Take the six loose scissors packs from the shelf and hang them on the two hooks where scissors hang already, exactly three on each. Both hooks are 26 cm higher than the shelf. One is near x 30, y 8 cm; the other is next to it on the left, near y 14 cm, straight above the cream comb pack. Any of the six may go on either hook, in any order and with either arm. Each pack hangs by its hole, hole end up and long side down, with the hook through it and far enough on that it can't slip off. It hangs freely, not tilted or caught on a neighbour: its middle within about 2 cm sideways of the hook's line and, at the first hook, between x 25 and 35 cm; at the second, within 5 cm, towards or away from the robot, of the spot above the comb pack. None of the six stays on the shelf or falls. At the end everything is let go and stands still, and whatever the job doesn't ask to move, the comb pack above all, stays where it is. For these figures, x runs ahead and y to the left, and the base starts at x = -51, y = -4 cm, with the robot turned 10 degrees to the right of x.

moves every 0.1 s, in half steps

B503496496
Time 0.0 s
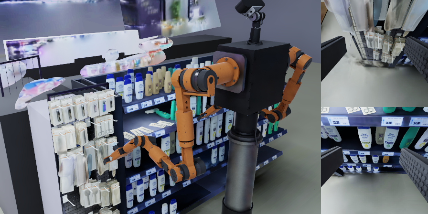C521 R574716756451568554575502566073e669671656 L431722617448565556574501567074e521673509 E500543

R506500502 L499496502 B506492491
R506500502 L499496502 B508488487
B511485485
B512484484
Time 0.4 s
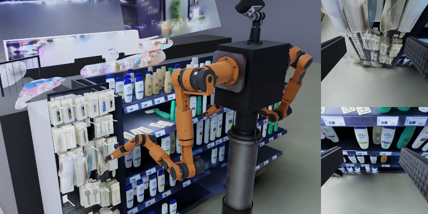C521 R579716759452568555576502564073e671671657 L433722623449565557575501566074e521673513 E500543

B512483483
B512483483
B512483483
B512484483
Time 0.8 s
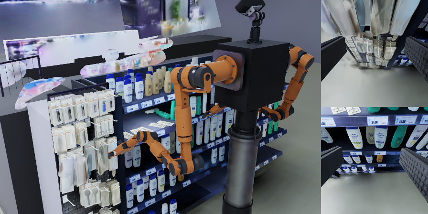C521 R586716765454568556579502562073e675671660 L435722633451565558577501564074e520673520 E500543

B512484483
B512484484
B512484484
B512483484
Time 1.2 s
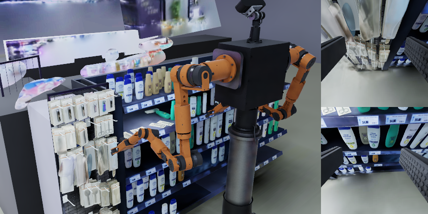C521 R593716770455568558580502559073e679671662 L438722643453565560579501561074e520673528 E500543

B512483483
B512483483
B512484483
B513484483
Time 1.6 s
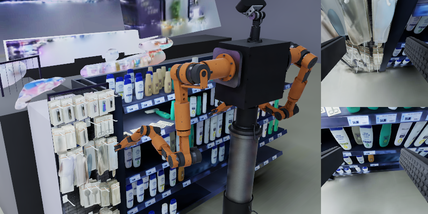C521 R601716775457568559582502557073e683671664 L442722653455565561581501558074e519673535 E500543

B513484483
B513484483
B512484483
B512484483
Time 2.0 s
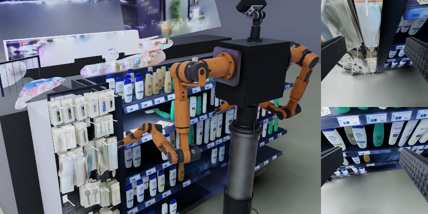C521 R608716780459568561584502554073e687671666 L446722663457565563583501556074e519673543 E500543

B512484483
B512483483
B512483483
B512483483
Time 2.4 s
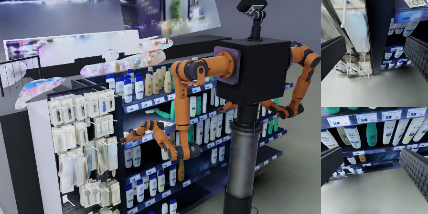C521 R616716784461568562586502551073e691671668 L450722673459565564585501553074e519673550 E500543

B512484483
B513484484
B513484484
B513484484
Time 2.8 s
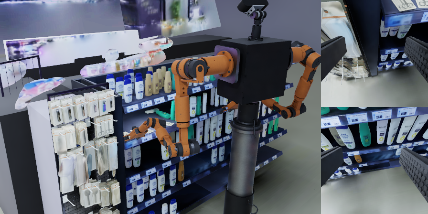C521 R624716788463568563588502548073e695671670 L454722682461565566586501550074e520673558 E500543

B512484483
B512484483
B512484483
B512484483
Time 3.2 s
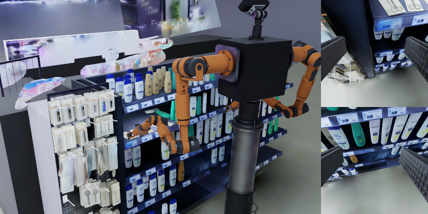C521 R632716792465568564589502545073e699671672 L459722692464565567588501547074e520673565 E500543

B512484483
B513484483
B513484483
B513484483
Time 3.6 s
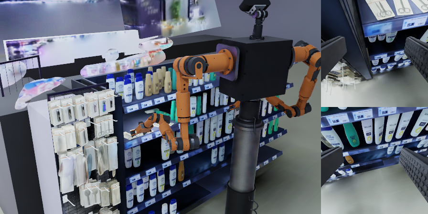C521 R640716796467568565590502543073e703671674 L464722701466565568590501544074e521673573 E500543

B512483483
B512483483
B512484483
B512484483
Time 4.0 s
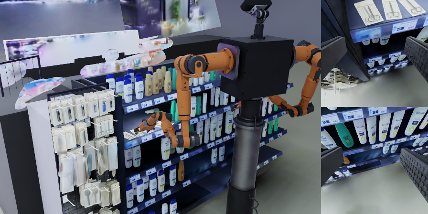C521 R649716800470568566592502540073e708671675 L470722711468565569591501541074e523673580 E500543

B513484483
B513484483
B513484484
B513484483
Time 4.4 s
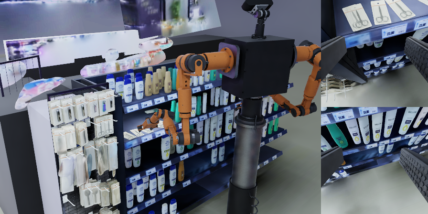C521 R657716803472568567593502537073e712671676 L475722720470565570592501539074e524673588 E500543

B512484483
B512484483
B512484483
B512484484
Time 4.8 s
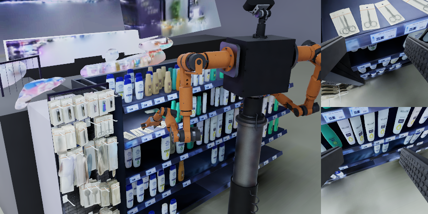C521 R666716806474568568594502533073e716671677 L481722729473565571593501535074e525673595 E500543

B513484484
B513484483
B513484483
B513484483
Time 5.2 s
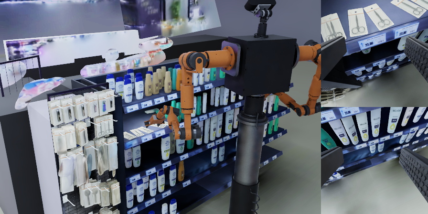C521 R674716808476568569595502530073e721671679 L487722737475565572595501532074e527673602 E500543

B512484483
B512484483
B512484483
B512484483
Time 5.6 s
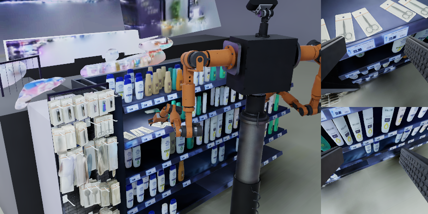C521 R683716810478568570596502527073e725671679 L494722746477565573596501529074e529673609 E500543

B513484483
B513484483
B513484483
B513484484
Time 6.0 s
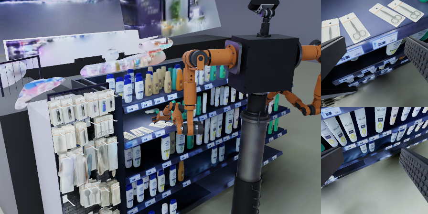C521 R692716813481568570597502524073e730671680 L501722754480565573597501526074e532673617 E500543

B513484484
B512484483
B512484483
B512485483
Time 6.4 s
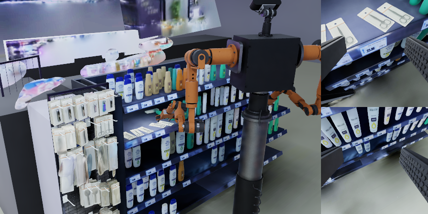C521 R701716814483568571598502521073e734671681 L508722762482565574597501523074e534673624 E500543

B513485483
B513485483
B513484483
B513484483
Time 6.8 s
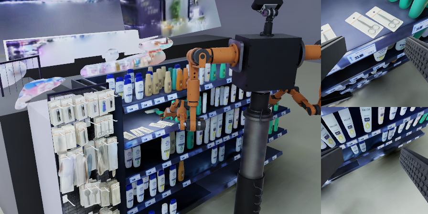C521 R710716816485568572598502518073e739671681 L515722770484565574598501520074e537673631 E500543

B513484483
B513484483
B512484484
B512484484
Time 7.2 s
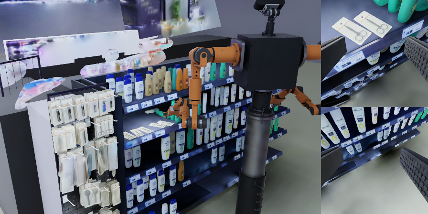C521 R719716817488568572599502515073e743671682 L522722777487565575599501517074e540673638 E500543

B512484483
B513485483
B513485483
B513485483
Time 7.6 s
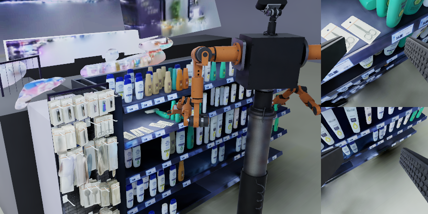C521 R728716818490568572599502511073e748671682 L530722785489565575599501514074e543673644 E500543

B513484483
B512484483
B512484483
B512484483
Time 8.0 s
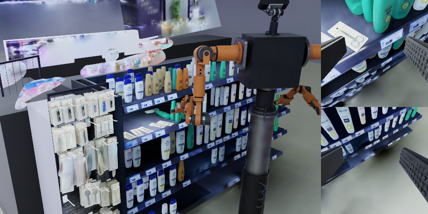C521 R737716819492568573600502508073e753671682 L538722792492565576599501510074e547673651 E500543

B512484483
B513484483
B510488488
B507492493
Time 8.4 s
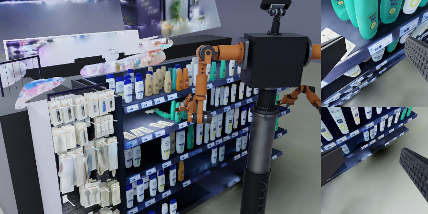C521 R745716819495568573600502505073e757671682 L546722798494565576600501507074e550673657 E500543

B504496496
hold
hold
hold
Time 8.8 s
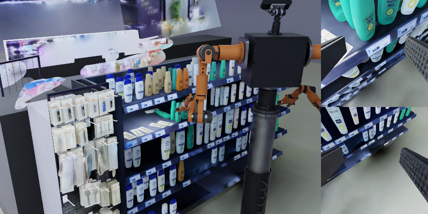C521 R746716819495568573600502505073e757671682 L547722799494565576600501507074e551673658 E503543

hold
hold
E785500
E785500
E742500
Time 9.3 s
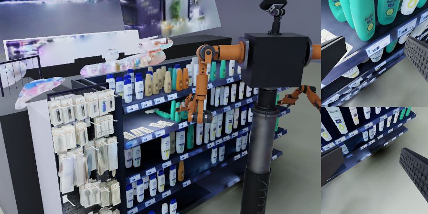C521 R746716819495568573600502505073e757671682 L547722799494565576600501507074e551673658 E527543

E672500
E601500
E530500
hold
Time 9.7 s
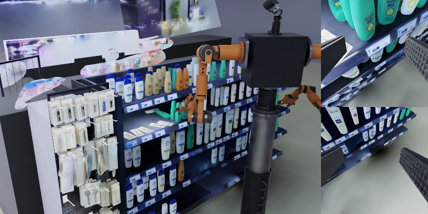C521 R746716819495568573600502505073e757671682 L547722799494565576600501507074e550673658 E557543

hold
L465518484497494499500e488498491
L369558443491478496500e453492465
L258588390486458497500e415480439
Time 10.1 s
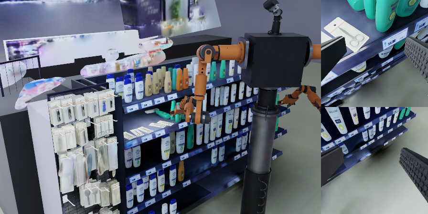C521 R747716819495568573600502504073e757671682 L528730791487568572598499519074e544672654 E557543

L187578351486446499500e391466423
L308536405491468501500e433476454
L315508410498470501500e439472460
L277494391502460499500e427462452
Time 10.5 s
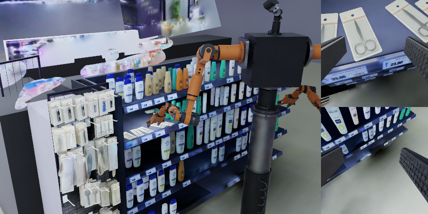C521 R747716819495568573600502504073e758671682 L479737768467571562588499547074e529666643 E557543

L316486407499470503500e440466461
L433490466501490502500e476486487
L489498493
L500500500
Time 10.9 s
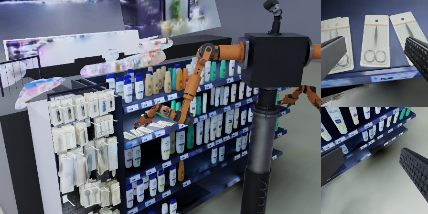C521 R746716819495568573600502505073e758671682 L463735759461571559584500555074e522662639 E557543

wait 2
L496506509497500499500
L494514517496502498500
L490514522
L490514518497502499500
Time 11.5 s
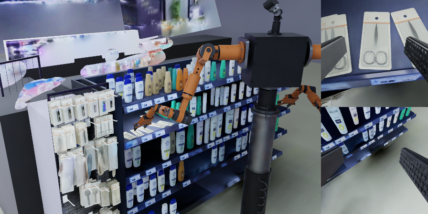C521 R746716819495568573600502505073e757671682 L462739761463573557584500554074e519662642 E557543

L490514518496502498500
L490514518496502498500
L489514516496502498496
L489514516
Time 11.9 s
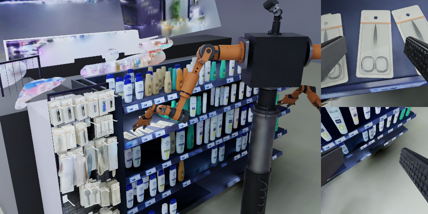C521 R746716819495568573600502505073e757671682 L460742764465575556585500553072e515660647 E557543

L493508511
L494506510497502499500
L494508510
L493508511
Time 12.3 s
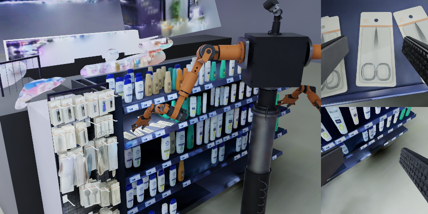C521 R746716819495568573600502505073e757671682 L458744766465576555585501552069e513659650 E557543

L497506507
L497504507499502498500
L497504507
L492504507
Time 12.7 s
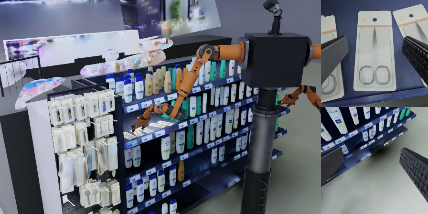C521 R746716819495568573600502505073e757671682 L458746768467577555586500552069e512659652 E557543

L495506508497500499500
L495506508
L497502507
hold
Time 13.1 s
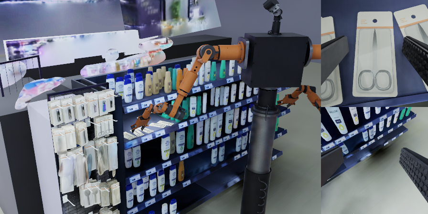C521 R746716819495568573600502505073e757671682 L457747769467577554586501552069e511658655 E557543

hold
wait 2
L500506500
L501512502
L499512503
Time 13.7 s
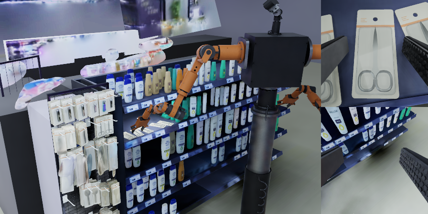C521 R746716819495568573600502505073e757671682 L457748769467577554586501552069e511659655 E557543

L498512504
L498508501500500500476
L498500501500500500476
L502500496500500500482
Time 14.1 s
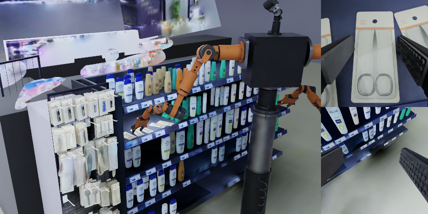C521 R746716819495568573600502505073e757671682 L456748771467576555586500552057e512659656 E557543

L502498499500500500490
L501500497500500500490
L499500498500500500490
L498488497
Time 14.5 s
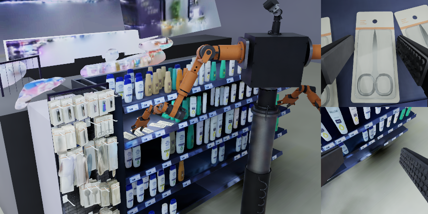C521 R746716819495568573600502505073e757671682 L457748770467577555586500552057e512659655 E557543

L496476493
L504474491504500502490
L513476490510500506490
L515478486513500506490
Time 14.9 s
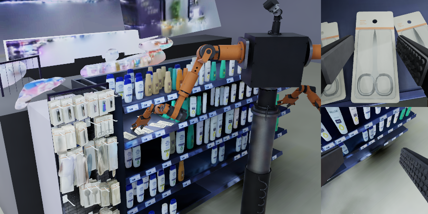C521 R746716819495568573600502505073e757671682 L458742768465573558586500551057e515660650 E557543

L514476485514500508490
L514476485514500508490
L514478485514500508490
L513476483512500509490
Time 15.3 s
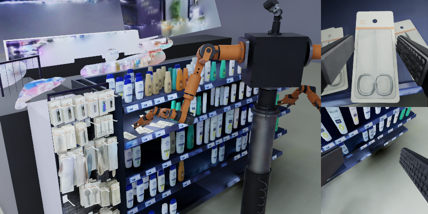C521 R746716819495568573600502505073e757671682 L460737765461564566586500551057e525664642 E557543

L514476485512500509490
L514476485514500508490
L514476485514498508490
L508488490508498505490
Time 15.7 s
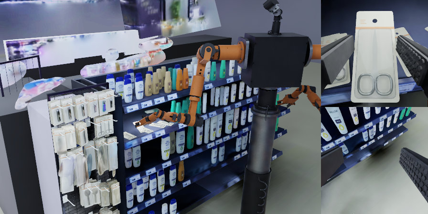C521 R746716819495568573600502505073e758671682 L463732762457556571585500552057e535667637 E557543

L502498496
hold
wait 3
L504502500502502499490e501500497
L511504496503504498490e503498489
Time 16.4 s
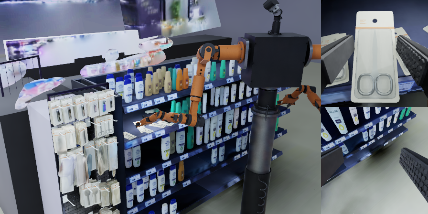C521 R746716819495568573600502505073e758671682 L464732762457555572586500551057e537667636 E557543

L520508486505506497490e508498479
L527512479510506497490e513496471
L532512472513506495490e517494462
L532508460517508497490e522492454
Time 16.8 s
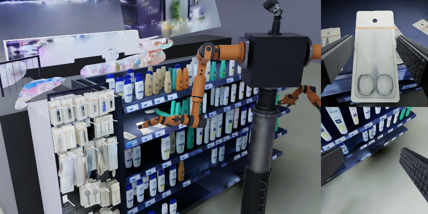C521 R746716819495568573600502505073e758671682 L470733758463549579589494546057e540666629 E557543

L529500448521506497490e525490448
L525492436521504499490e528486441
L515482424522500501490e529482439
L502470410525494504490e530478438
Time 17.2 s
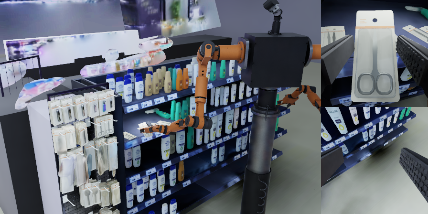C521 R746716819495568573600502505073e758671682 L474730744464535586590487543057e545663617 E557543

L490460397527490507490e532474437
L479452382527486510490e532472437
L472444370523482514490e533468438
L465436360522478517490e531466439
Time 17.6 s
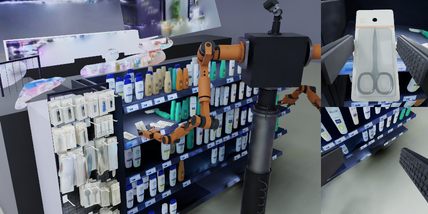C521 R746716819495568573600502505073e758671682 L469718719452514587586487550057e552657605 E557543

L462432355519476521490e530466445
L463432352515476521490e529466450
L465430355513476522490e526466454
L471434366511476522490e523468461
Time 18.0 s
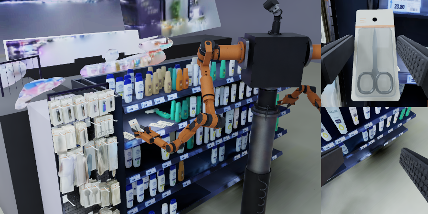C521 R746716819495568573600502505073e758671682 L461703689437495577577494563057e557650595 E557543

L478440381509478518490e520472467
L485450400505482516490e517476474
L491462426503486512490e512482481
L495480456502492508490e506490490
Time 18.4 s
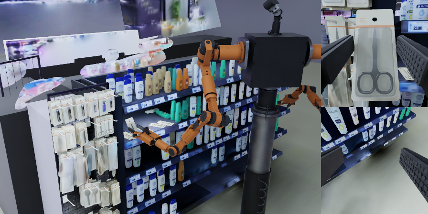C521 R746716819495568573600502505073e758671682 L458694670429486569570500572057e561646590 E557543

L497492483e501498497
hold
hold
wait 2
L496504500e485496498
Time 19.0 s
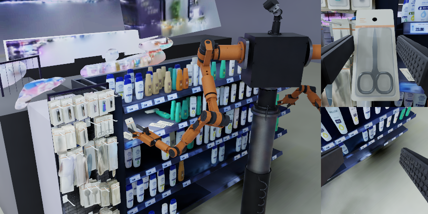C521 R746716819495568573600502505073e758671682 L458693669429485568569500572057e559645589 E557543

L479512496503502498490e446492495
L461520489504504495490e402484496
L444522480e375476502
L437518472496502500490e372472511
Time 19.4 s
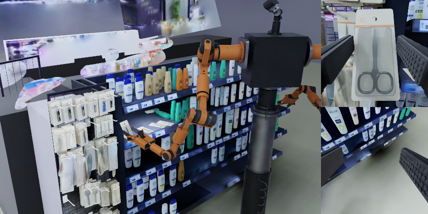C521 R746716819495568573600502505073e758671682 L449697665429485569570497571057e541642589 E557543

L441508472493502504490e389472517
L459502478495500503490e429480514
L483500491e472492507
hold
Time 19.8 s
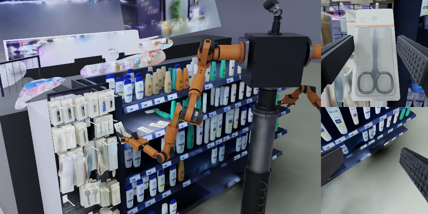C521 R746716819495568573600502505073e758671682 L442698662430486570570500571057e527638591 E557543

hold
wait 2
L498492504498502501490
L492482507
L492480507
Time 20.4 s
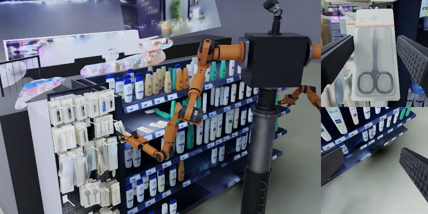C521 R746716819495568573600502505073e758671682 L442695663430486570571501571057e527637590 E557543

L493482509499502503490
L495482508
L495482508
L495482508498502501490
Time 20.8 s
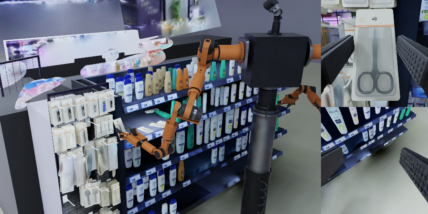C521 R746716819495568573600502505073e758671682 L441692664431485571572503570057e525634589 E557543

L493482509
L496490505
hold
hold
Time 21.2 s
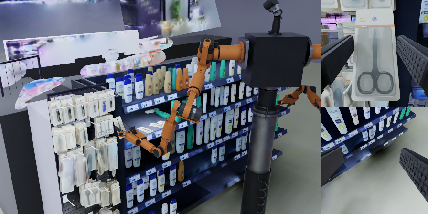C521 R746716819495568573600502505073e758671682 L440690665432485572572503569057e525633588 E557543

hold
L500504504
L500508507
L497510507
L494508506
L494506506
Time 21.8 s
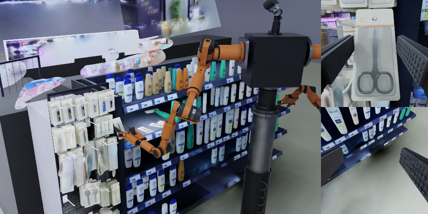C521 R746716819495568573600502505073e758671682 L439692666432486572572504569057e524634589 E557543

L494506506
L496504505
L497504507
L495504508
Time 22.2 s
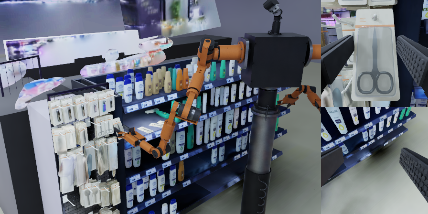C521 R746716819495568573600502505073e758671682 L438692667432486572572504569057e524635590 E557543

L494502506
hold
hold
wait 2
L497502507504500502490
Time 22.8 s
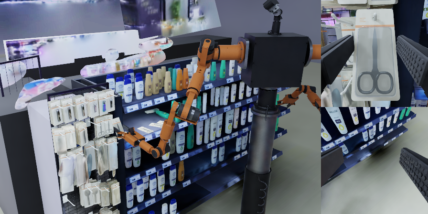C521 R746716819495568573600502505073e758671682 L437693667432485571572504570057e523636592 E557543

L495502512509502507490
L493502516510502508490
L491504517510502508490
L489502516510500508490
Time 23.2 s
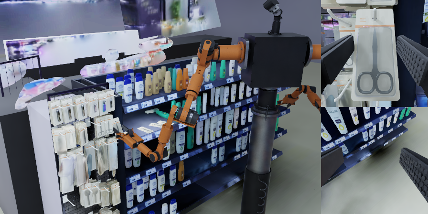C521 R746716819495568573600502505073e758671682 L435694670433477571572503569057e522643600 E557543

L488502519510500508490
L485502518508500509490
L483502519507500508490
L484500521509500507490
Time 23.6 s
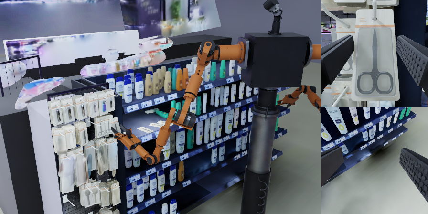C521 R746716819495568573600502505073e758671682 L432694673435469569572503569057e520651613 E557543

L484500521507500508490
L484502521507500508490
L483500519510500508490
L484500521508500509490
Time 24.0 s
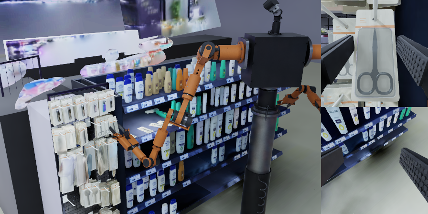C521 R746716819495568573600502505073e757672682 L429694677437461567572502569057e519660632 E557543

L485500525508500509490
R500504500 L484506516507500508490
L488504514506500506490
R500494500 L490504511505500504490
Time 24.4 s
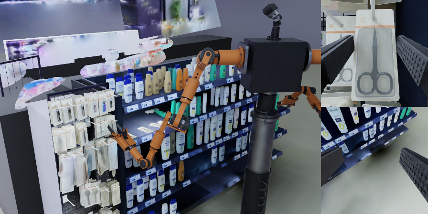C521 R746718819495569573600503505073e758678683 L426694680439455565572503569057e516666637 E557543

R500490500 L496504505502500503514
R500490500 L499504503500500500512
R500488500 L499502503500500500509
R500490500
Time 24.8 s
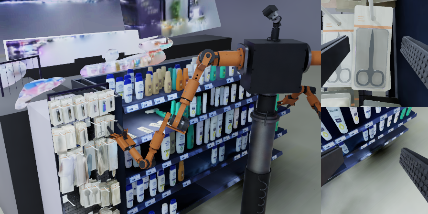C521 R746717819495568573600503505073e758679683 L426694681439454565572503569067e515668638 E557543

R500494500
Le494496510
Le494496510
L504502495e494496510
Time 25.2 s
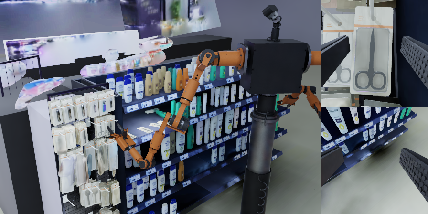C521 R746717819495568573600502505073e758679683 L426695681439454565572503569067e515668639 E557543

L507502491e495496508
L508502493
L506502494
L505502492
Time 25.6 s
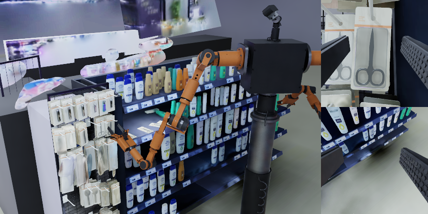C521 R746717819495568573600502505073e758679683 L427695680439454565572503569067e515668639 E557543

L506500494
L503500498
hold
hold
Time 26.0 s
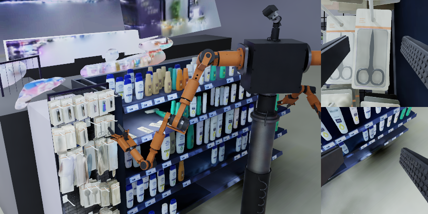C521 R746717819495568573600502505073e758679683 L428695679439454565572503569067e515668638 E557543

hold
L500502500e500498496
L504510502498504497500e498494480
L508516505496508493500e498488462
L511522507494512490500e497482441
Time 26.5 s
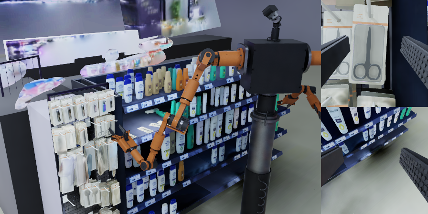C521 R746717819495568573600502505073e758679683 L429697680441457568575501566067e515666634 E557543

L520524509492516486500e498472422
L530520512489518486500e497464409
L542514517488520488500e493456411
L553508519488524488500e492454421
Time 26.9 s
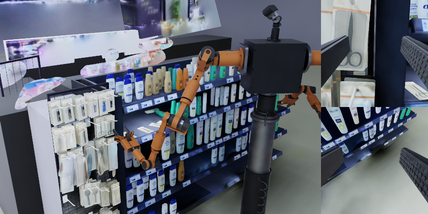C521 R746717819495568573600502505073e758679683 L437701684447468579583498555067e514659617 E557543

L563502523488524488500e493448422
L569494522488524491500e493442425
L572486522489524493500e492442435
L568482520490522494500e492446444
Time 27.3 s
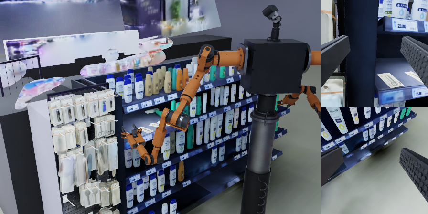C521 R746717819495568573600502505073e758679683 L451699689460477589592496540067e512648603 E557543

L561482517491518496500e494454455
L549486512493514497500e497464467
L530492508496508498500e499480482
L511496503e499492494
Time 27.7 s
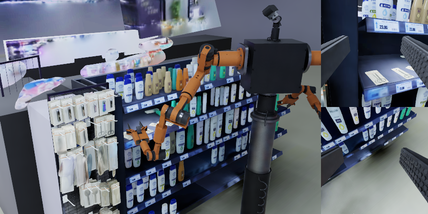C521 R746717819495568573600502505073e758679683 L459696691467481593595496532067e512642597 E557543

hold
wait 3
L501502502e501502502
L502508511e502506503
L502516522496502498500e504510507
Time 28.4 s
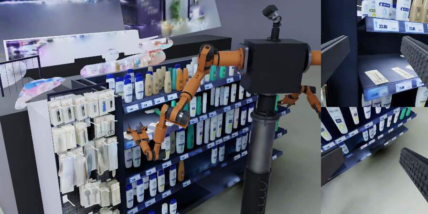C521 R746717819495568573600502505073e758679683 L459697693468483593595496532067e512642597 E557543

L502524534494502494500e504512507
L502530543494502494500e506516510
L506536552493502492500e509522515
L506540561490502492500e511524514
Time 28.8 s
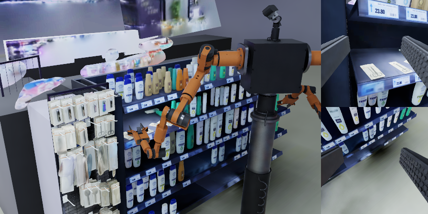C521 R746717819495568573600502505073e758679683 L460705702469490594595494531067e513645600 E557543

L506544569488502491500e513526518
L506548576488502491500e513530522
L506548580488502491500e515534529
L505548583485502490500e517534529
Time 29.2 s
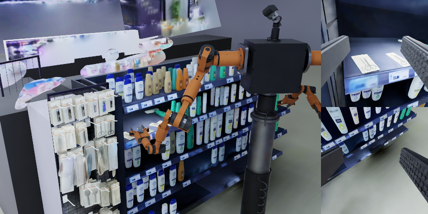C521 R746717819495568573600502505073e758679683 L461715718470501595595490530067e516652604 E557543

L505548583483502491500e518534531
L503548582483500491500e517536536
L498546583481498492500e518536538
L496544579481498492500e520538542
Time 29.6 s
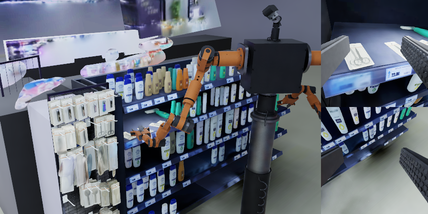C521 R746717819495568573600502505073e758679683 L461726735470517594594488532067e520659612 E557543

L494540576481496492500e519536544
L489538572480494493500e520536546
L485534565480492493500e521534548
L480530556478490494500e523532549
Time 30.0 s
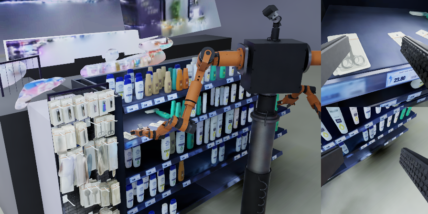C521 R746717819495568573600502505073e758679683 L459734749467533589592489538067e524666621 E557543

L478526548478488494500e521530550
L473520541480486493500e522528552
L473518533480484491500e520526553
L472514524480484493500e518522554
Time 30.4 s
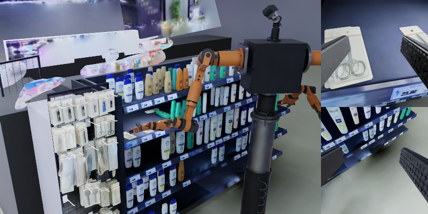C521 R746717819495568573600502505073e758679683 L453739756460548578586491550067e529672632 E557543

L471510515478484494500e519520551
L472506507480482493500e520518553
L475504501481482492500e519516551
L477502493483482491500e518514550
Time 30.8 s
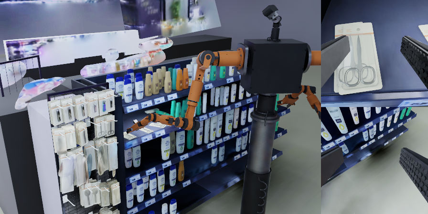C521 R746717819495568573600502505073e758679683 L447741757454561564579496561067e533675643 E557543

L479498489486480492500e518512545
L483498487487480494500e517510544
L486498485487484494500e515508540
L490496483489484493500e513506537
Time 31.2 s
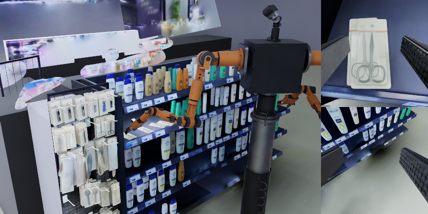C521 R746717819495568573600502505073e758679683 L444741753449570551570499572067e536677651 E557543

L492496484491486493500e511504533
L496496486491488493500e509504527
L499496487492490495500e506502522
L499496491496494498500e506502515
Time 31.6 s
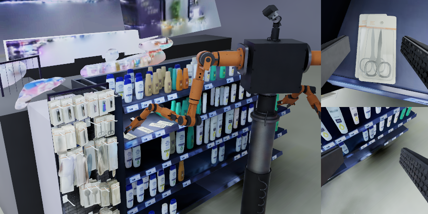C521 R746717819495568573600502505073e758679683 L443740750448574543564500577067e537678656 E557543

L500500496499496498500e505502509
Le500500504
hold
hold
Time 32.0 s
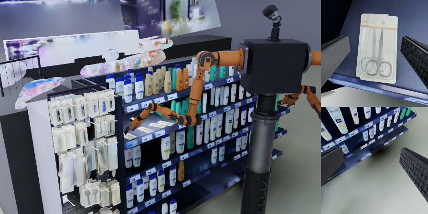C521 R746717819495568573600502505073e758679683 L443740750448574542563500578067e538678657 E557543

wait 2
L496506509500504500500
L492512519500508500500
L494508513
L494506510500504500500
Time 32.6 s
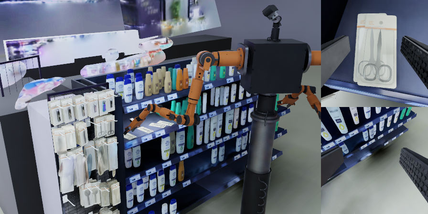C521 R746717819495568573600502505073e758679683 L442742752450575543565500576067e535677657 E557543

L494508513500506500500
L494508513
L497504507500502500500
L499504505498504501500
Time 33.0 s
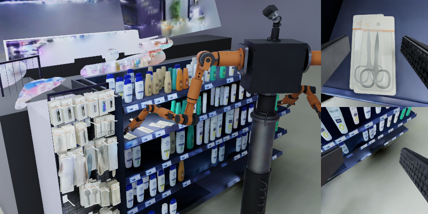C521 R746717819495568573600502505073e758679683 L441743754451575544568501574067e533676658 E557543

L495506508
L495506508500504500500
L495506508
L495506508500504500500
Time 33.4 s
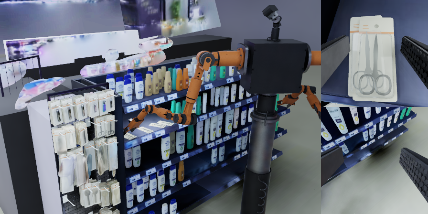C521 R746717819495568573600502505073e758679683 L440745755452575546570501572067e531676659 E557543

L499504505
hold
hold
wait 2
L497504499
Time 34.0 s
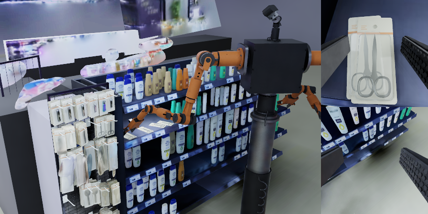C521 R746717819495568573600502505073e758679683 L440745756452575546570501571067e530675659 E557543

L497508499
L497510499
L498510501
L498504501500500500478
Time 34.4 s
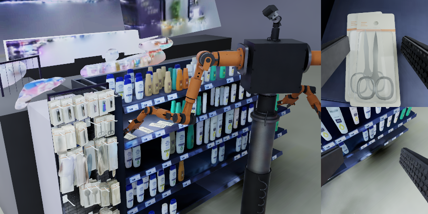C521 R746717819495568573600502505073e758679683 L439747756452575546570501571064e530675659 E557543

L498500501500500500478
L500500500500500500485
L500500500500498500490
L500500500500498500490
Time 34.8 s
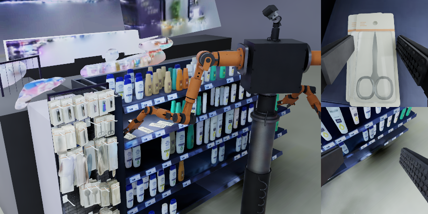C521 R746717819495568573600502505073e758679683 L439747756452575546570501571056e530675659 E557543

L500500500500500500490
L503492493
L506482490
L507478489505498504490
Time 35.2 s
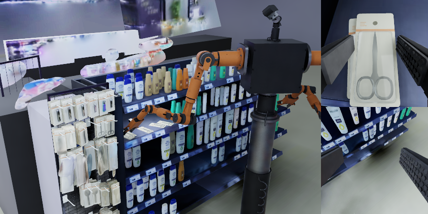C521 R746717819495568573600502505073e758679683 L440744756452574547570501571056e531676658 E557543

L509476488510498508490
L512476486511500510490
L511476484512500512490
L511478484512500512490
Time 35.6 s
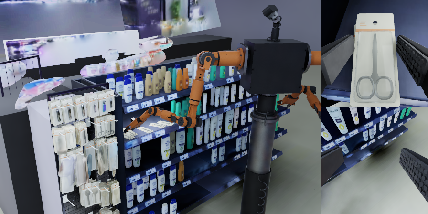C521 R746717819495568573600502505073e758679683 L442739753446566553570500571056e539678652 E557543

L513478483511500510490
L513478483509500511490
L511478484510500513490
L512476486512500512490
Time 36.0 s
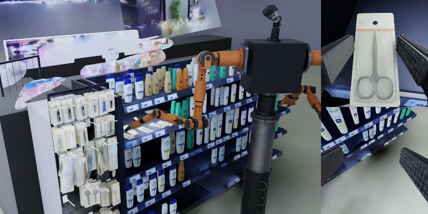C521 R746717819495568573600502505073e758679683 L445733751441557558570501571056e547680647 E557543

L514476485511500510490
L508488490506500506490
L501498495
hold
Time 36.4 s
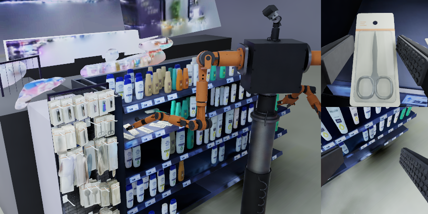C521 R746717819495568573600502505073e758679683 L446731749440553560570500571056e552680644 E557543

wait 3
L502502499e505500501
L508506498503502501490e507500491
L516508492507506503490e509498476
L523510484508510505490e510496462
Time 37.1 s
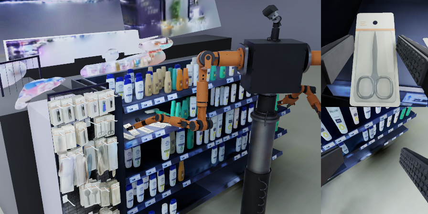C521 R746717819495568573600502505073e758679683 L448731748440549563573500569056e553679641 E557543

L527512475510510506490e511492452
L531510465513510506490e512490442
L534508456514512508490e515486435
L534502445516510507490e516482432
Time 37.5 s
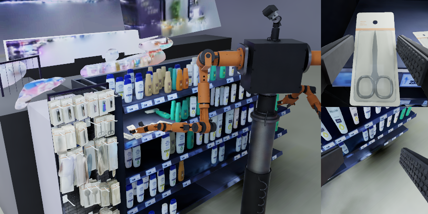C521 R746717819495568573600502505073e758679683 L455732741443539573578497562056e556677629 E557543

L533496431517508509490e518478429
L530488422518506510490e516474425
L523480409520502509490e514470426
L520472404517502513490e516468430
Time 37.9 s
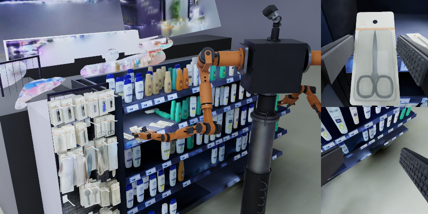C521 R746717819495568573600502505073e758679683 L460729724444524579581495559056e559671614 E557543

L518468401516500511490e517466434
L515464400514498512490e515466440
L510462403513496513490e514466445
L508464412510494513490e512470453
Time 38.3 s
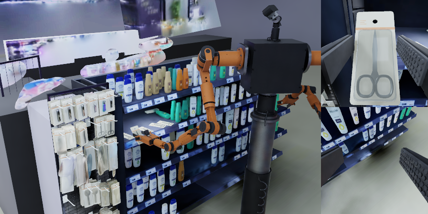C521 R746717819495568573600502505073e758679683 L463720704441510580580497559057e562665603 E557543

L505468427508496509490e511474463
L505474446506498506490e508480474
L502484468503498505490e505488485
L502496487e501496495
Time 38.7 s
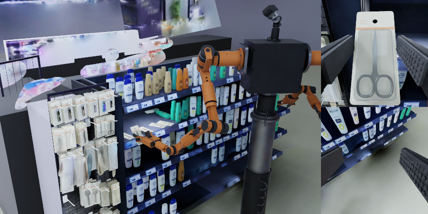C521 R746717819495568573600502505073e758679683 L464716695439504579579499561057e564661598 E557543

hold
hold
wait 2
L494500494502500499490e491498496
L482498474508500498490e465490488
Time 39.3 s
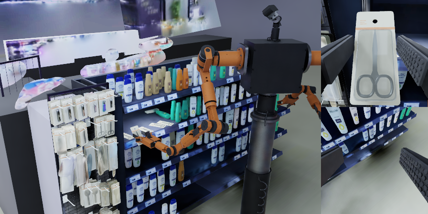C521 R746717819495568573600502505073e758679683 L463716693439503579579497561057e561660597 E557543

L461494446513498499490e434480479
L441488417514496501490e408470475
L421478391514492503490e394460475
L406462374511490510490e388454481
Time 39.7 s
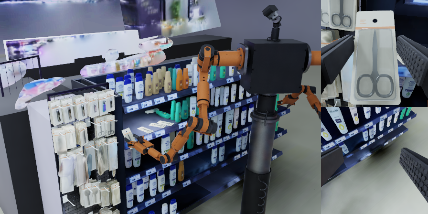C521 R746717819495568573600502505073e758679683 L449712674435494576576492564057e543654592 E557543

L402444372506488518490e393452489
L411432386502490520490e406452495
L431436411500492519490e427462499
L458454448499496514490e457476502
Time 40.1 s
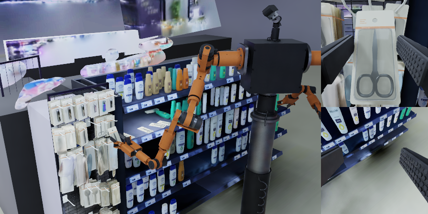C521 R746717819495568573600502505073e758679683 L433700652432484571572501569057e526645591 E557543

L484480481e482492501
L496496498
L500502500
hold
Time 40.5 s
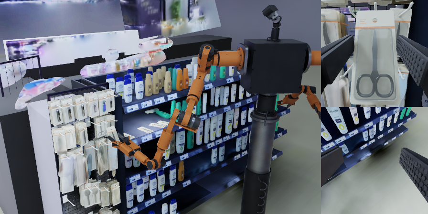C521 R746717819495568573600502505073e758679683 L432699651432483571572502569057e524645591 E557543

hold
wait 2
L495492503
L492486507
L492484507
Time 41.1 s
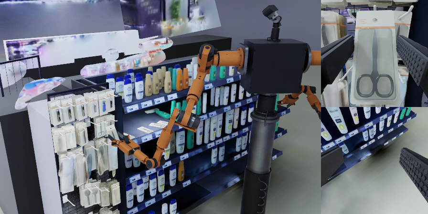C521 R746717819495568573600502505073e758679683 L431697652432482571572502569057e524643591 E557543

L492484507499498498490
L492486507
L492486507
L492486507
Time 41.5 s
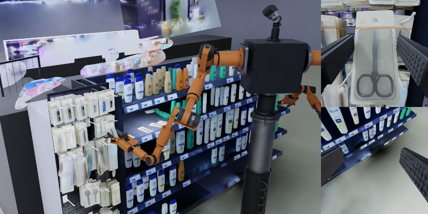C521 R746717819495568573600502505073e758679683 L430693654432483571572501570057e523640588 E557543

L492484507
L494486506
L495486508
L493486509497498499490
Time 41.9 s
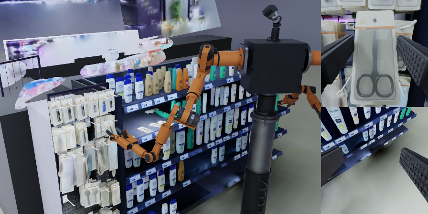C521 R746717819495568573600502505073e758679683 L428690655431483571572502570057e523638587 E557543

L492486507
L495490503
hold
hold
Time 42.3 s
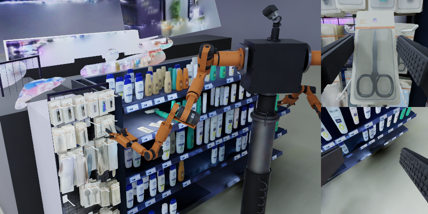C521 R746717819495568573600502505073e758679683 L428689656431484571571502570057e523636586 E557543

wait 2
L501504502
L502508503
L498510504
L493508504
L494506506
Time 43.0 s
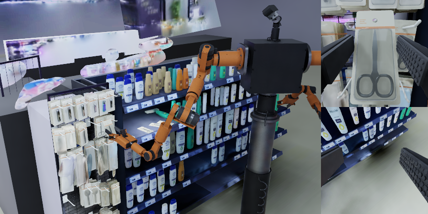C521 R746717819495568573600502505073e758679683 L427690656431484570571503570057e522637587 E557543

L495506508
L496504505
L496502505
L494504506
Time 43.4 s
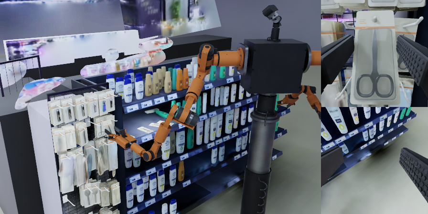C521 R746717819495568573600502505073e758679683 L426691657431484571571503570057e521638588 E557543

L496504505
hold
hold
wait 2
L495500508505500504490
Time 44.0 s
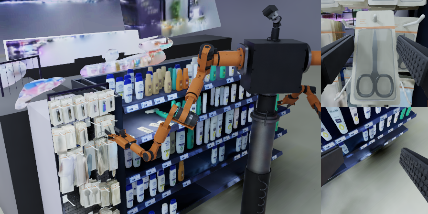C521 R746717819495568573600502505073e758679683 L425691658431483570571503570057e521639589 E557543

L491500512510502508490
L490502515511502510490
L489504516510500508490
L487504517510500508490
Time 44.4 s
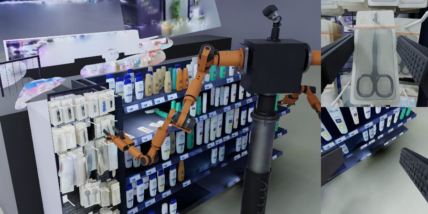C521 R746717819495568573600502505073e758679683 L423692660433474569571502570057e519648598 E557543

L485502518510500508490
L485500521510500508490
L483500519508500509490
L482502520509500511490
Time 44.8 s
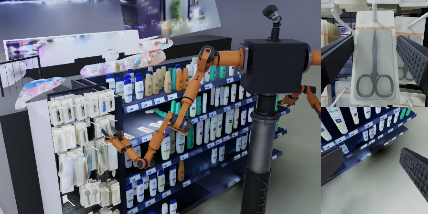C521 R746717819495568573600502505073e758680683 L420692664435465568572502570057e516657612 E557543

L482500520511500510490
L481500523510498508490e484552594
L482500525510498508490
L484504516510500508490
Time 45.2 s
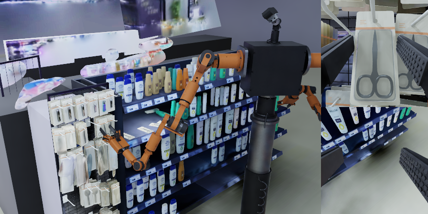C521 R746717818495569573600503505073e758683684 L416693668437457565571501570057e513667629 E557543

L487506513507500508490
R500496500 L490504511506500506490
R502492499 L494502506502500503514
R500484500 L499502505501500502512
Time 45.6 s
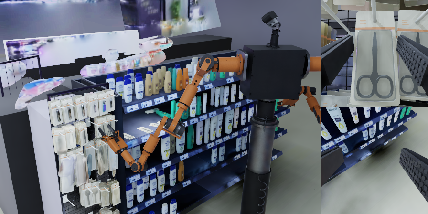C521 R746718819495569573600502505073e758687685 L414693670438453563571501571061e510672634 E557543

R499486498 L501502502501502502509
R500492500
hold
R500496500
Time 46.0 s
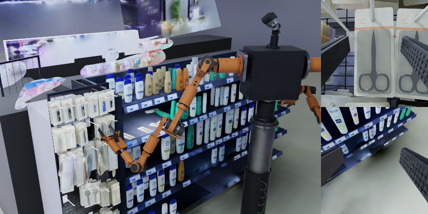C521 R746717819495568573600502505073e758688686 L414693670439453563571501570067e510672635 E557543

R499496498
L502500496
L505502492
L507502491
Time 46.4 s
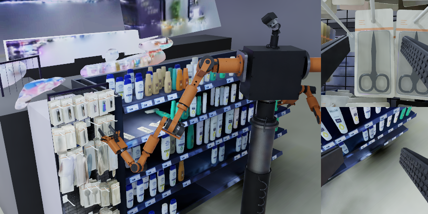C521 R746717818495568573600502505073e758688686 L415693670439452563571501570067e510672634 E557543

L507502491499498498500
L508502493e499494498
L506500494
hold
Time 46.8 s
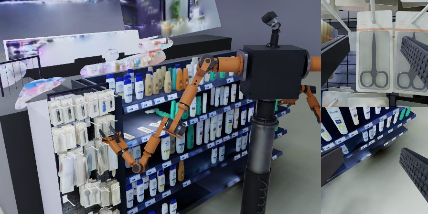C521 R746716819495568573600502505073e758687686 L416694669438453563571501571067e511672634 E557543

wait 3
Le498496497
L500504500499502498500e499494487
L500512500497502495500e499490471
L500518500495502491500e502484457
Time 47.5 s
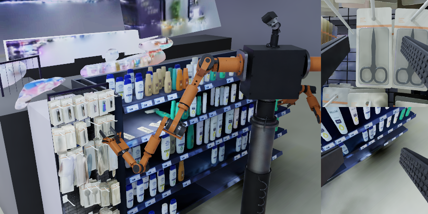C521 R747716819495568573600502505073e758687686 L416695669437455564571500570067e511671630 E557543

L502522499494504490500e503480447
L506522499492506491500e502478452
L512524504491506489500e503470440
L521522508490508487500e504460421
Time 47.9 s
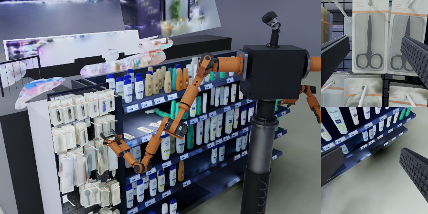C521 R747716819495568573600502505073e758687686 L418700670437464569574498567067e512665618 E557543

L529518510487510487500e505452418
L536514513486510488500e505444418
L545506517486512488500e504440421
L555500521486514488500e504436425
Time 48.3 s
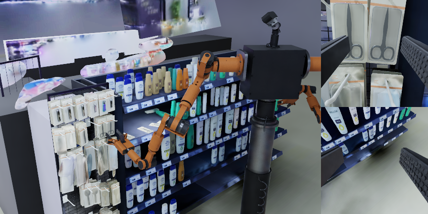C521 R747716819495568573600502505073e758687686 L427703674440477577579498561067e512654602 E557543

L561494524486514488500e504432432
L565490526487514489500e503432440
L567484525488514491500e503434447
L568480524488514491500e503436454
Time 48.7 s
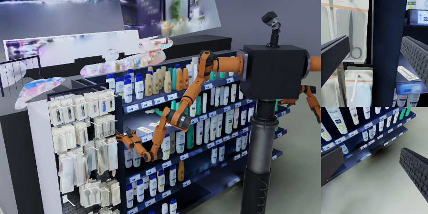C521 R747716819495568573600502505073e758687686 L440700680448489584585497553067e513641590 E557543

L565478524489514493500e501438460
L559480521490512495500e500448469
L548482518492510498500e502458476
L536484513495508499500e501468483
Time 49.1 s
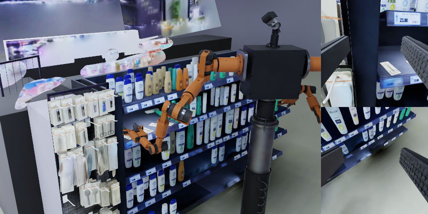C521 R747716819495568573600502505073e758687686 L452696684454496589589498545067e513632584 E557543

L523490507e501480490
L508496502e500490496
hold
hold
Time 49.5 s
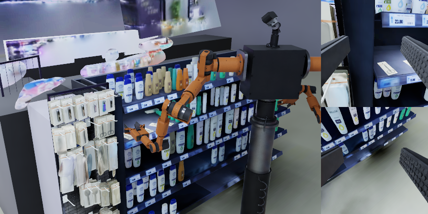C521 R747716819495568573600502505073e758687686 L454695685456496589590498544067e513630583 E557543

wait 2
L501502502e500498500
L504508511498502497500e501504502
L506516526497504495500e504512502
L509524539497504495500e507522508
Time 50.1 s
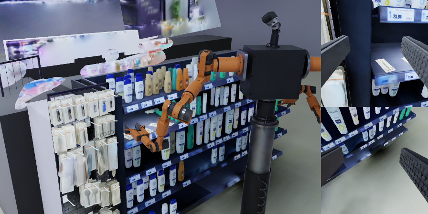C521 R747716819495568573600502505073e758687686 L455698688457500590590497543067e514631584 E557543

L513532548494506494500e507530512
L514538559493508492500e508536514
L516542570493508492500e511544519
L517548576491508493500e512548523
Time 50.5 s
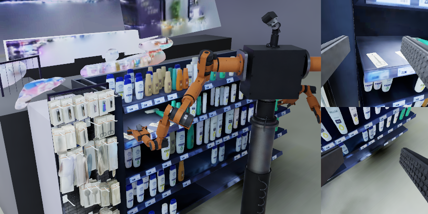C521 R747716819495568573600502505073e758687686 L458707701462507592592494538067e516639587 E557543

L518550580489508493500e514552527
L515552584488506491500e516554530
L512552586486506492500e516558535
L510552587484504493500e517560541
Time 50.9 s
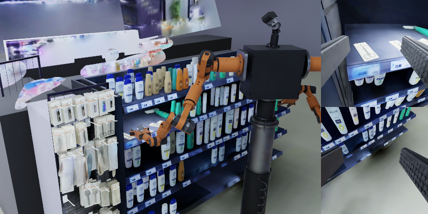C521 R747716819495568573600502505073e758687686 L461720719467519593593492535067e519651594 E557543

L505550586484502493500e518560545
L499548584484500493500e517560552
L492544580481498495500e518558557
L487540575480496493500e520556560
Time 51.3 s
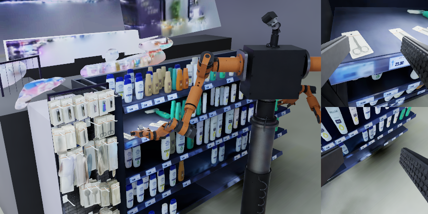C521 R747716819495568573600502505073e758687686 L461730735468533589593492536067e523663605 E557543

L480538568480492493500e520556565
L474532562479490496500e521552569
L472528554479486496500e520548572
L467522546481484495500e522544575
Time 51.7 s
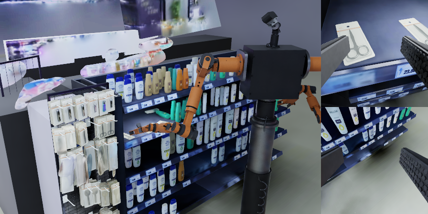C521 R747716819495568573600502505073e758687686 L455738747463548579589495545067e527674619 E557543

L466516537481482492500e519540575
L466510529481482492500e517534576
L468508521483480494500e519530575
L472504515484478493500e517524571
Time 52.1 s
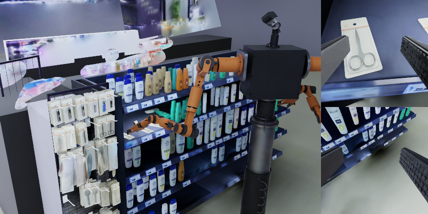C521 R746716819495568573600502505073e758687686 L448741752455560566581497558067e530681634 E557543

L472500508484478493500e516520570
L476496503486480492500e514516566
L481494500488480491500e514512562
L486494497490480492500e512508556
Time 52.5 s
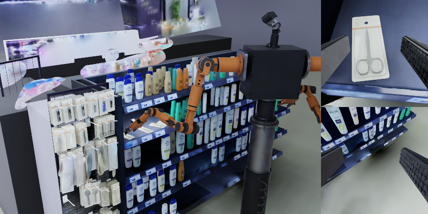C521 R746716819495568573600502505073e758687686 L443741752450570551571499570067e533685648 E557543

L490494494491484493500e512506547
L493494492491486493500e510504540
L497494495494488494500e508502533
L498496497496492498500e506500522
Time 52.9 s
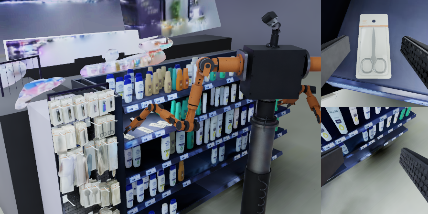C521 R746716819495568573600502505073e758687686 L442740750448574543564501577067e535686655 E557543

L499496498e503500512
Le501500506
hold
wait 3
L491504505
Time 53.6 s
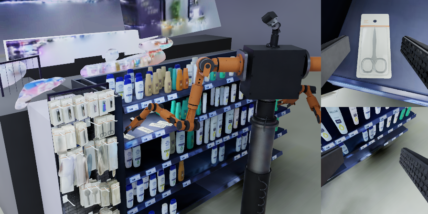C521 R746716819495568573600502505073e758687686 L442741750448575542563501578067e535686657 E557543

L484508512
L483510515503500501500
L483510515
L484514512502500503505
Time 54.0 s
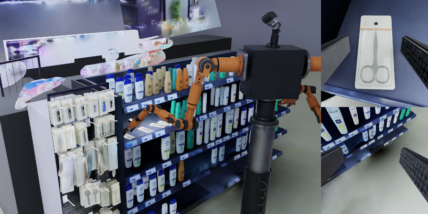C521 R746716819495568573600502505073e758687686 L438743753447574542563501578067e534685659 E557543

L484512512502500503505
L487512510501500502505
L491512508
L496512505
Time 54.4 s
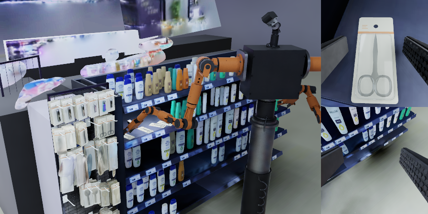C521 R746716819495568573600502505073e758687686 L436746754447573543563501578070e533685661 E557543

L501512502
L501512502
L500512500
L500506500502500499475
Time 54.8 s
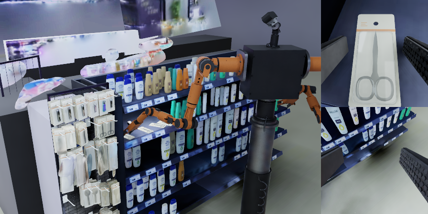C521 R746716819495568573600502505073e758687686 L436748755446573543563501578068e533685662 E557543

L500500500502500499475
L500500500500500500481
L503500501499500498490
L502496499500500500490
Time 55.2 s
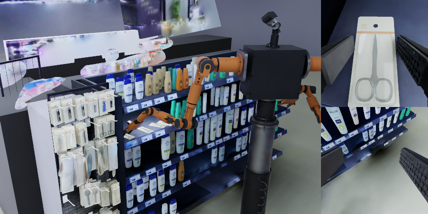C521 R746716819495568573600502505073e758687686 L436747755446572543563500578056e533685661 E557543

L502498499500500500490
L501488495
L499478491
L504474488505500504490
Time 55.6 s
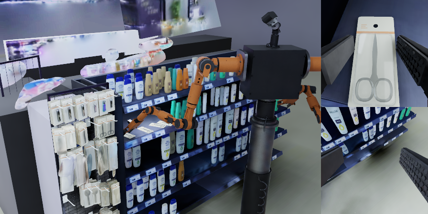C521 R746716819495568573600502505073e758687686 L437744755446572544563500577056e534685660 E557543

L510472489508500509490
L512476486509500511490
L512476486510500513490
L513476483510498513490
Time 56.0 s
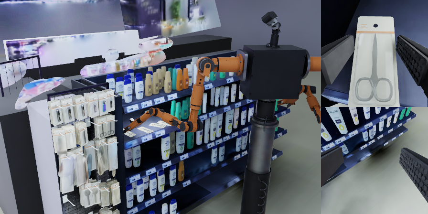C521 R746716819495568573600502505073e758687686 L439739752440564549563500577056e542687655 E557543

L513476483510498513490
L513476483510500513490
L514476485510500513490
L514476485510500513490
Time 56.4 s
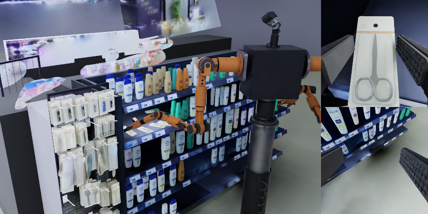C521 R747716819495568573600502505073e758687686 L441734749434554553563500578056e552689651 E557543

L514476485512500512490
L508486490506500506490
L502496496
hold
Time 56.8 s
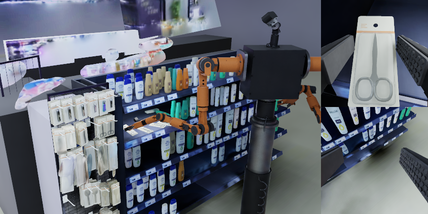C521 R747716819495568573600502505073e758687686 L443731747432549555563500578056e557689649 E557543

hold
hold
L502502499e500498496
L510504497503504501490e505498485
L518506491507508503490e509496469
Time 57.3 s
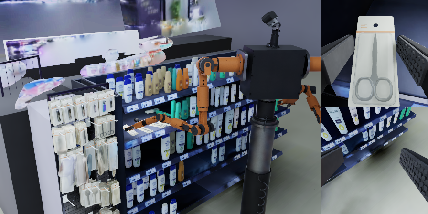C521 R747716819495568573600502505073e758687686 L444731747433548557565499576056e557689646 E557543

L527510484509512504490e513494455
L534510475508514505490e516492441
L539506465512514504490e520486432
L542500454516514507490e523482421
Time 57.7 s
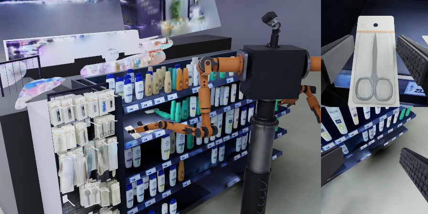C521 R747716819495568573600502505073e758687686 L451733741438540567572496569056e561687634 E557543

L544494437517512509490e526476415
L543486423517510509490e528470411
L538476412518508510490e528464411
L533464399518504515490e528458411
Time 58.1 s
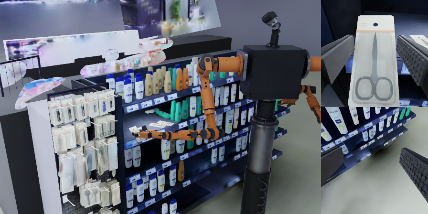C521 R747716819495568573600502505073e758687686 L460728725440525576577494563057e566680616 E557543

L524452385520500514490e528452411
L520442378518496515490e529446415
L516434374516494516490e527444421
L511430374516492516490e525444429
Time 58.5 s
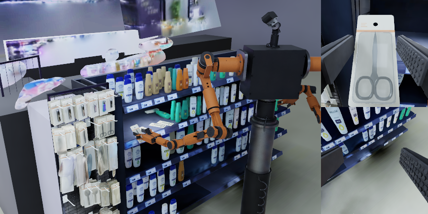C521 R747716819495568573600502505073e758687686 L464715700436507577576494564057e572669599 E557543

L508428377513492518490e523444437
L506430385512490516490e519448447
L504436397509490515490e518452456
L504446416507492512490e514460466
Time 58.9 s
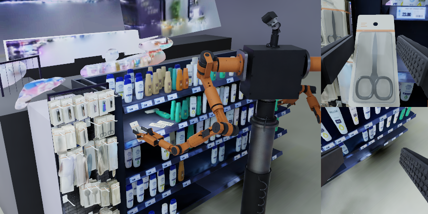C521 R747716819495568573600502505073e758687686 L465701678431493572573498569057e576660589 E557543

L502458438503494510490e511470475
L502476464501496506490e506482487
L501490486e501494495
L501496497
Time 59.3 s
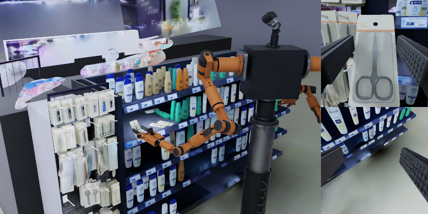C521 R747716819495568573600502505073e758687686 L465696671430489571571499570057e576656585 E557543

hold
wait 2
L475496489504500502490e474504499
L415482467510498508490e415508498
L369460453514498515490e373506499
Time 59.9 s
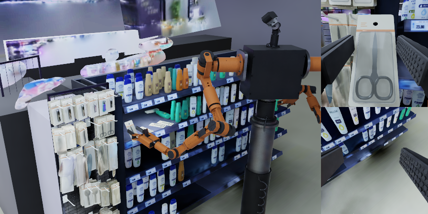C521 R747716819495568573600502505073e758687686 L454694666430484569570499571057e568657585 E557543

L387452463513498513490e393502504
L450474486506498506490e453500503
L490494499
hold
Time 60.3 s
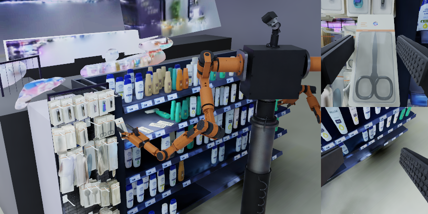C521 R747716819495568573600502505073e758687686 L443689662430478568570499572057e556657585 E557543

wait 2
L496496505498500501490
L489494509
L489494509
L491494508
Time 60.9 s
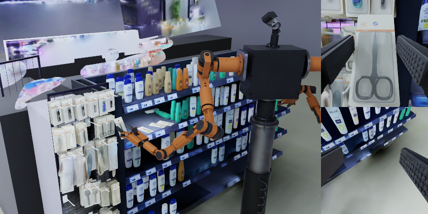C521 R747716819495568573600502505073e758687686 L442689664430478568570500572057e555657585 E557543

L495498503
L496500505
L494504506
L494506506
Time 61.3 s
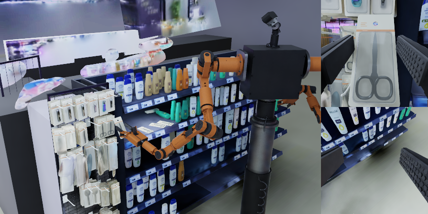C521 R747716819495568573600502505073e758687686 L441689665430478568570500572057e554658586 E557543

L494504506498500501490
L497502502
hold
hold
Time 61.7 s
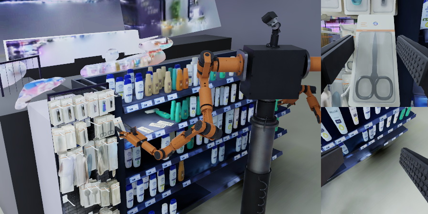C521 R747716819495568573600502505073e758687686 L440689665430478568570501572057e554658587 E557543

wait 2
L496496505
L493494509
L495500508
L496506505
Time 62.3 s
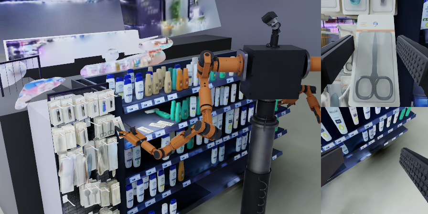C521 R747716819495568573600502505073e758687686 L439689666430478568570501572057e553659587 E557543

L498504504
L496502505
L494504506
L496502505
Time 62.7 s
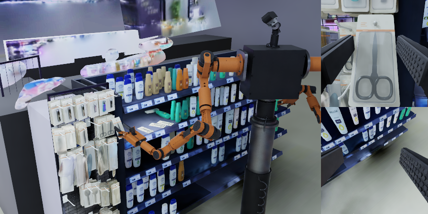C521 R747716819495568573600502505073e758687686 L438690667430478568570501572057e552660588 E557543

L495502503
L493504504
L496502505
hold
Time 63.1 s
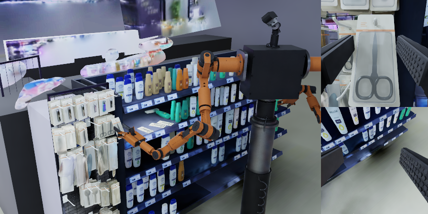C521 R747716819495568573600502505073e758687686 L437691668430478568570501572057e551660589 E557543

hold
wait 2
L497500507505500504490
L493500511511502510490
L489500516512502512490
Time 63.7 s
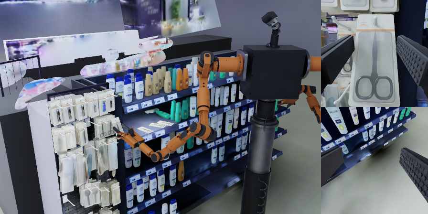C521 R747716819495568573600502505073e758687686 L436692669431472567570501572057e548664593 E557543

L488502514512500512490
L486502515512500512490
L482500517511500510490
L481498518511500510490
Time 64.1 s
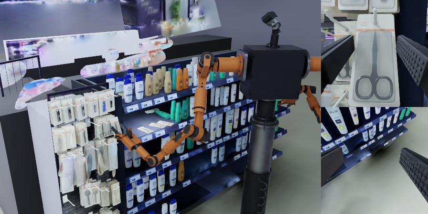C521 R747716819495568573600502505073e758687686 L433692672434462565570501572057e541670603 E557543

L484498519511500510490
L484498519511500510490
L482498517511500510490
L485498518511500510490
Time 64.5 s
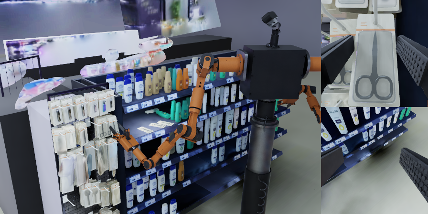C521 R746716819495568573600502505073e758687686 L430693676437453562570501572057e533675615 E557543

L487498517510500508490
L489498513507500508490
L495498508502500503514
L498498504500500500512
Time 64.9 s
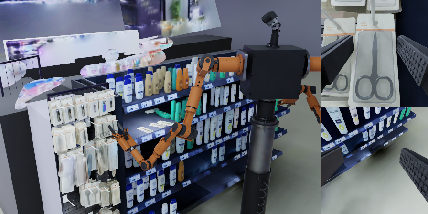C521 R746716819495568573600502505073e758687686 L428692679439447559570500571061e528677624 E557543

L500498500500500500509
hold
hold
hold
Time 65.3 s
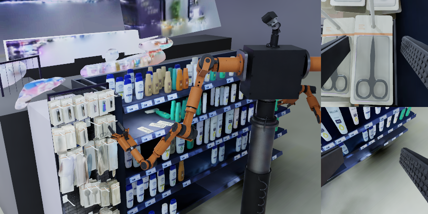C521 R746716819495568573600502505073e758687686 L428692679439447559570500571067e528677624 E557543

hold
L502500496
L505500492
L508500493
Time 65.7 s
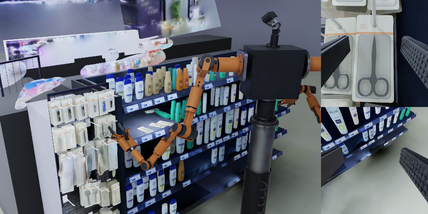C521 R746716819495568573600502505073e758687686 L428693678439448560570500572067e528677624 E557543

L509498492
L508498490
L505500492
hold
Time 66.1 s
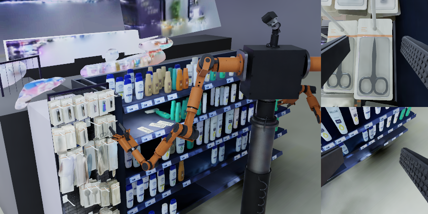C521 R746716819495568573600502505073e758687686 L430692676439448560570500572067e530677622 E557543

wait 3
L509506507e509502499
L532522525499500494500e535510496
L557540548499500487500e570518488
L580544564498502485500e593522491
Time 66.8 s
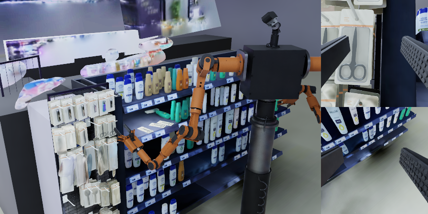C521 R746716819495568573600502505073e758687686 L438698683437452560570497571067e540679621 E557543

L593534570496502489500e605520493
L595518569495500491500e610516497
L583502560494498494500e602508499
L566492544493498497500e584504501
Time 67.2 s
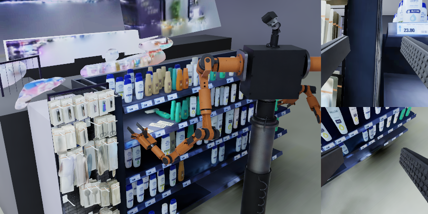C521 R746716819495568573600502505073e758687686 L456701697434458562570497572067e559682620 E557543

L540492525e554500500
L514496508e520500502
hold
hold
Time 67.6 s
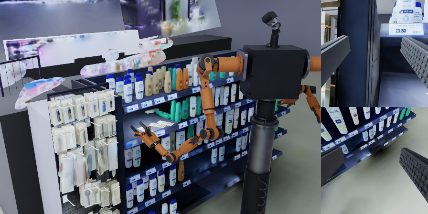C521 R746716819495568573600502505073e758687686 L460700699434459562569497572067e565682620 E557543

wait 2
L500502504e504500502
L499506514498500497500e504502507
L497514530496502493500e504504511
L496522544495504491500e503506517
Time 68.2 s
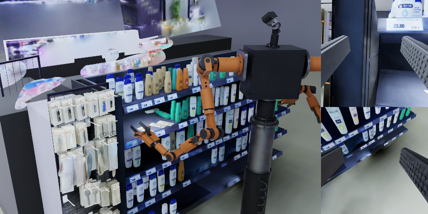C521 R746716819495568573600502505073e758687686 L459703703433462564570497571067e566683622 E557543

L495528559492504491500e503508524
L498532571490504487500e506510529
L499538580489506486500e507510535
L500542589488506484500e506512541
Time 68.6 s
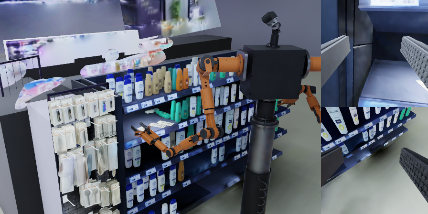C521 R746716819495568573600502505073e758687686 L459711719432474569572495569067e567685628 E557543

L500544598487506482500e506512545
L504544600485506483500e508512549
L506546604483506482500e507510551
L509546604482508481500e510508555
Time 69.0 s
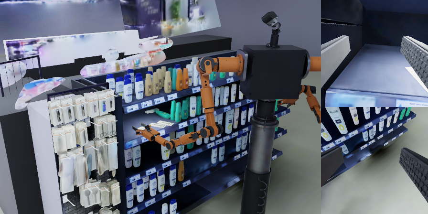C521 R746716819495568573600502505073e758687686 L460721740434492574575493566067e568688639 E557543

L511544601482508481500e509508558
L513544595480504482500e510506559
L514542594477504481500e511504561
L515538587477504481500e512502563
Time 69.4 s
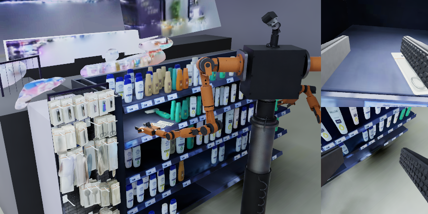C521 R746716819495568573600502505073e758687686 L462731760437514576576493564067e570689651 E557543

L516532577477502481500e510500564
L518530569477502481500e511498561
L517526560475500482500e509496562
L515522549475500485500e510492564
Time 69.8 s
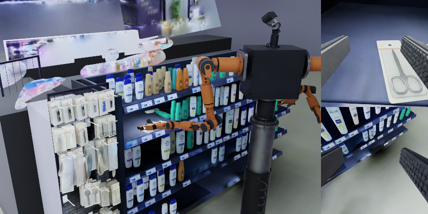C521 R746716819495568573600502505073e758687686 L466738774441536572576495565067e572689664 E557543

L517516541476498484500e511490561
L518512531480496482500e509490558
L516506523477496486500e510488555
L516504516479496485500e508486553
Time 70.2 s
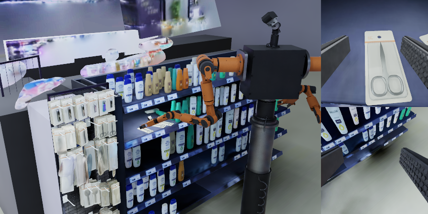C521 R746716819495568573600502505073e758687686 L470741779445554563574497568067e574687676 E557543

L517500509480496486500e509486550
L518498503483494487500e509486546
L516496500483494487500e507486540
L516496495486494488500e505486536
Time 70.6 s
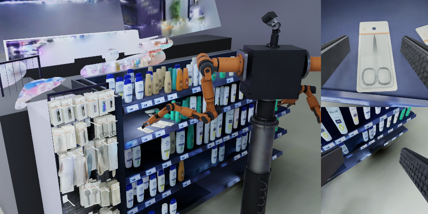C521 R746716819495568573600502505073e758687686 L473742779448568553571499571067e576684685 E557543

L515494494488494491500e507486531
L512494493489496493500e506488526
L510494494491496493500e502490522
L507494496494498494500e502492515
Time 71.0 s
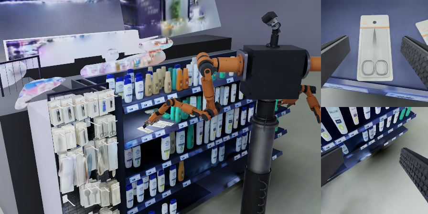C521 R746716819495568573600502505073e758687686 L476741778451574546568501573067e577682690 E557543

L505496497e501496509
Le501498502
hold
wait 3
L491504505
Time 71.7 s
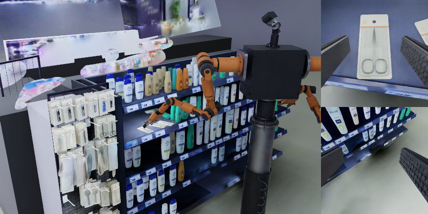C521 R746716819495568573600502505073e758687686 L476741778451575545569501573067e577682691 E557543

L483508510500498500500
L481510511
L482512513
L484514512500498500505e469506495
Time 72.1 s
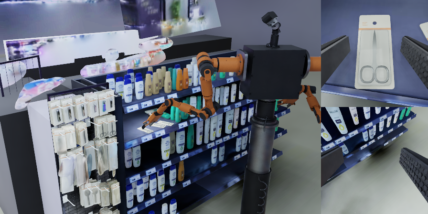C521 R746716819495568573600502505073e758687686 L473743780451575545567500574067e573681693 E557543

L484512512500498500505e468506493
L486510511500500500505
L488512507
L492512502
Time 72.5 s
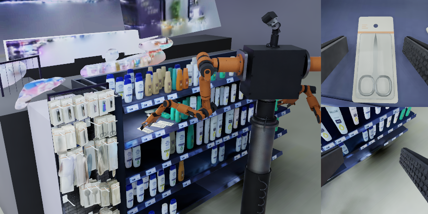C521 R746716819495568573600502505073e758687686 L470746782451575544567500574070e568682693 E557543

L496514498
L499512498
L500512500
L500506500498498501475e488504488
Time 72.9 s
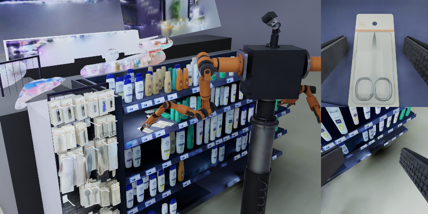C521 R746716819495568573600502505073e758687686 L470748783451575544567500575068e568682692 E557543

L500500500498498501475e489504490
L499498498498502501481
L499500498500500500490
L499500498500500500490
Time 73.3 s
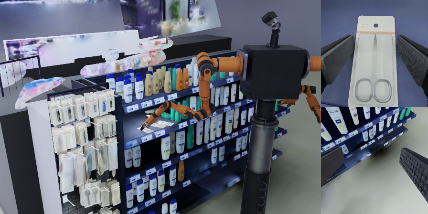C521 R746716819495568573600502505073e758687686 L470748783450575544567500575057e566683691 E557543

L500500500500500500490
L504488500
L511478503502502499490
L510474497505502504490
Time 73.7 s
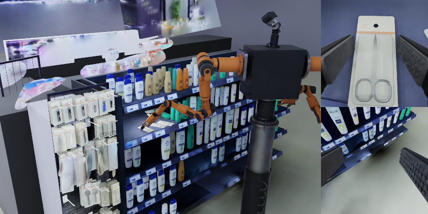C521 R746716819495568573600502505073e758687686 L471745783450574545567500574057e568683690 E557543

L508472490508500509490
L511476487509500511490
L511476484512500512490e525512452
L510476482512498512490e522514447
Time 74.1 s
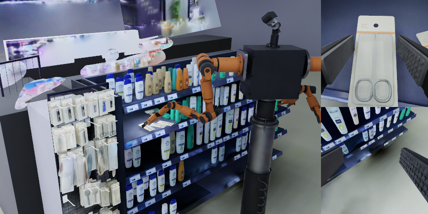C521 R746716819495568573600502505073e758687686 L473740780444567550567500575057e574685683 E557543

L509476480510500513490
L511476484510500513490
L511478484512500512490
L512474486512500512490e522504459
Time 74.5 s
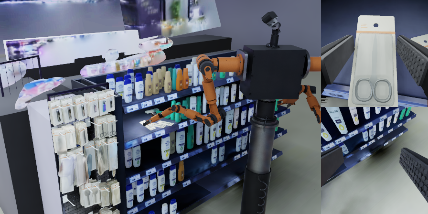C521 R746716819495568573600502505073e758687686 L475734777439557555567500575057e580686676 E557543

L511474484510500513490e518504456
L508486490504500507490
L502498496
hold
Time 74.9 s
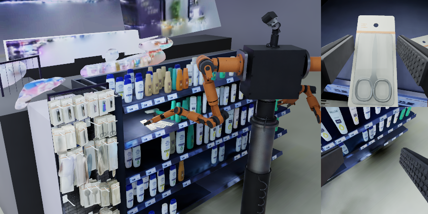C521 R746716819495568573600502505073e758687686 L476733775436553556567500575057e582686671 E557543

hold
hold
L500500496e499500494
L498508485503502501490e499502479
L496518470505504501490e498504462
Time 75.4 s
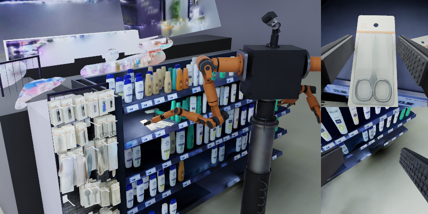C521 R747716819495568573600502505073e758687686 L476733774437551558567499574057e582687668 E557543

L493528453508506502490e497506444
L490528436511506503490e496504428
L487526417512506504490e495502414
L483520401515506505490e494498401
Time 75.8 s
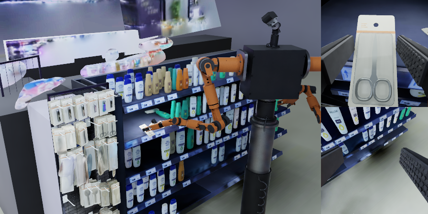C521 R747716819495568573600502505073e758687686 L474739760439544565571494570057e581687653 E557543

L477508383516504507490e494492392
L472492368518502510490e494484385
L467474355519500512490e495474382
L465458344516500516490e495466382
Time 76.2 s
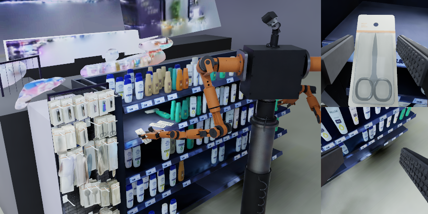C521 R747716819495568573600502505073e758687686 L468735732437530571572491568057e580684629 E557543

L462436339519498516490e493458383
L461420334519498519490e493450387
L463406338518496522490e493446395
L466396346516496523490e494442404
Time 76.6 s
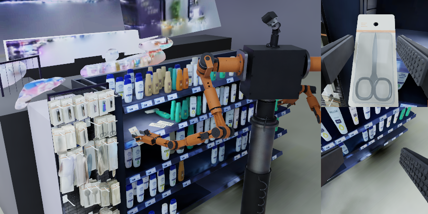C521 R747716819495568573600502505073e758687686 L460717698432510573572492569057e579674607 E557543

L472392356513496522490e494442415
L479392371511496522490e495442426
L484400391510496520490e496448439
L490414413509498518490e495456452
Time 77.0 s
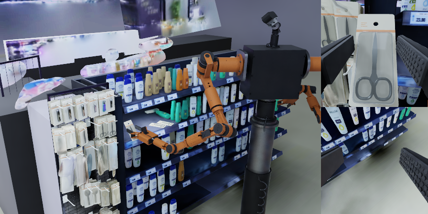C521 R747716819495568573600502505073e758687686 L456695673430493571571497570057e578663593 E557543

L494436436507500512490e497468467
L496462463504500507490e498480480
L499484487e499492491
L499496498
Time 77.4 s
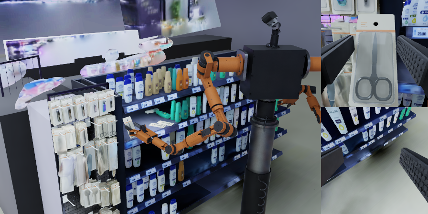C521 R747716819495568573600502505073e758687686 L455689666430488571571499570057e577659589 E557543

hold
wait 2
L488502491e485498495
L454508474504500500490e442492486
L417508454507502500490e393486478
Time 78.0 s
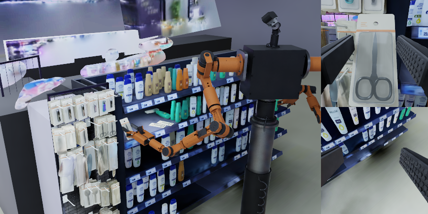C521 R747716819495568573600502505073e758687686 L448690662430486570571497570057e569658587 E557543

L395498442505500504490e371478479
L397486445504498507490e379474489
L429484463501500506490e416480496
L469488488e465490500
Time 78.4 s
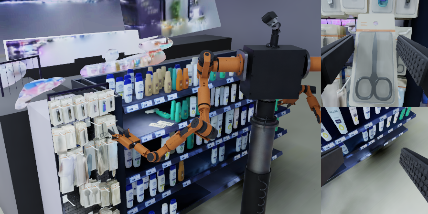C521 R747716819495568573600502505073e758687686 L431688653431482570571498570057e549655585 E557543

L495496499
hold
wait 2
L493496504500498500490
L489494509
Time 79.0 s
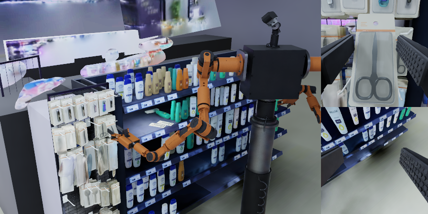C521 R747716819495568573600502505073e758687686 L430688653430482570571499570057e548655585 E557543

L491494508498498501490
L492494507
L494500506
L494506506
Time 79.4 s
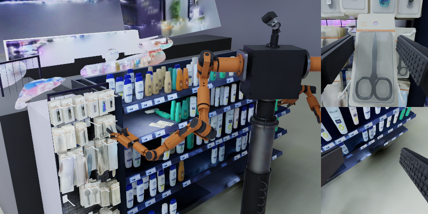C521 R747716819495568573600502505073e758687686 L429687654430483569570499571057e548655585 E557543

L494506506
L496504505
hold
hold
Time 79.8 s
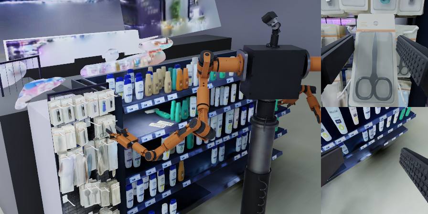C521 R747716819495568573600502505073e758687686 L428688655430483569570499571057e547656586 E557543

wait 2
L496498505
L492498507
L493500509
L495504508
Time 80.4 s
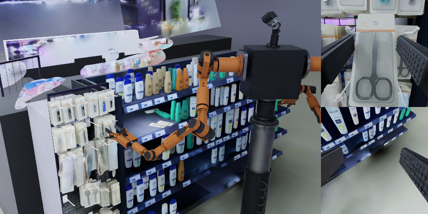C521 R747716819495568573600502505073e758687686 L427688656430482569570500571057e546656587 E557543

L494506506
L494506506
L496502505
L496502505
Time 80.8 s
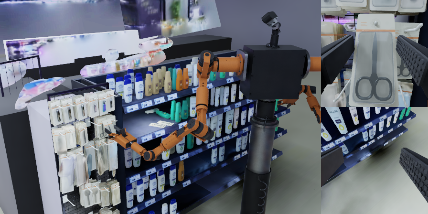C521 R747716819495568573600502505073e758687686 L426689657430483569570500571057e545657588 E557543

L494504506
L496504505
hold
hold
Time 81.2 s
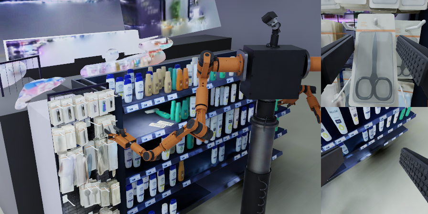C521 R747716819495568573600502505073e758687686 L425690658430483569570500571057e544658589 E557543

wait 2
L496498505505500504490
L492500510510500508490
L489502513511500510490
L489502513510500508490
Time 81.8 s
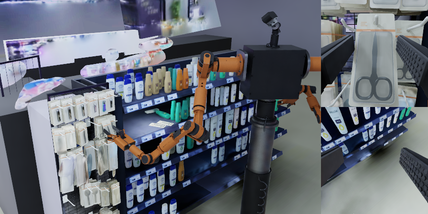C521 R747716819495568573600502505073e758687686 L423691660431475568570499571057e540663595 E557543

L488500514511500510490
L486500515512500512490
L485500518511500510490
L485500518511500510490
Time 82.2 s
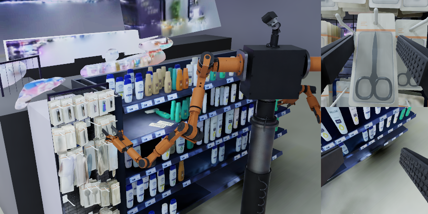C521 R747716819495568573600502505073e758687686 L421691662433465565570499571057e533668605 E557543

L485500518512500512490
L484500519513502511490
L485498518512502509490
L487498517511500510490
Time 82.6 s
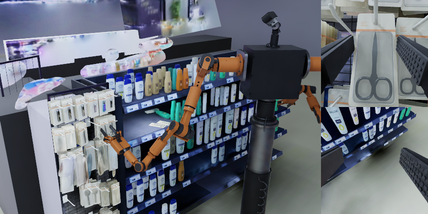C521 R746716819495568573600502505073e758687686 L418692665437454562571498571057e523673621 E557543

L489498513507500508490
L494496510502500503514e473502549
L498498504500500500512
L500498500500500500509
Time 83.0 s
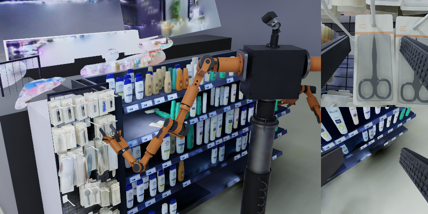C521 R747716819495568573600502505073e758687686 L417691668438451561571498570066e516674632 E557543

hold
hold
hold
hold
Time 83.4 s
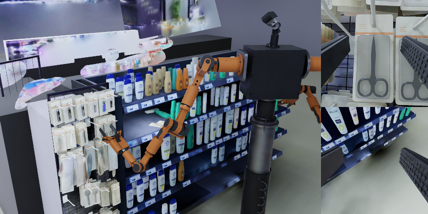C521 R747716819495568573600502505073e758687686 L417691668438451561571498570067e517674632 E557543

L502500496
L505502492
L507500491
L507500491e518500475
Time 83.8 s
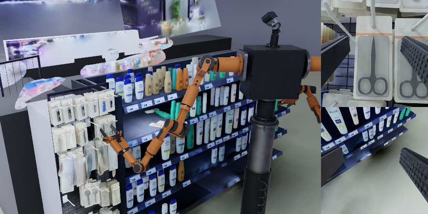C521 R747716819495568573600502505073e758687686 L418691667438451561571498570067e517674631 E557543

L507500491
L505500492e518502483
L502500496e515504491
Le515504493
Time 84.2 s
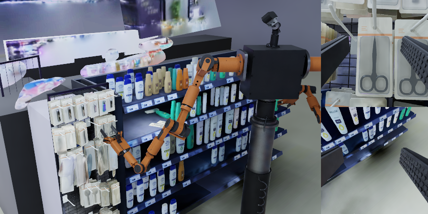C521 R747716819495568573600502505073e758687686 L419692666438451561571498570067e519674628 E557543

Le513504495
Le513504495
L508506505e518502480
L531522521500502496500e538510475
L560538538501508490500e571524471
L585542549500510493500e585528479
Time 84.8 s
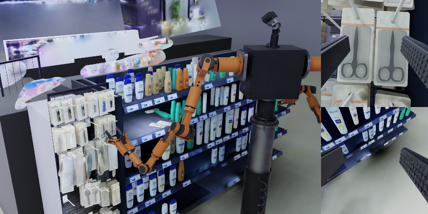C521 R747716819495568573600502505073e758687686 L428697671439453564573496568067e528677624 E557543

L597534556498510497500e591528485
L597520554496508500500e598524485
L588508545493506504500e592518489
L571500532493504504500e576512494
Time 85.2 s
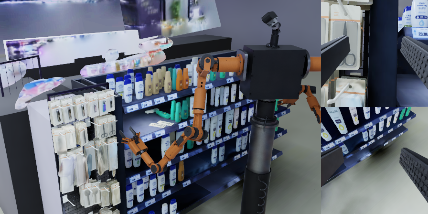C521 R747716819495568573600502505073e758687686 L446701682443456569577499564067e545681622 E557543

L544498518495502503500e549506496
L517500506e518502499
hold
hold
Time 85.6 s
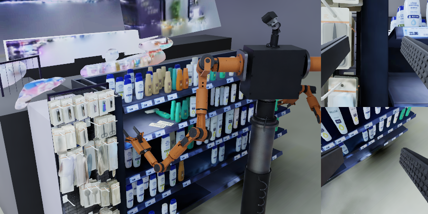C521 R747716819495568573600502505073e758687686 L450701683443456570578501563067e551682621 E557543

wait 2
L502502511499502498500e502500503
L506514538499504494500e508506514
L516530574497508488500e517512529
L528544609496512481500e528518544
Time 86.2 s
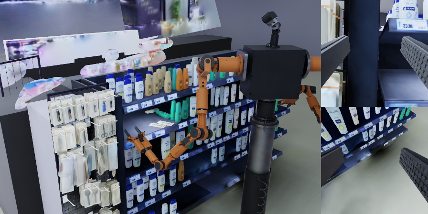C521 R747716819495568573600502505073e758687686 L453706695444461573580497560067e554684626 E557543

L537550639494516478500e534520557
L544552660491516477500e540520567
L552550672487516478500e546518577
L556546679485514479500e551516586
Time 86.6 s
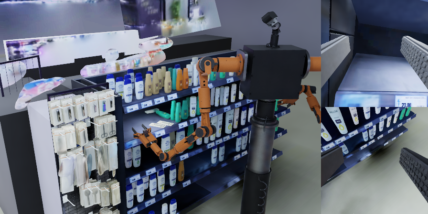C521 R747716819495568573600502505073e758687686 L462717729448477582585487551067e563688640 E557543

L554538675482510481500e554510591
L549528668480506482500e555504593
L541518655479502485500e556498594
L532508635478498487500e554492594
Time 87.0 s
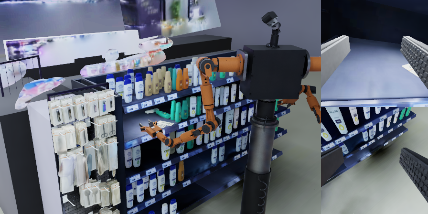C521 R747716819495568573600502505073e758687686 L472723763449497586585484550067e574688659 E557543

L521498613479492489500e552486588
L509490590481488492500e550480580
L502484569483486494500e546478573
L496480549484484496500e541478561
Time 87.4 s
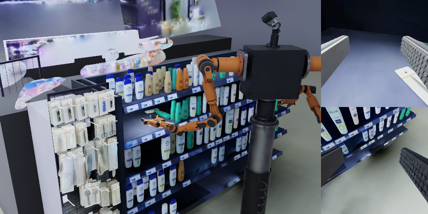C521 R747716819495568573600502505073e758687686 L473722780442512580579487559067e583685675 E557543

L495478531486486497500e533480548
L495482519492490498500e523484535
L496488509496494500500e512490521
L498494504e505496509
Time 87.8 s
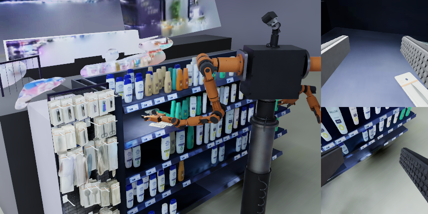C521 R747716819495568573600502505073e758687686 L472719784437517576575490565067e588682681 E557543

hold
hold
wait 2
L501502502499500498500e500498500
L502508511499498494500e498498504
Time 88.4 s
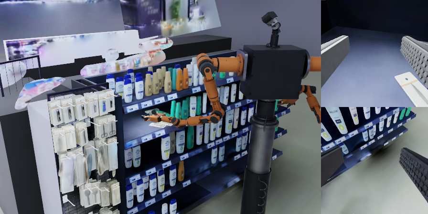C521 R747716819495568573600502505073e758687686 L472720784437518575575489565067e588682682 E557543

L503516524497496490500e493500509
L505522536496496486500e488500512
L510528543494496482500e486498515
L514532547491494482500e484498519
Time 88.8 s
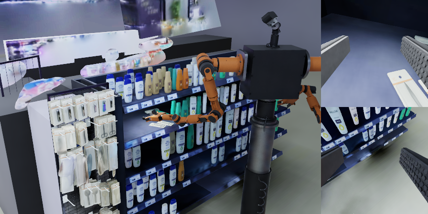C521 R747716819495568573600502505073e758687686 L474725791437528572571483569067e585682685 E557543

L521536550489492481500e482498520
L528538551487492478500e477498521
L531538544483492480500e477498523
L541536541484490477500e479496527
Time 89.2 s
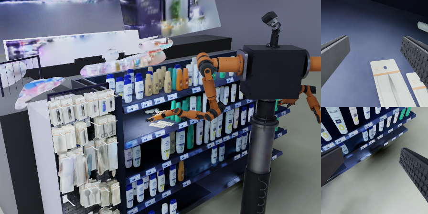C521 R747716819495568573600502505073e758687686 L480734801438545564563480575067e581682689 E557543

L542532531480490482500e477494528
L545528524480488482500e477494528
L543524514479488485500e477492528
L540518504479488489500e479492527
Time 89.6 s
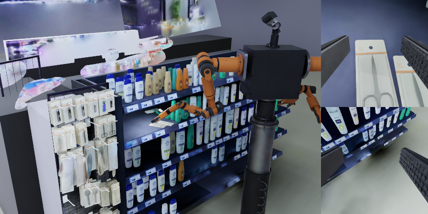C521 R746716819495568573600502505073e758687686 L490740805439562550553485583067e577680695 E557543

L537512496479488492500e480492526
L534506491478490494500e482490525
L530500487482490497500e485492521
L523496484485490498500e487492517
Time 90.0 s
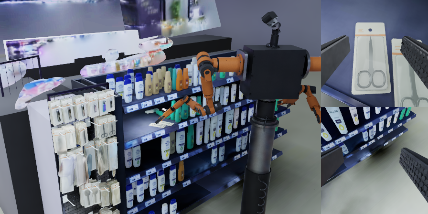C521 R746716819495568573600502505073e758687686 L496741803438570536546495589067e573679700 E557543

L519494484486492499500e490494515
L512494488491494501500e493494511
L507498491496496500500e496498505
L502498496e497498502
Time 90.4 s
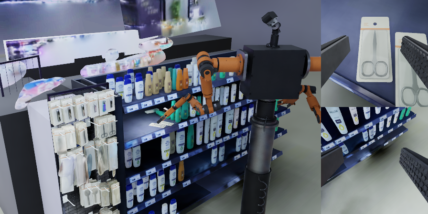C521 R746716819495568573600502505073e758687686 L499740800437572529542500591067e572678702 E557543

hold
hold
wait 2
L493506504500500500490
L484510508500500500490
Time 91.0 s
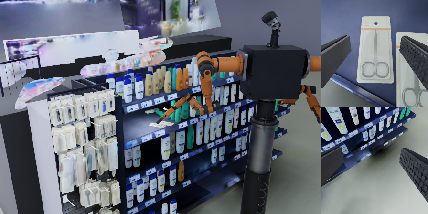C521 R746716819495568573600503505073e758687686 L498741801437572528542501591060e571678702 E557543

L481512507500500500483
L482512506500500500491
L484512508500500500485e465498504
L484512508500500500491e464498505
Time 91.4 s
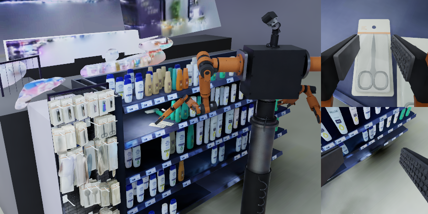C521 R746716819495568573600503505073e758687686 L494744803437572529542500591040e566678704 E557543

L487510505498500501491
L493508504
L498506504
L498508501
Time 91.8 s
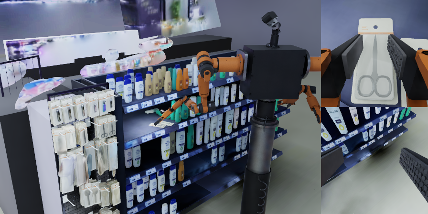C521 R746716819495568573600503505073e758687686 L493746803437572528542501591034e563677704 E557543

L497508488e487508487
L497508479e488512477
L496506481
L496502486
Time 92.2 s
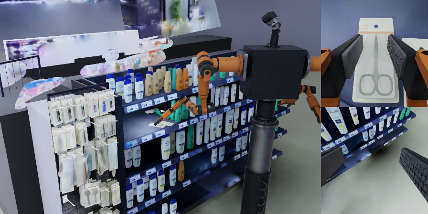C521 R747716819495568573600503505073e758687686 L493746802437572530542500591034e562679702 E557543

L495502484
L495502487
L493498497499500498538
L491492505500500500538
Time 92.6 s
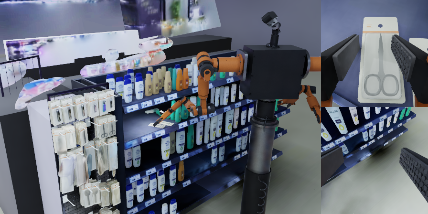C521 R747716819495568573600502505073e758687686 L491746800437572529542500591053e561679701 E557543

L496492505500500500528
L501496502500500500509e488500500
Le487500498
L500498500
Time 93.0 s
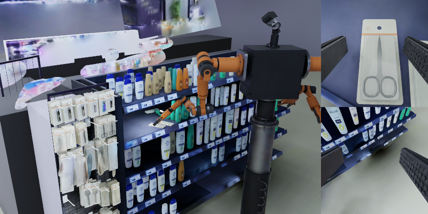C521 R747716819495568573600503505073e758687686 L491745801437572529542500591072e560679701 E557543

hold
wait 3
L499500505
L498502513
L500506512
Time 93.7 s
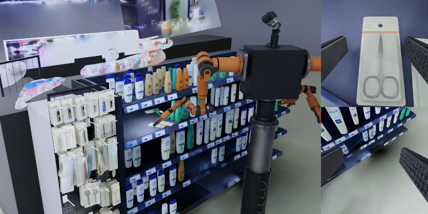C521 R747716819495568573600503505073e758687686 L491747801437573528542501591072e559679702 E557543

L501506509
L499508503
L498508501
L500504500501502502474
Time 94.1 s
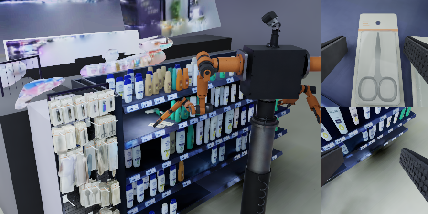C521 R747716819495568573600503505073e758687686 L491748802437572529542501591068e559678703 E557543

L500500500501502502474
L500500500500500500481
L500500500500500500490
L500498500500500500490
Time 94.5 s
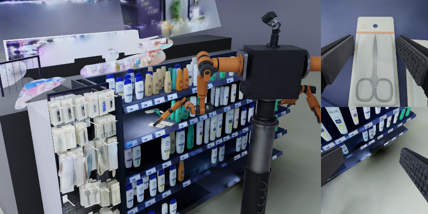C521 R747716819495568573600503505073e758687686 L491748803437572530542500591057e559678703 E557543

L500500500498500501490
L504492495
L508482493499500498490
L510476489502498503490
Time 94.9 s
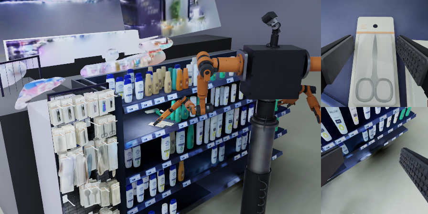C521 R747716819495568573600503505073e758687686 L492745802436571529542501591057e560679701 E557543

L510472489506498510490
L512476486506500515490
L512476486506502515490e503516466
L514476485506502515490e498516466
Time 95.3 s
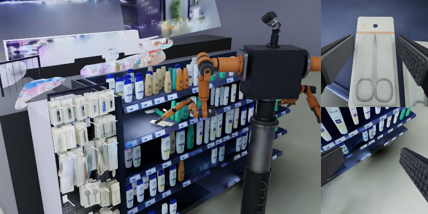C521 R747716819495568573600502505073e758687686 L495740799430563533543500591057e562682695 E557543

L510474482506500515490
L511474484505500516490
L512474486505500516490
L512474486506500515490
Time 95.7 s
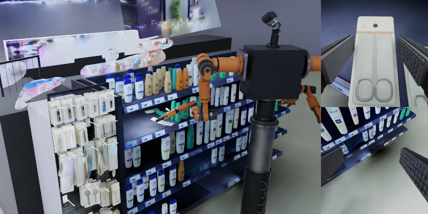C521 R747716819495568573600502505073e758687686 L496734796423553536542501591057e564685690 E557543

L513476483506500515490
L508486490503500510490e491504485
L502496499e486500497
hold
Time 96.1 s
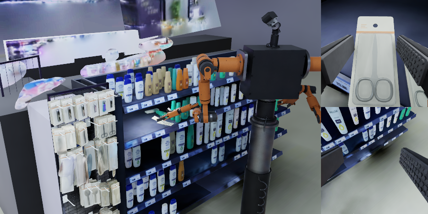C521 R747716819495568573600502505073e758687686 L498732794421549537542501591057e563686686 E557543

hold
hold
L500506496501502497490e502502492
L499522482498506489490e509508469
L495538464499510482490e517514443
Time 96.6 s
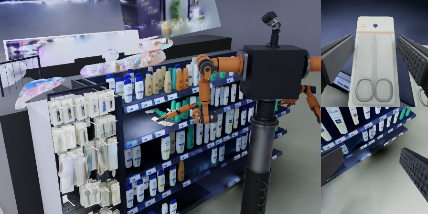C521 R747716819495568573600502505073e758687686 L497735792424552539545499589057e564687682 E557543

L485540444502514480490e524518416
L467522426507516484490e529516396
L447490408514516492490e532510383
L427450394516514504490e536502378
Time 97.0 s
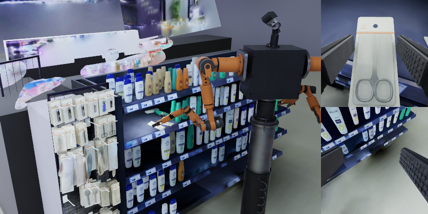C521 R747716819495568573600502505073e758687686 L489735776434555551556490582057e570690661 E557543

L415414381519512516490e536494381
L415386381517510525490e535486391
L425378386513508530490e531482407
L446392409509504527490e523484430
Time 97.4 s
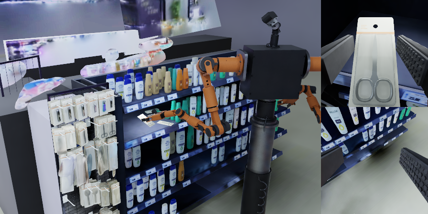C521 R747716819495568573600502505073e758687686 L472712753430536561563492577057e577688641 E557543

L471430443506502517490e515488459
L489474478501502506490e507494484
L498496497
hold
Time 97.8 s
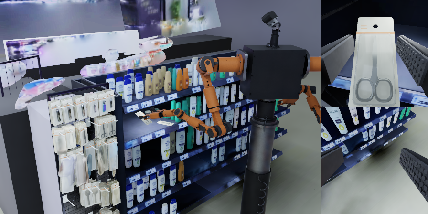C521 R747716819495568573600502505073e758687686 L470707748429532563565495576057e578686636 E557543

hold
hold
L499502498e505498501
L499510494e509498499
L498518489503502501490e509496492
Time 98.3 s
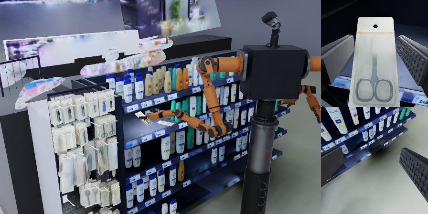C521 R747716819495568573600502505073e758687686 L469708747429532563565494576057e579686636 E557543

L496528481503506501490e511494487
L494536471503506501490e514492485
L492540460504504500490e518490483
L491542450505504501490e519488481
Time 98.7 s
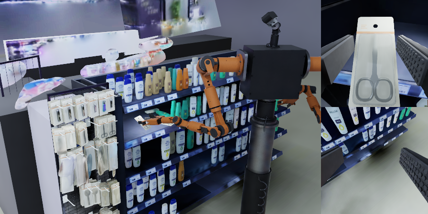C521 R747716819495568573600502505073e758687686 L468715741431529567568493573057e582685633 E557543

L490540436507504503490e523488479
L488536421508502505490e524486478
L487528408510500505490e524484478
L487520396513496506490e525484476
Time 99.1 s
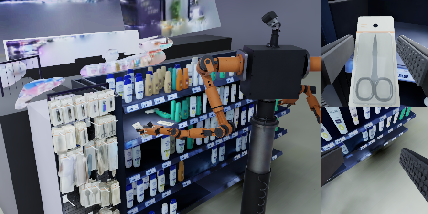C521 R747716819495568573600502505073e758687686 L466722724431522569569491571057e587682629 E557543

L488510386512494509490e526484477
L489500376512492509490e525482480
L493492371510490513490e525482480
L496484369509488515490e525484483
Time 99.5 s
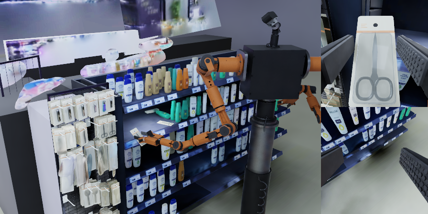C521 R747716819495568573600502505073e758687686 L464721698426510566566490575057e592679624 E557543

L498476373508488514490e521484485
L503472384507490515490e520486486
L506472396507490515490e516488488
L507474414504490511490e514490492
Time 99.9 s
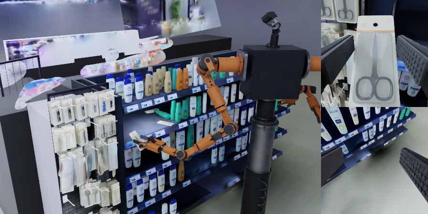C521 R747716819495568573600502505073e758687686 L464716675421498561561493579057e596676622 E557543

L508480435502492508490e510492494
L505488462501496506490e505496497
L501496486e499498498
hold
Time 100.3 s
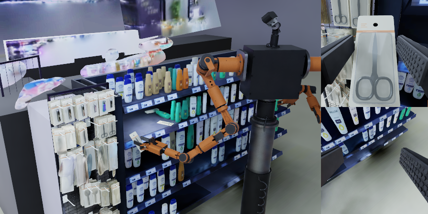C521 R747716819495568573600502505073e758687686 L465714668419495558559494581057e597675621 E557543

hold
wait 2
L485484495502502503490e484498484
L450448483504508511490e443498452
L416408476510514520490e398492419
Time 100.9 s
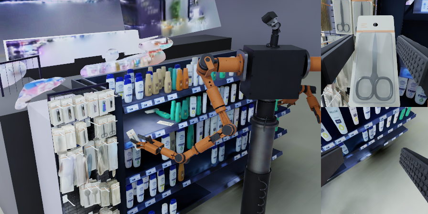C521 R747716819495568573600502505073e758687686 L458707666422489561562495578057e589674615 E557543

L402390477511518522490e372480407
L415400483507520519490e378470417
L446432492503514512490e417474447
L478472499502506503490e467488480
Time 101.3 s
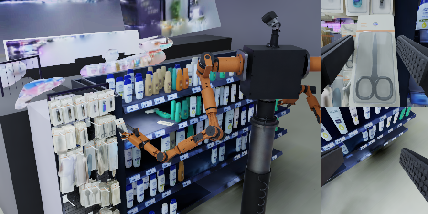C521 R747716819495568573600502505073e758687686 L444690662431478569571500571057e569670600 E557543

L496494500
hold
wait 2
L494496506498496501490
L491494508
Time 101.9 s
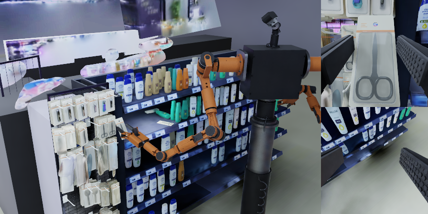C521 R747716819495568573600502505073e758687686 L443689663430478568570500571057e569671600 E557543

L492492510498496501490
L492494507
L494498506
L494502506
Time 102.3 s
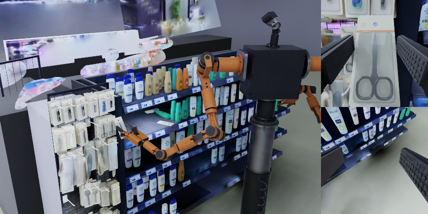C521 R747716819495568573600502505073e758687686 L442688664429478567569500572057e569671602 E557543

L493504509
L493504509
L494502506
hold
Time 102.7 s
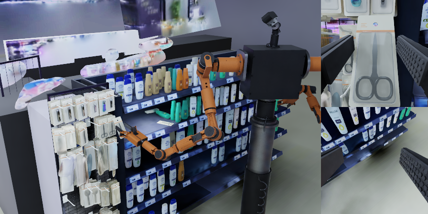C521 R747716819495568573600502505073e758687686 L440689666429478567569501573057e568672602 E557543

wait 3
L498500501
L497502502
L495502503
L495502503
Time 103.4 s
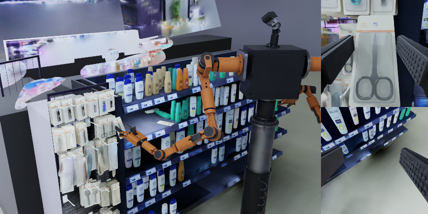C521 R747716819495568573600502505073e758687686 L440689666429478567569501573057e567672603 E557543

L493504504
L494506506
L496504505
L493504504
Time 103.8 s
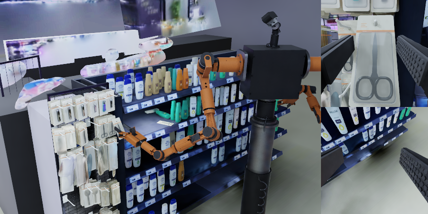C521 R747716819495568573600502505073e758687686 L438691667429478567569501573057e566673604 E557543

L491504505
L496502505
hold
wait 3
L494500506503500505490
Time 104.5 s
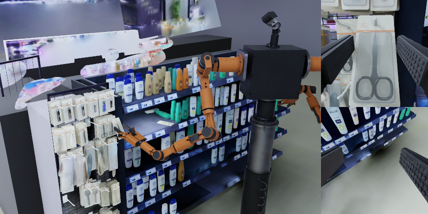C521 R747716819495568573600502505073e758687686 L437691668430477567569501573057e564674605 E557543

L490500511509500511490
L489500513512500512490
L488500514511500510490
L485500514512500512490
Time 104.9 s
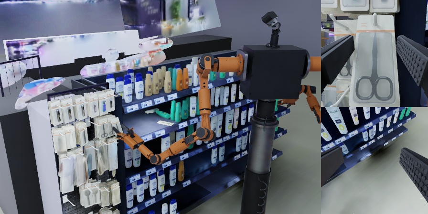C521 R747716819495568573600502505073e758687686 L435692670432467565569501573057e557678612 E557543

L482500517514500512490
L481500518515500514490
L482500517514500515490
L482498517513500513490
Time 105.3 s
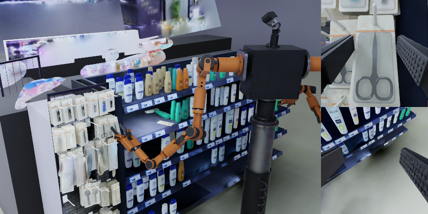C521 R747716819495568573600502505073e758687686 L432693674436453561569501573057e544681624 E557543

L484498516512500512490
L488498512510500508490
L494498506505500504514
L499498503501500502511
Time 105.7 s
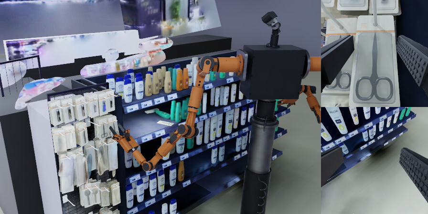C521 R746716819495568573600502505073e758687686 L430693675438447558568501573061e535682632 E557543

L500498500500500500509
hold
hold
hold
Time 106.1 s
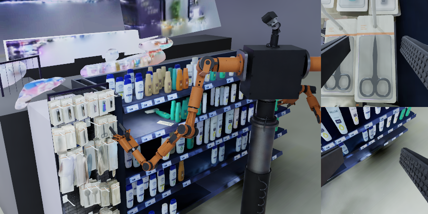C521 R746716819495568573600502505073e758687686 L430692676439447558569501573066e535682632 E557543

hold
L502500496
L506500494
L508500493
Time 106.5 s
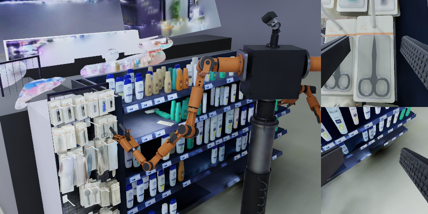C521 R746716819495568573600502505073e758687686 L431692675438447558568500573066e536682632 E557543

L508498493
L507500491
L505500492
L502500496
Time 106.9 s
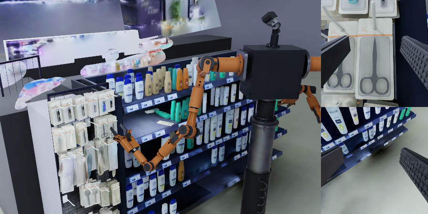C521 R746716819495568573600502505073e758687686 L432692674438447558568501573066e538682631 E557543

hold
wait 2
L510510508498502497500e515502494
L534538529493504488500e550506482
L563566551486504480500e590510472
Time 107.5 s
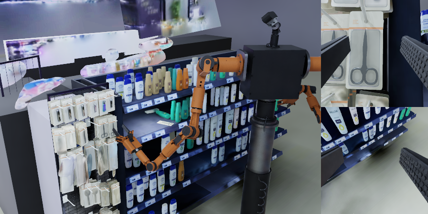C521 R746716819495568573600502505073e758687686 L437697678437452561570499572066e544683628 E557543

L587576560481504476500e616508468
L595566557480504479500e621500472
L584548543481502484500e603494478
L553526526487500489500e568492485
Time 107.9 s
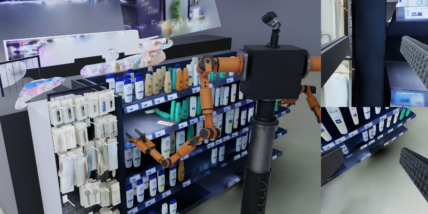C521 R747716819495568573600502505073e758687686 L454710690433470568571499570066e565683623 E557543

L521510508495500496500e527496495
L504502500
hold
hold
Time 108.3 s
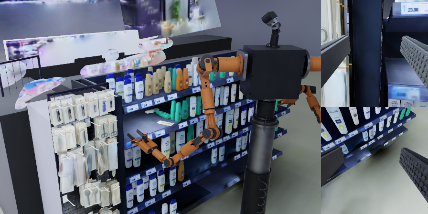C521 R747716819495568573600502505073e758687686 L455711690432472568571499570066e569683623 E557543

hold
L501502506e501500502
L501510521498502497500e501502506
L500522542495502491500e503504512
L503532563493504488500e504506519
L508542584492506486500e504508526
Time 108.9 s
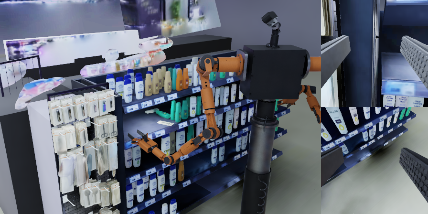C521 R747716819495568573600502505073e758687686 L455716700433479571573498569066e569684625 E557543

L511548601490508483500e502510531
L517550614489508481500e504510535
L523550621487508482500e505510539
L529550630484510481500e507510543
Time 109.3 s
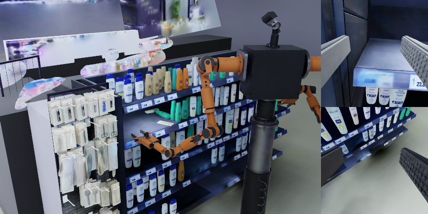C521 R746716819495568573600502505073e758687686 L459728724435495576576494564066e570686633 E557543

L534546631483510480500e507510547
L540540632482510481500e508508549
L545534629481510484500e507508551
L546524624482510485500e507506551
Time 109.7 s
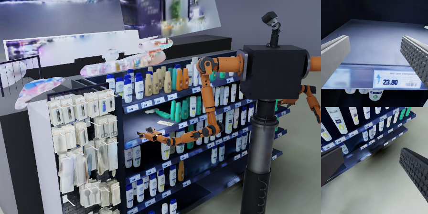C521 R746716819495568573600502505073e758687686 L468737751442515580580492560066e571688643 E557543

L549518617480508486500e507506551
L548510607479506489500e509504550
L546500596479506489500e509502550
L544494585480506491500e508500549
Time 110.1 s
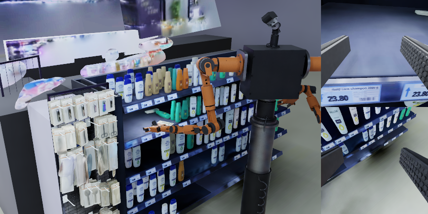C521 R746716819495568573600502505073e758687686 L478739773448532579582494557066e573689653 E557543

L539488572483504494500e507500547
L535484563486502492500e508498544
L531482551485502495500e507498540
L527480542486500497500e507496535
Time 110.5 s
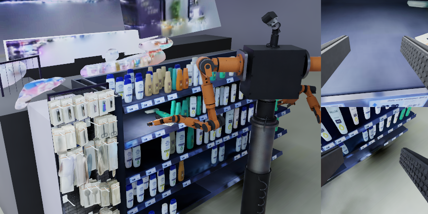C521 R746716819495568573600502505073e758687686 L485736785451543575583497556066e574689662 E557543

L521480532489500497500e506496529
L516482523492500498500e504496523
L512488516495500499500e503498517
L508492509e502498511
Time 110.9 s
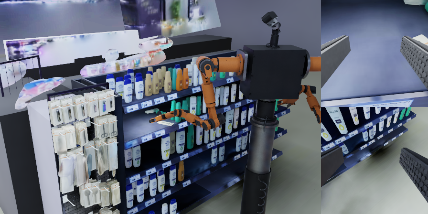C521 R746716819495568573600502505073e758687686 L488733789451548573583499556066e575688666 E557543

L502496503e500498504
hold
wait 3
L514510512497500495500e501498513
L550532545488500484500e498494543
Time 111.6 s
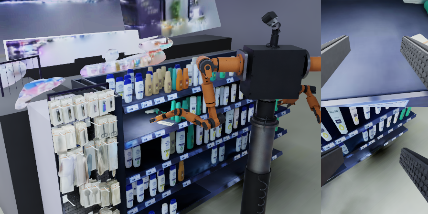C521 R746716819495568573600502505073e758687686 L491735792453552571583498556066e575688670 E557543

L585546580478498478500e493486579
L598536591472494480500e491478598
L587512581473492486500e492472600
L561490559478490494500e494472585
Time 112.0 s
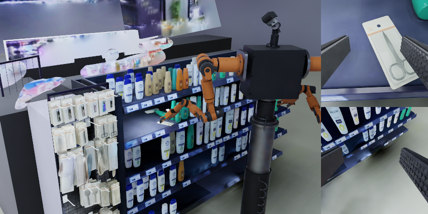C521 R746716819495568573600502505073e758687686 L509742808457570557579498561066e574684687 E557543

L532486534486492499500e496480556
L511490514494498501500e498490524
L502496503
hold
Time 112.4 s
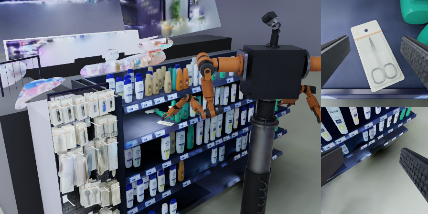C521 R746716819495568573600502505073e758687686 L512739812456572554578500563066e573682694 E557543

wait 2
L495504503499498498491
L489510509499494498491
L487512510499494498483
L490510511499494498490e467498511
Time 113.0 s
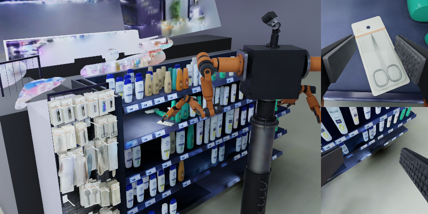C521 R746716819495568573600502505073e758687686 L510743812455574551575500566050e572681696 E557543

L492512510499494498484e462498511
L491512508497496499491
L494512506497496499492
L496510505
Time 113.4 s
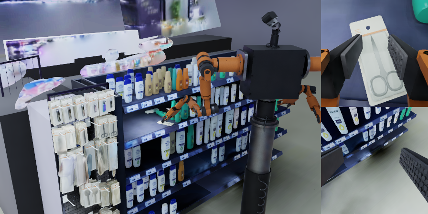C521 R746716819495568573600502505073e758687686 L509746814454575548573500568035e567680698 E557543

L498512501e479502496
L499512498e477504493
L495504491
L495502484
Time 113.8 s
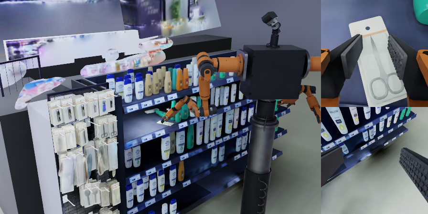C521 R746716819495568573600502505073e758687686 L508746814454574549573500568035e564681697 E557543

L494502482
L491502482
L491502485e481506483
L493502488e478506487
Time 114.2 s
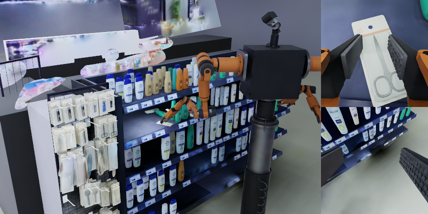C521 R746716819495568573600502505073e758687686 L507746811454574550573500568035e563682695 E557543

L496502489
L499498498499488498537
L501494506499478498537
L501494506499474498527
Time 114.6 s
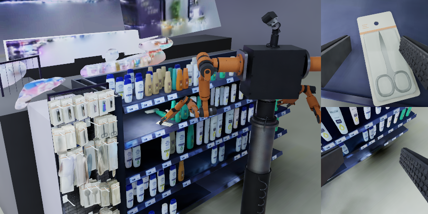C521 R746716819495568573600502505073e758687686 L506747809450575543565500576067e564681698 E557543

L500494504500472500509
L501494502498472501500e504476542
L501494502498474501500e498474543
L499494503501486502500
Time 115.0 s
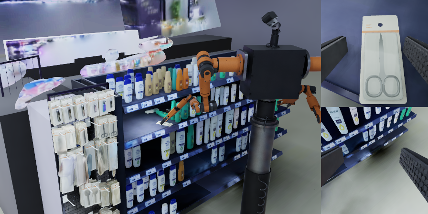C521 R746716819495568573600502505073e758687686 L506746810442575532549500587071e566676706 E557543

L501496502
hold
hold
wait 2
L504502507
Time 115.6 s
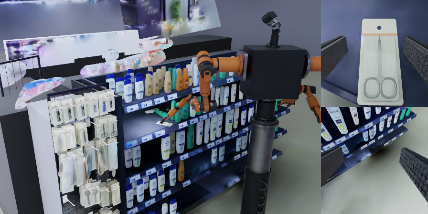C521 R746716819495568573600502505073e758687686 L506746810442575532548500588071e566675707 E557543

L508504514
L504504511
L498502508
L498506504
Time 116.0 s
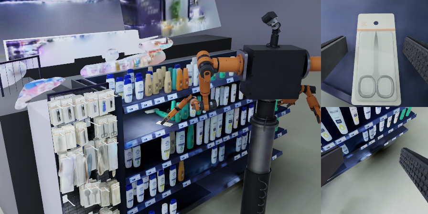C521 R746716819495568573600502505073e758687686 L507748811442575532548500588071e566675709 E557543

L498508501e481498504
L500504500500498500474e484500500
L497500499500500500474
L500500500500500500481
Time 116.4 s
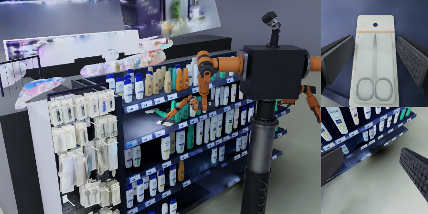C521 R746716819495568573600502505073e758687686 L507747812441574532548500588057e564674709 E557543

L500502500500500500490
L500498500500500500490
L500498500500500500490
L504492495
L507486491497500499490
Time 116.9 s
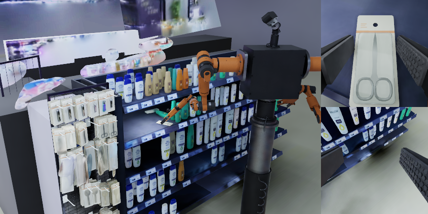C521 R746716819495568573600502505073e758687686 L507747812441574532548500588057e564675708 E557543

L509478492500500504490
L509472495506500510490
L509474492508500514490
L508474490508500514490e495516473
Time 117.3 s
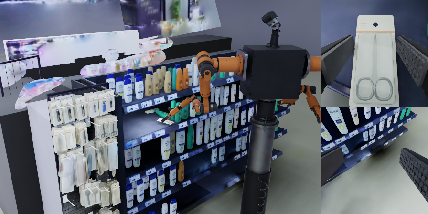C521 R746716819495568573600502505073e758687686 L509741810436569535548499588057e566677705 E557543

L509474488506500515490e491516473
L506476487506500515490
L507474489506500515490
L507474489506500515490
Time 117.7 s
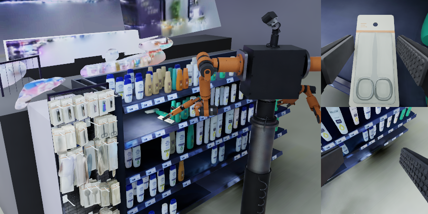C521 R746716819495568573600502505073e758687686 L510736808429559538547500588057e566680699 E557543

L508474490509500515490
L507474489509500515490e489510478
L505484492503502510490e487506489
L501496497
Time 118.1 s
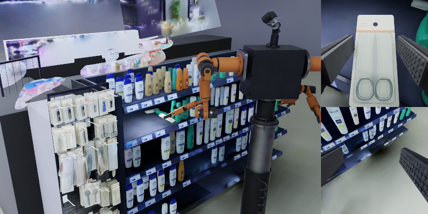C521 R746716819495568573600502505073e758687686 L512732807425552541548499588057e565682696 E557543

hold
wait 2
L498504497501500497490e500502493
L495520484503504493490e500514465
L488532465508510490490e499526428
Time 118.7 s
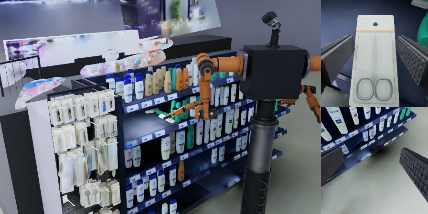C521 R746716819495568573600502505073e758687686 L511734805428553544550496587057e565684690 E557543

L476536444512514488490e501534392
L459522424514516492490e501532369
L446496409517516497490e501524353
L433466396519516505490e501514346
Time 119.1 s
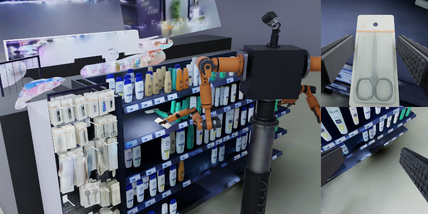C521 R746716819495568573600502505073e758687686 L502735789436550558559484579057e566690664 E557543

L430434390521516511490e501500346
L436412394517516518490e503490356
L449406407514516520490e503482380
L466418427510514517490e503480407
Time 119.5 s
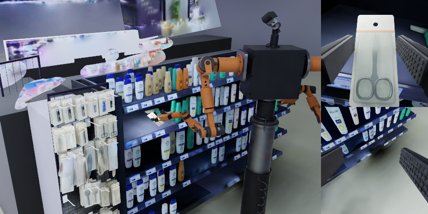C521 R746716819495568573600502505073e758687686 L489717769438534571570483569057e566688638 E557543

L481448456506508510490e501486443
L494480482e499494479
L500496496
hold
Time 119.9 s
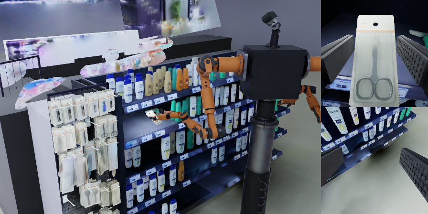C521 R746716819495568573600502505073e758687686 L488714764439531573572484567057e566687631 E557543

hold
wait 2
L497502495e504498500
L489514478e509496488
L479526457498500497490e510490471
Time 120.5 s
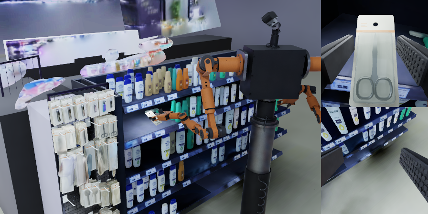C521 R746716819495568573600502505073e758687686 L486715762439531573573484567057e567686629 E557543

L469534432496502493490e514484457
L460534410499502491490e518478445
L453528386503500493490e524470435
L447516369504498495490e528464430
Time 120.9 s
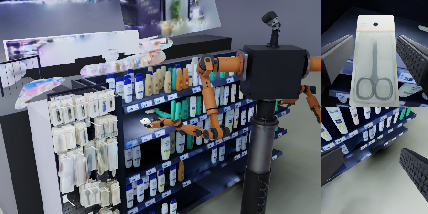C521 R746716819495568573600502505073e758687686 L477721742442534574572480566057e571681618 E557543

L442496353506498499490e530458429
L441470342508498502490e531454428
L443448334508498509490e531448428
L444422333510496513490e532446432
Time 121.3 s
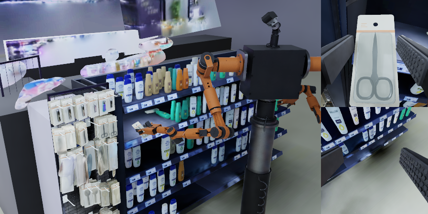C521 R746716819495568573600502505073e758687686 L465713709440527575572479566057e577672603 E557543

L451400336513494513490e531446439
L461386349510498520490e530446445
L473380365509498523490e526450454
L484382384508498521490e524454462
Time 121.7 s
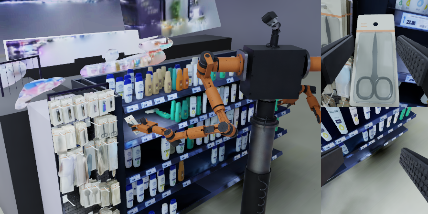C521 R746716819495568573600502505073e758687686 L458688679435512575574484566057e583661593 E557543

L492396405507500519490e519462470
L497420432505500516490e513472478
L499452463501500509490e509482488
L501482486e502492496
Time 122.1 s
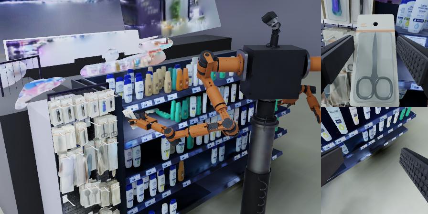C521 R746716819495568573600502505073e758687686 L457674667435504576575490565057e586656589 E557543

L501496497
hold
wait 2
L495504499503500501490e493502500
L485518498505504501490e473508498
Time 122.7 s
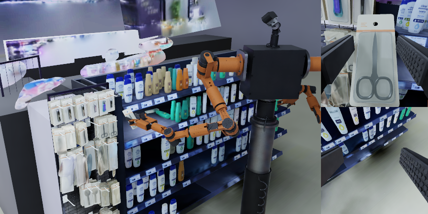C521 R746716819495568573600502505073e758687686 L456675666435503576575490565057e584656588 E557543

L468532493509506504490e448514499
L452538487512504509490e429516498
L438540479512500512490e417516501
L426536465509494515490e410516505
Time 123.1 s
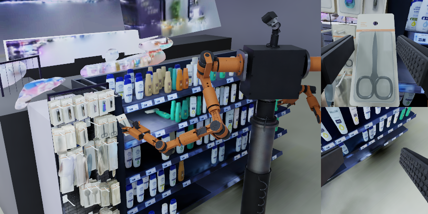C521 R746716819495568573600502505073e758687686 L445684661436493576577492564057e570659588 E557543

L422528456509490518490e410512509
L427520453506488518490e418510511
L440512459501488518490e436506510
L462504476500492512490e460502507
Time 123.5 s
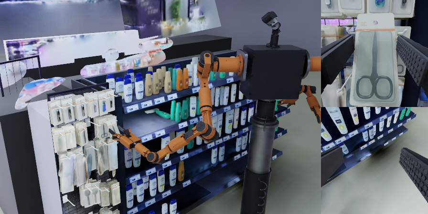C521 R746716819495568573600502505073e758687686 L432688652432483571572500569057e555661590 E557543

L485500490e485500502
hold
hold
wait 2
L495498508500496500490
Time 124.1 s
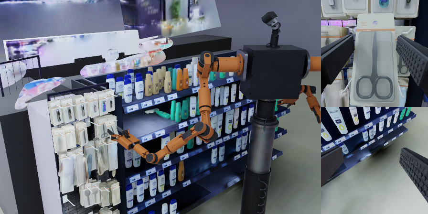C521 R746716819495568573600502505073e758687686 L431688652431482570571500570057e554662590 E557543

L490496515498494501490
L492496514
L495498508
L496500505498498501490
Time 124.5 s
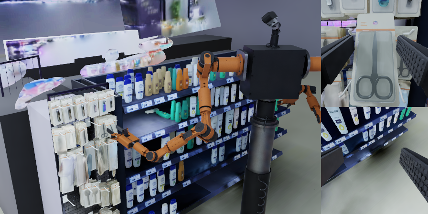C521 R746716819495568573600502505073e758687686 L429688654430482569570501572057e554663592 E557543

L494502506
L493504509
L493504509
L495504508
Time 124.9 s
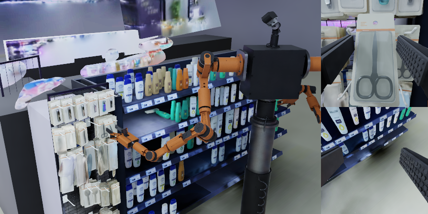C521 R746716819495568573600502505073e758687686 L428688656429482568569502572057e554664593 E557543

L498502504
hold
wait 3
L497500499
L497502502
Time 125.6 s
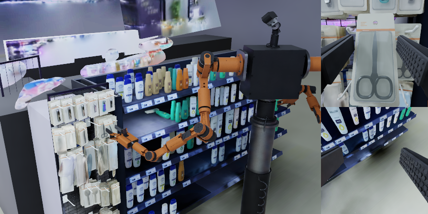C521 R746716819495568573600502505073e758687686 L428689656429482568569502572057e553664593 E557543

L496502505
L494504506
L492504507
L495502503
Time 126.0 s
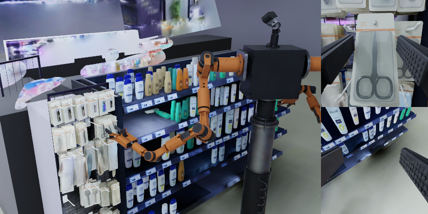C521 R746716819495568573600502505073e758687686 L427689657429482568569502572057e552665594 E557543

L495502503
L494504506
L494504506
hold
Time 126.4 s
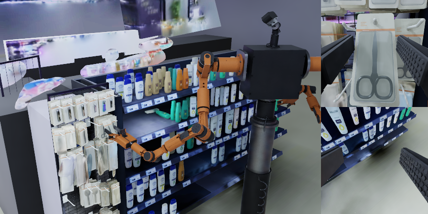C521 R746716819495568573600502505073e758687686 L425690658429482568569502572057e550666595 E557543

hold
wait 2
L496500505505500504490
L492502510509502507490
L489502513510502508490
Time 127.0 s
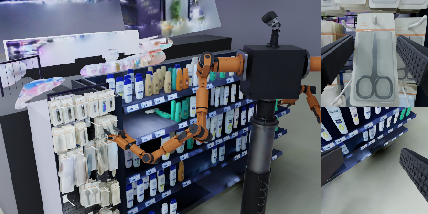C521 R746716819495568573600502505073e758687686 L424691659430477568570501572057e547668599 E557543

L488504512510500508490
L488502514511500510490
L486502515513500513490
L484500516515500514490
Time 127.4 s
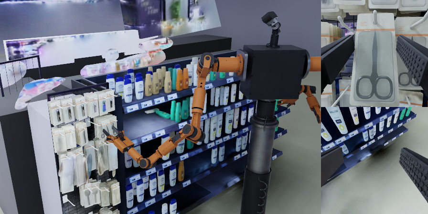C521 R746716819495568573600502505073e758687686 L422692661433466566570501572057e538673609 E557543

L483500519516500516490
L483500519516500516490
L485498518514500512490
L489498513510500508490
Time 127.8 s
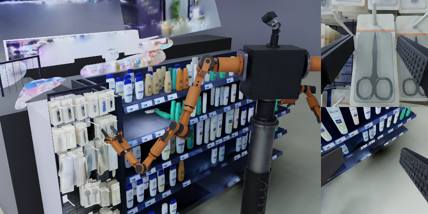C521 R746716819495568573600502505073e758687686 L419692664437452561570501572057e523676628 E557543

L495498508505502504514
L498496504501502502511e478494525
L498498501501500502509
hold
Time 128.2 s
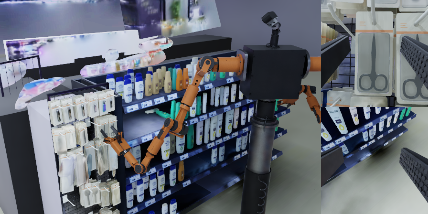C521 R746716819495568573600502505073e758687686 L419692666437451560570500572066e517675636 E557543

hold
hold
hold
L502500496
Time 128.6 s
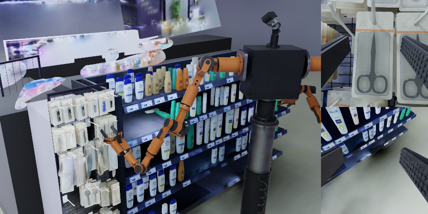C521 R746716819495568573600502505073e758687686 L419692666437451560570500572066e517675635 E557543

L506500494
L507500491
L507500491497500499500
L507502491
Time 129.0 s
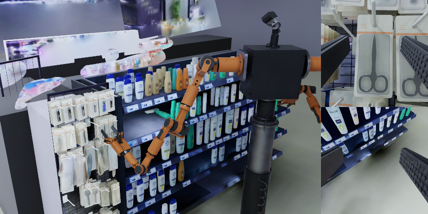C521 R746716819495568573600502505073e758687686 L420692664438451561570501572066e517675634 E557543

L504500495
hold
Le509502492
Le510502489
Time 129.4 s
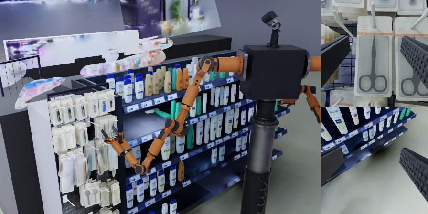C521 R746716819495568573600502505073e758687686 L420692664438451561570501571066e518676634 E557543

hold
hold
hold
hold
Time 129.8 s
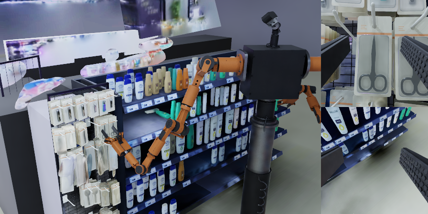C521 R746716819495568573600502505073e758687686 L420692664438451561570500571066e519676634 E557543

hold
hold
hold
L502502496e508500493
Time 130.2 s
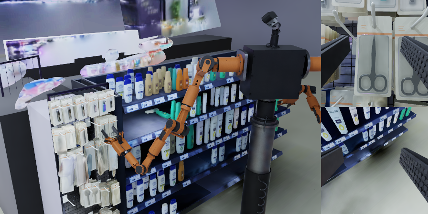C521 R746716819495568573600502505073e758687686 L420692664438451561570500572066e520676632 E557543

L505506492499500498500e515500479
L510510485496500498500e528500458
L516514476494500494500e541498440
L522514471493500492500e551494425
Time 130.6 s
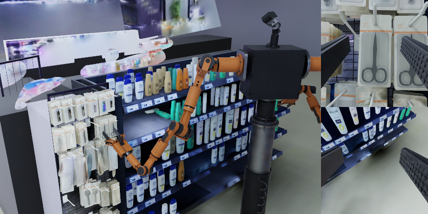C521 R746716819495568573600502505073e758687686 L423694661437454563570501571066e525675623 E557543

L528514465490500492500e554484414
L532510460489500490500e555476409
L535504458489500490500e560466406
L538498459491500489500e558458407
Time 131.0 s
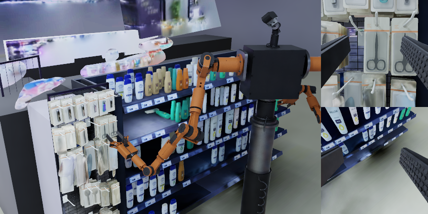C521 R747716819495568573600502505073e758687686 L430696653434463565570501571066e537670605 E557543

L540490462491498489500e559452411
L539486465491498489500e557450419
L537482468492500491500e551450432
L531480474493500492500e540456446
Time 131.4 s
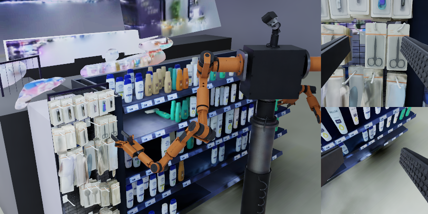C521 R747716819495568573600502505073e758687686 L437693647431472567570500572066e547660590 E557543

L524484481494498494500e530464461
L514490489e519478477
L505494497e505492492
hold
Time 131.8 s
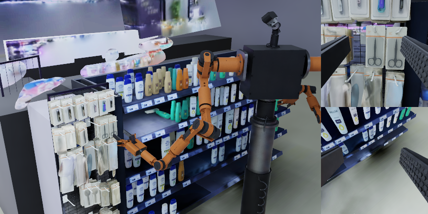C521 R747716819495568573600502505073e758687686 L440691645430474567569500572066e551656585 E557543

hold
hold
hold
hold
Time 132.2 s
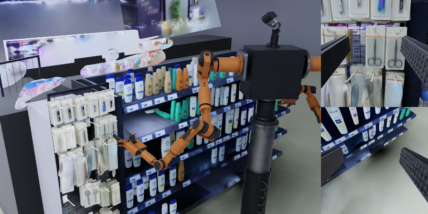C521 R747716819495568573600502505073e758687686 L440691645430474567569500572066e551656585 E557543

hold
hold
hold
hold
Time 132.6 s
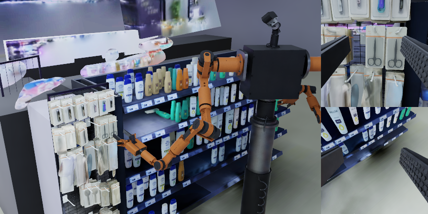C521 R747716819495568573600502505073e758687686 L440691645430474567569500572066e551656585 E557543

hold
hold
hold
hold
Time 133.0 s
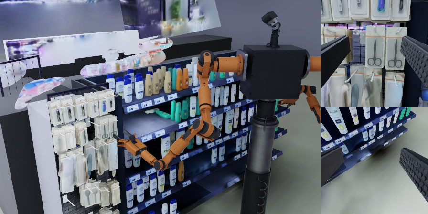C521 R747716819495568573600502505073e758687686 L440691645430474567569500572066e551656585 E557543

done
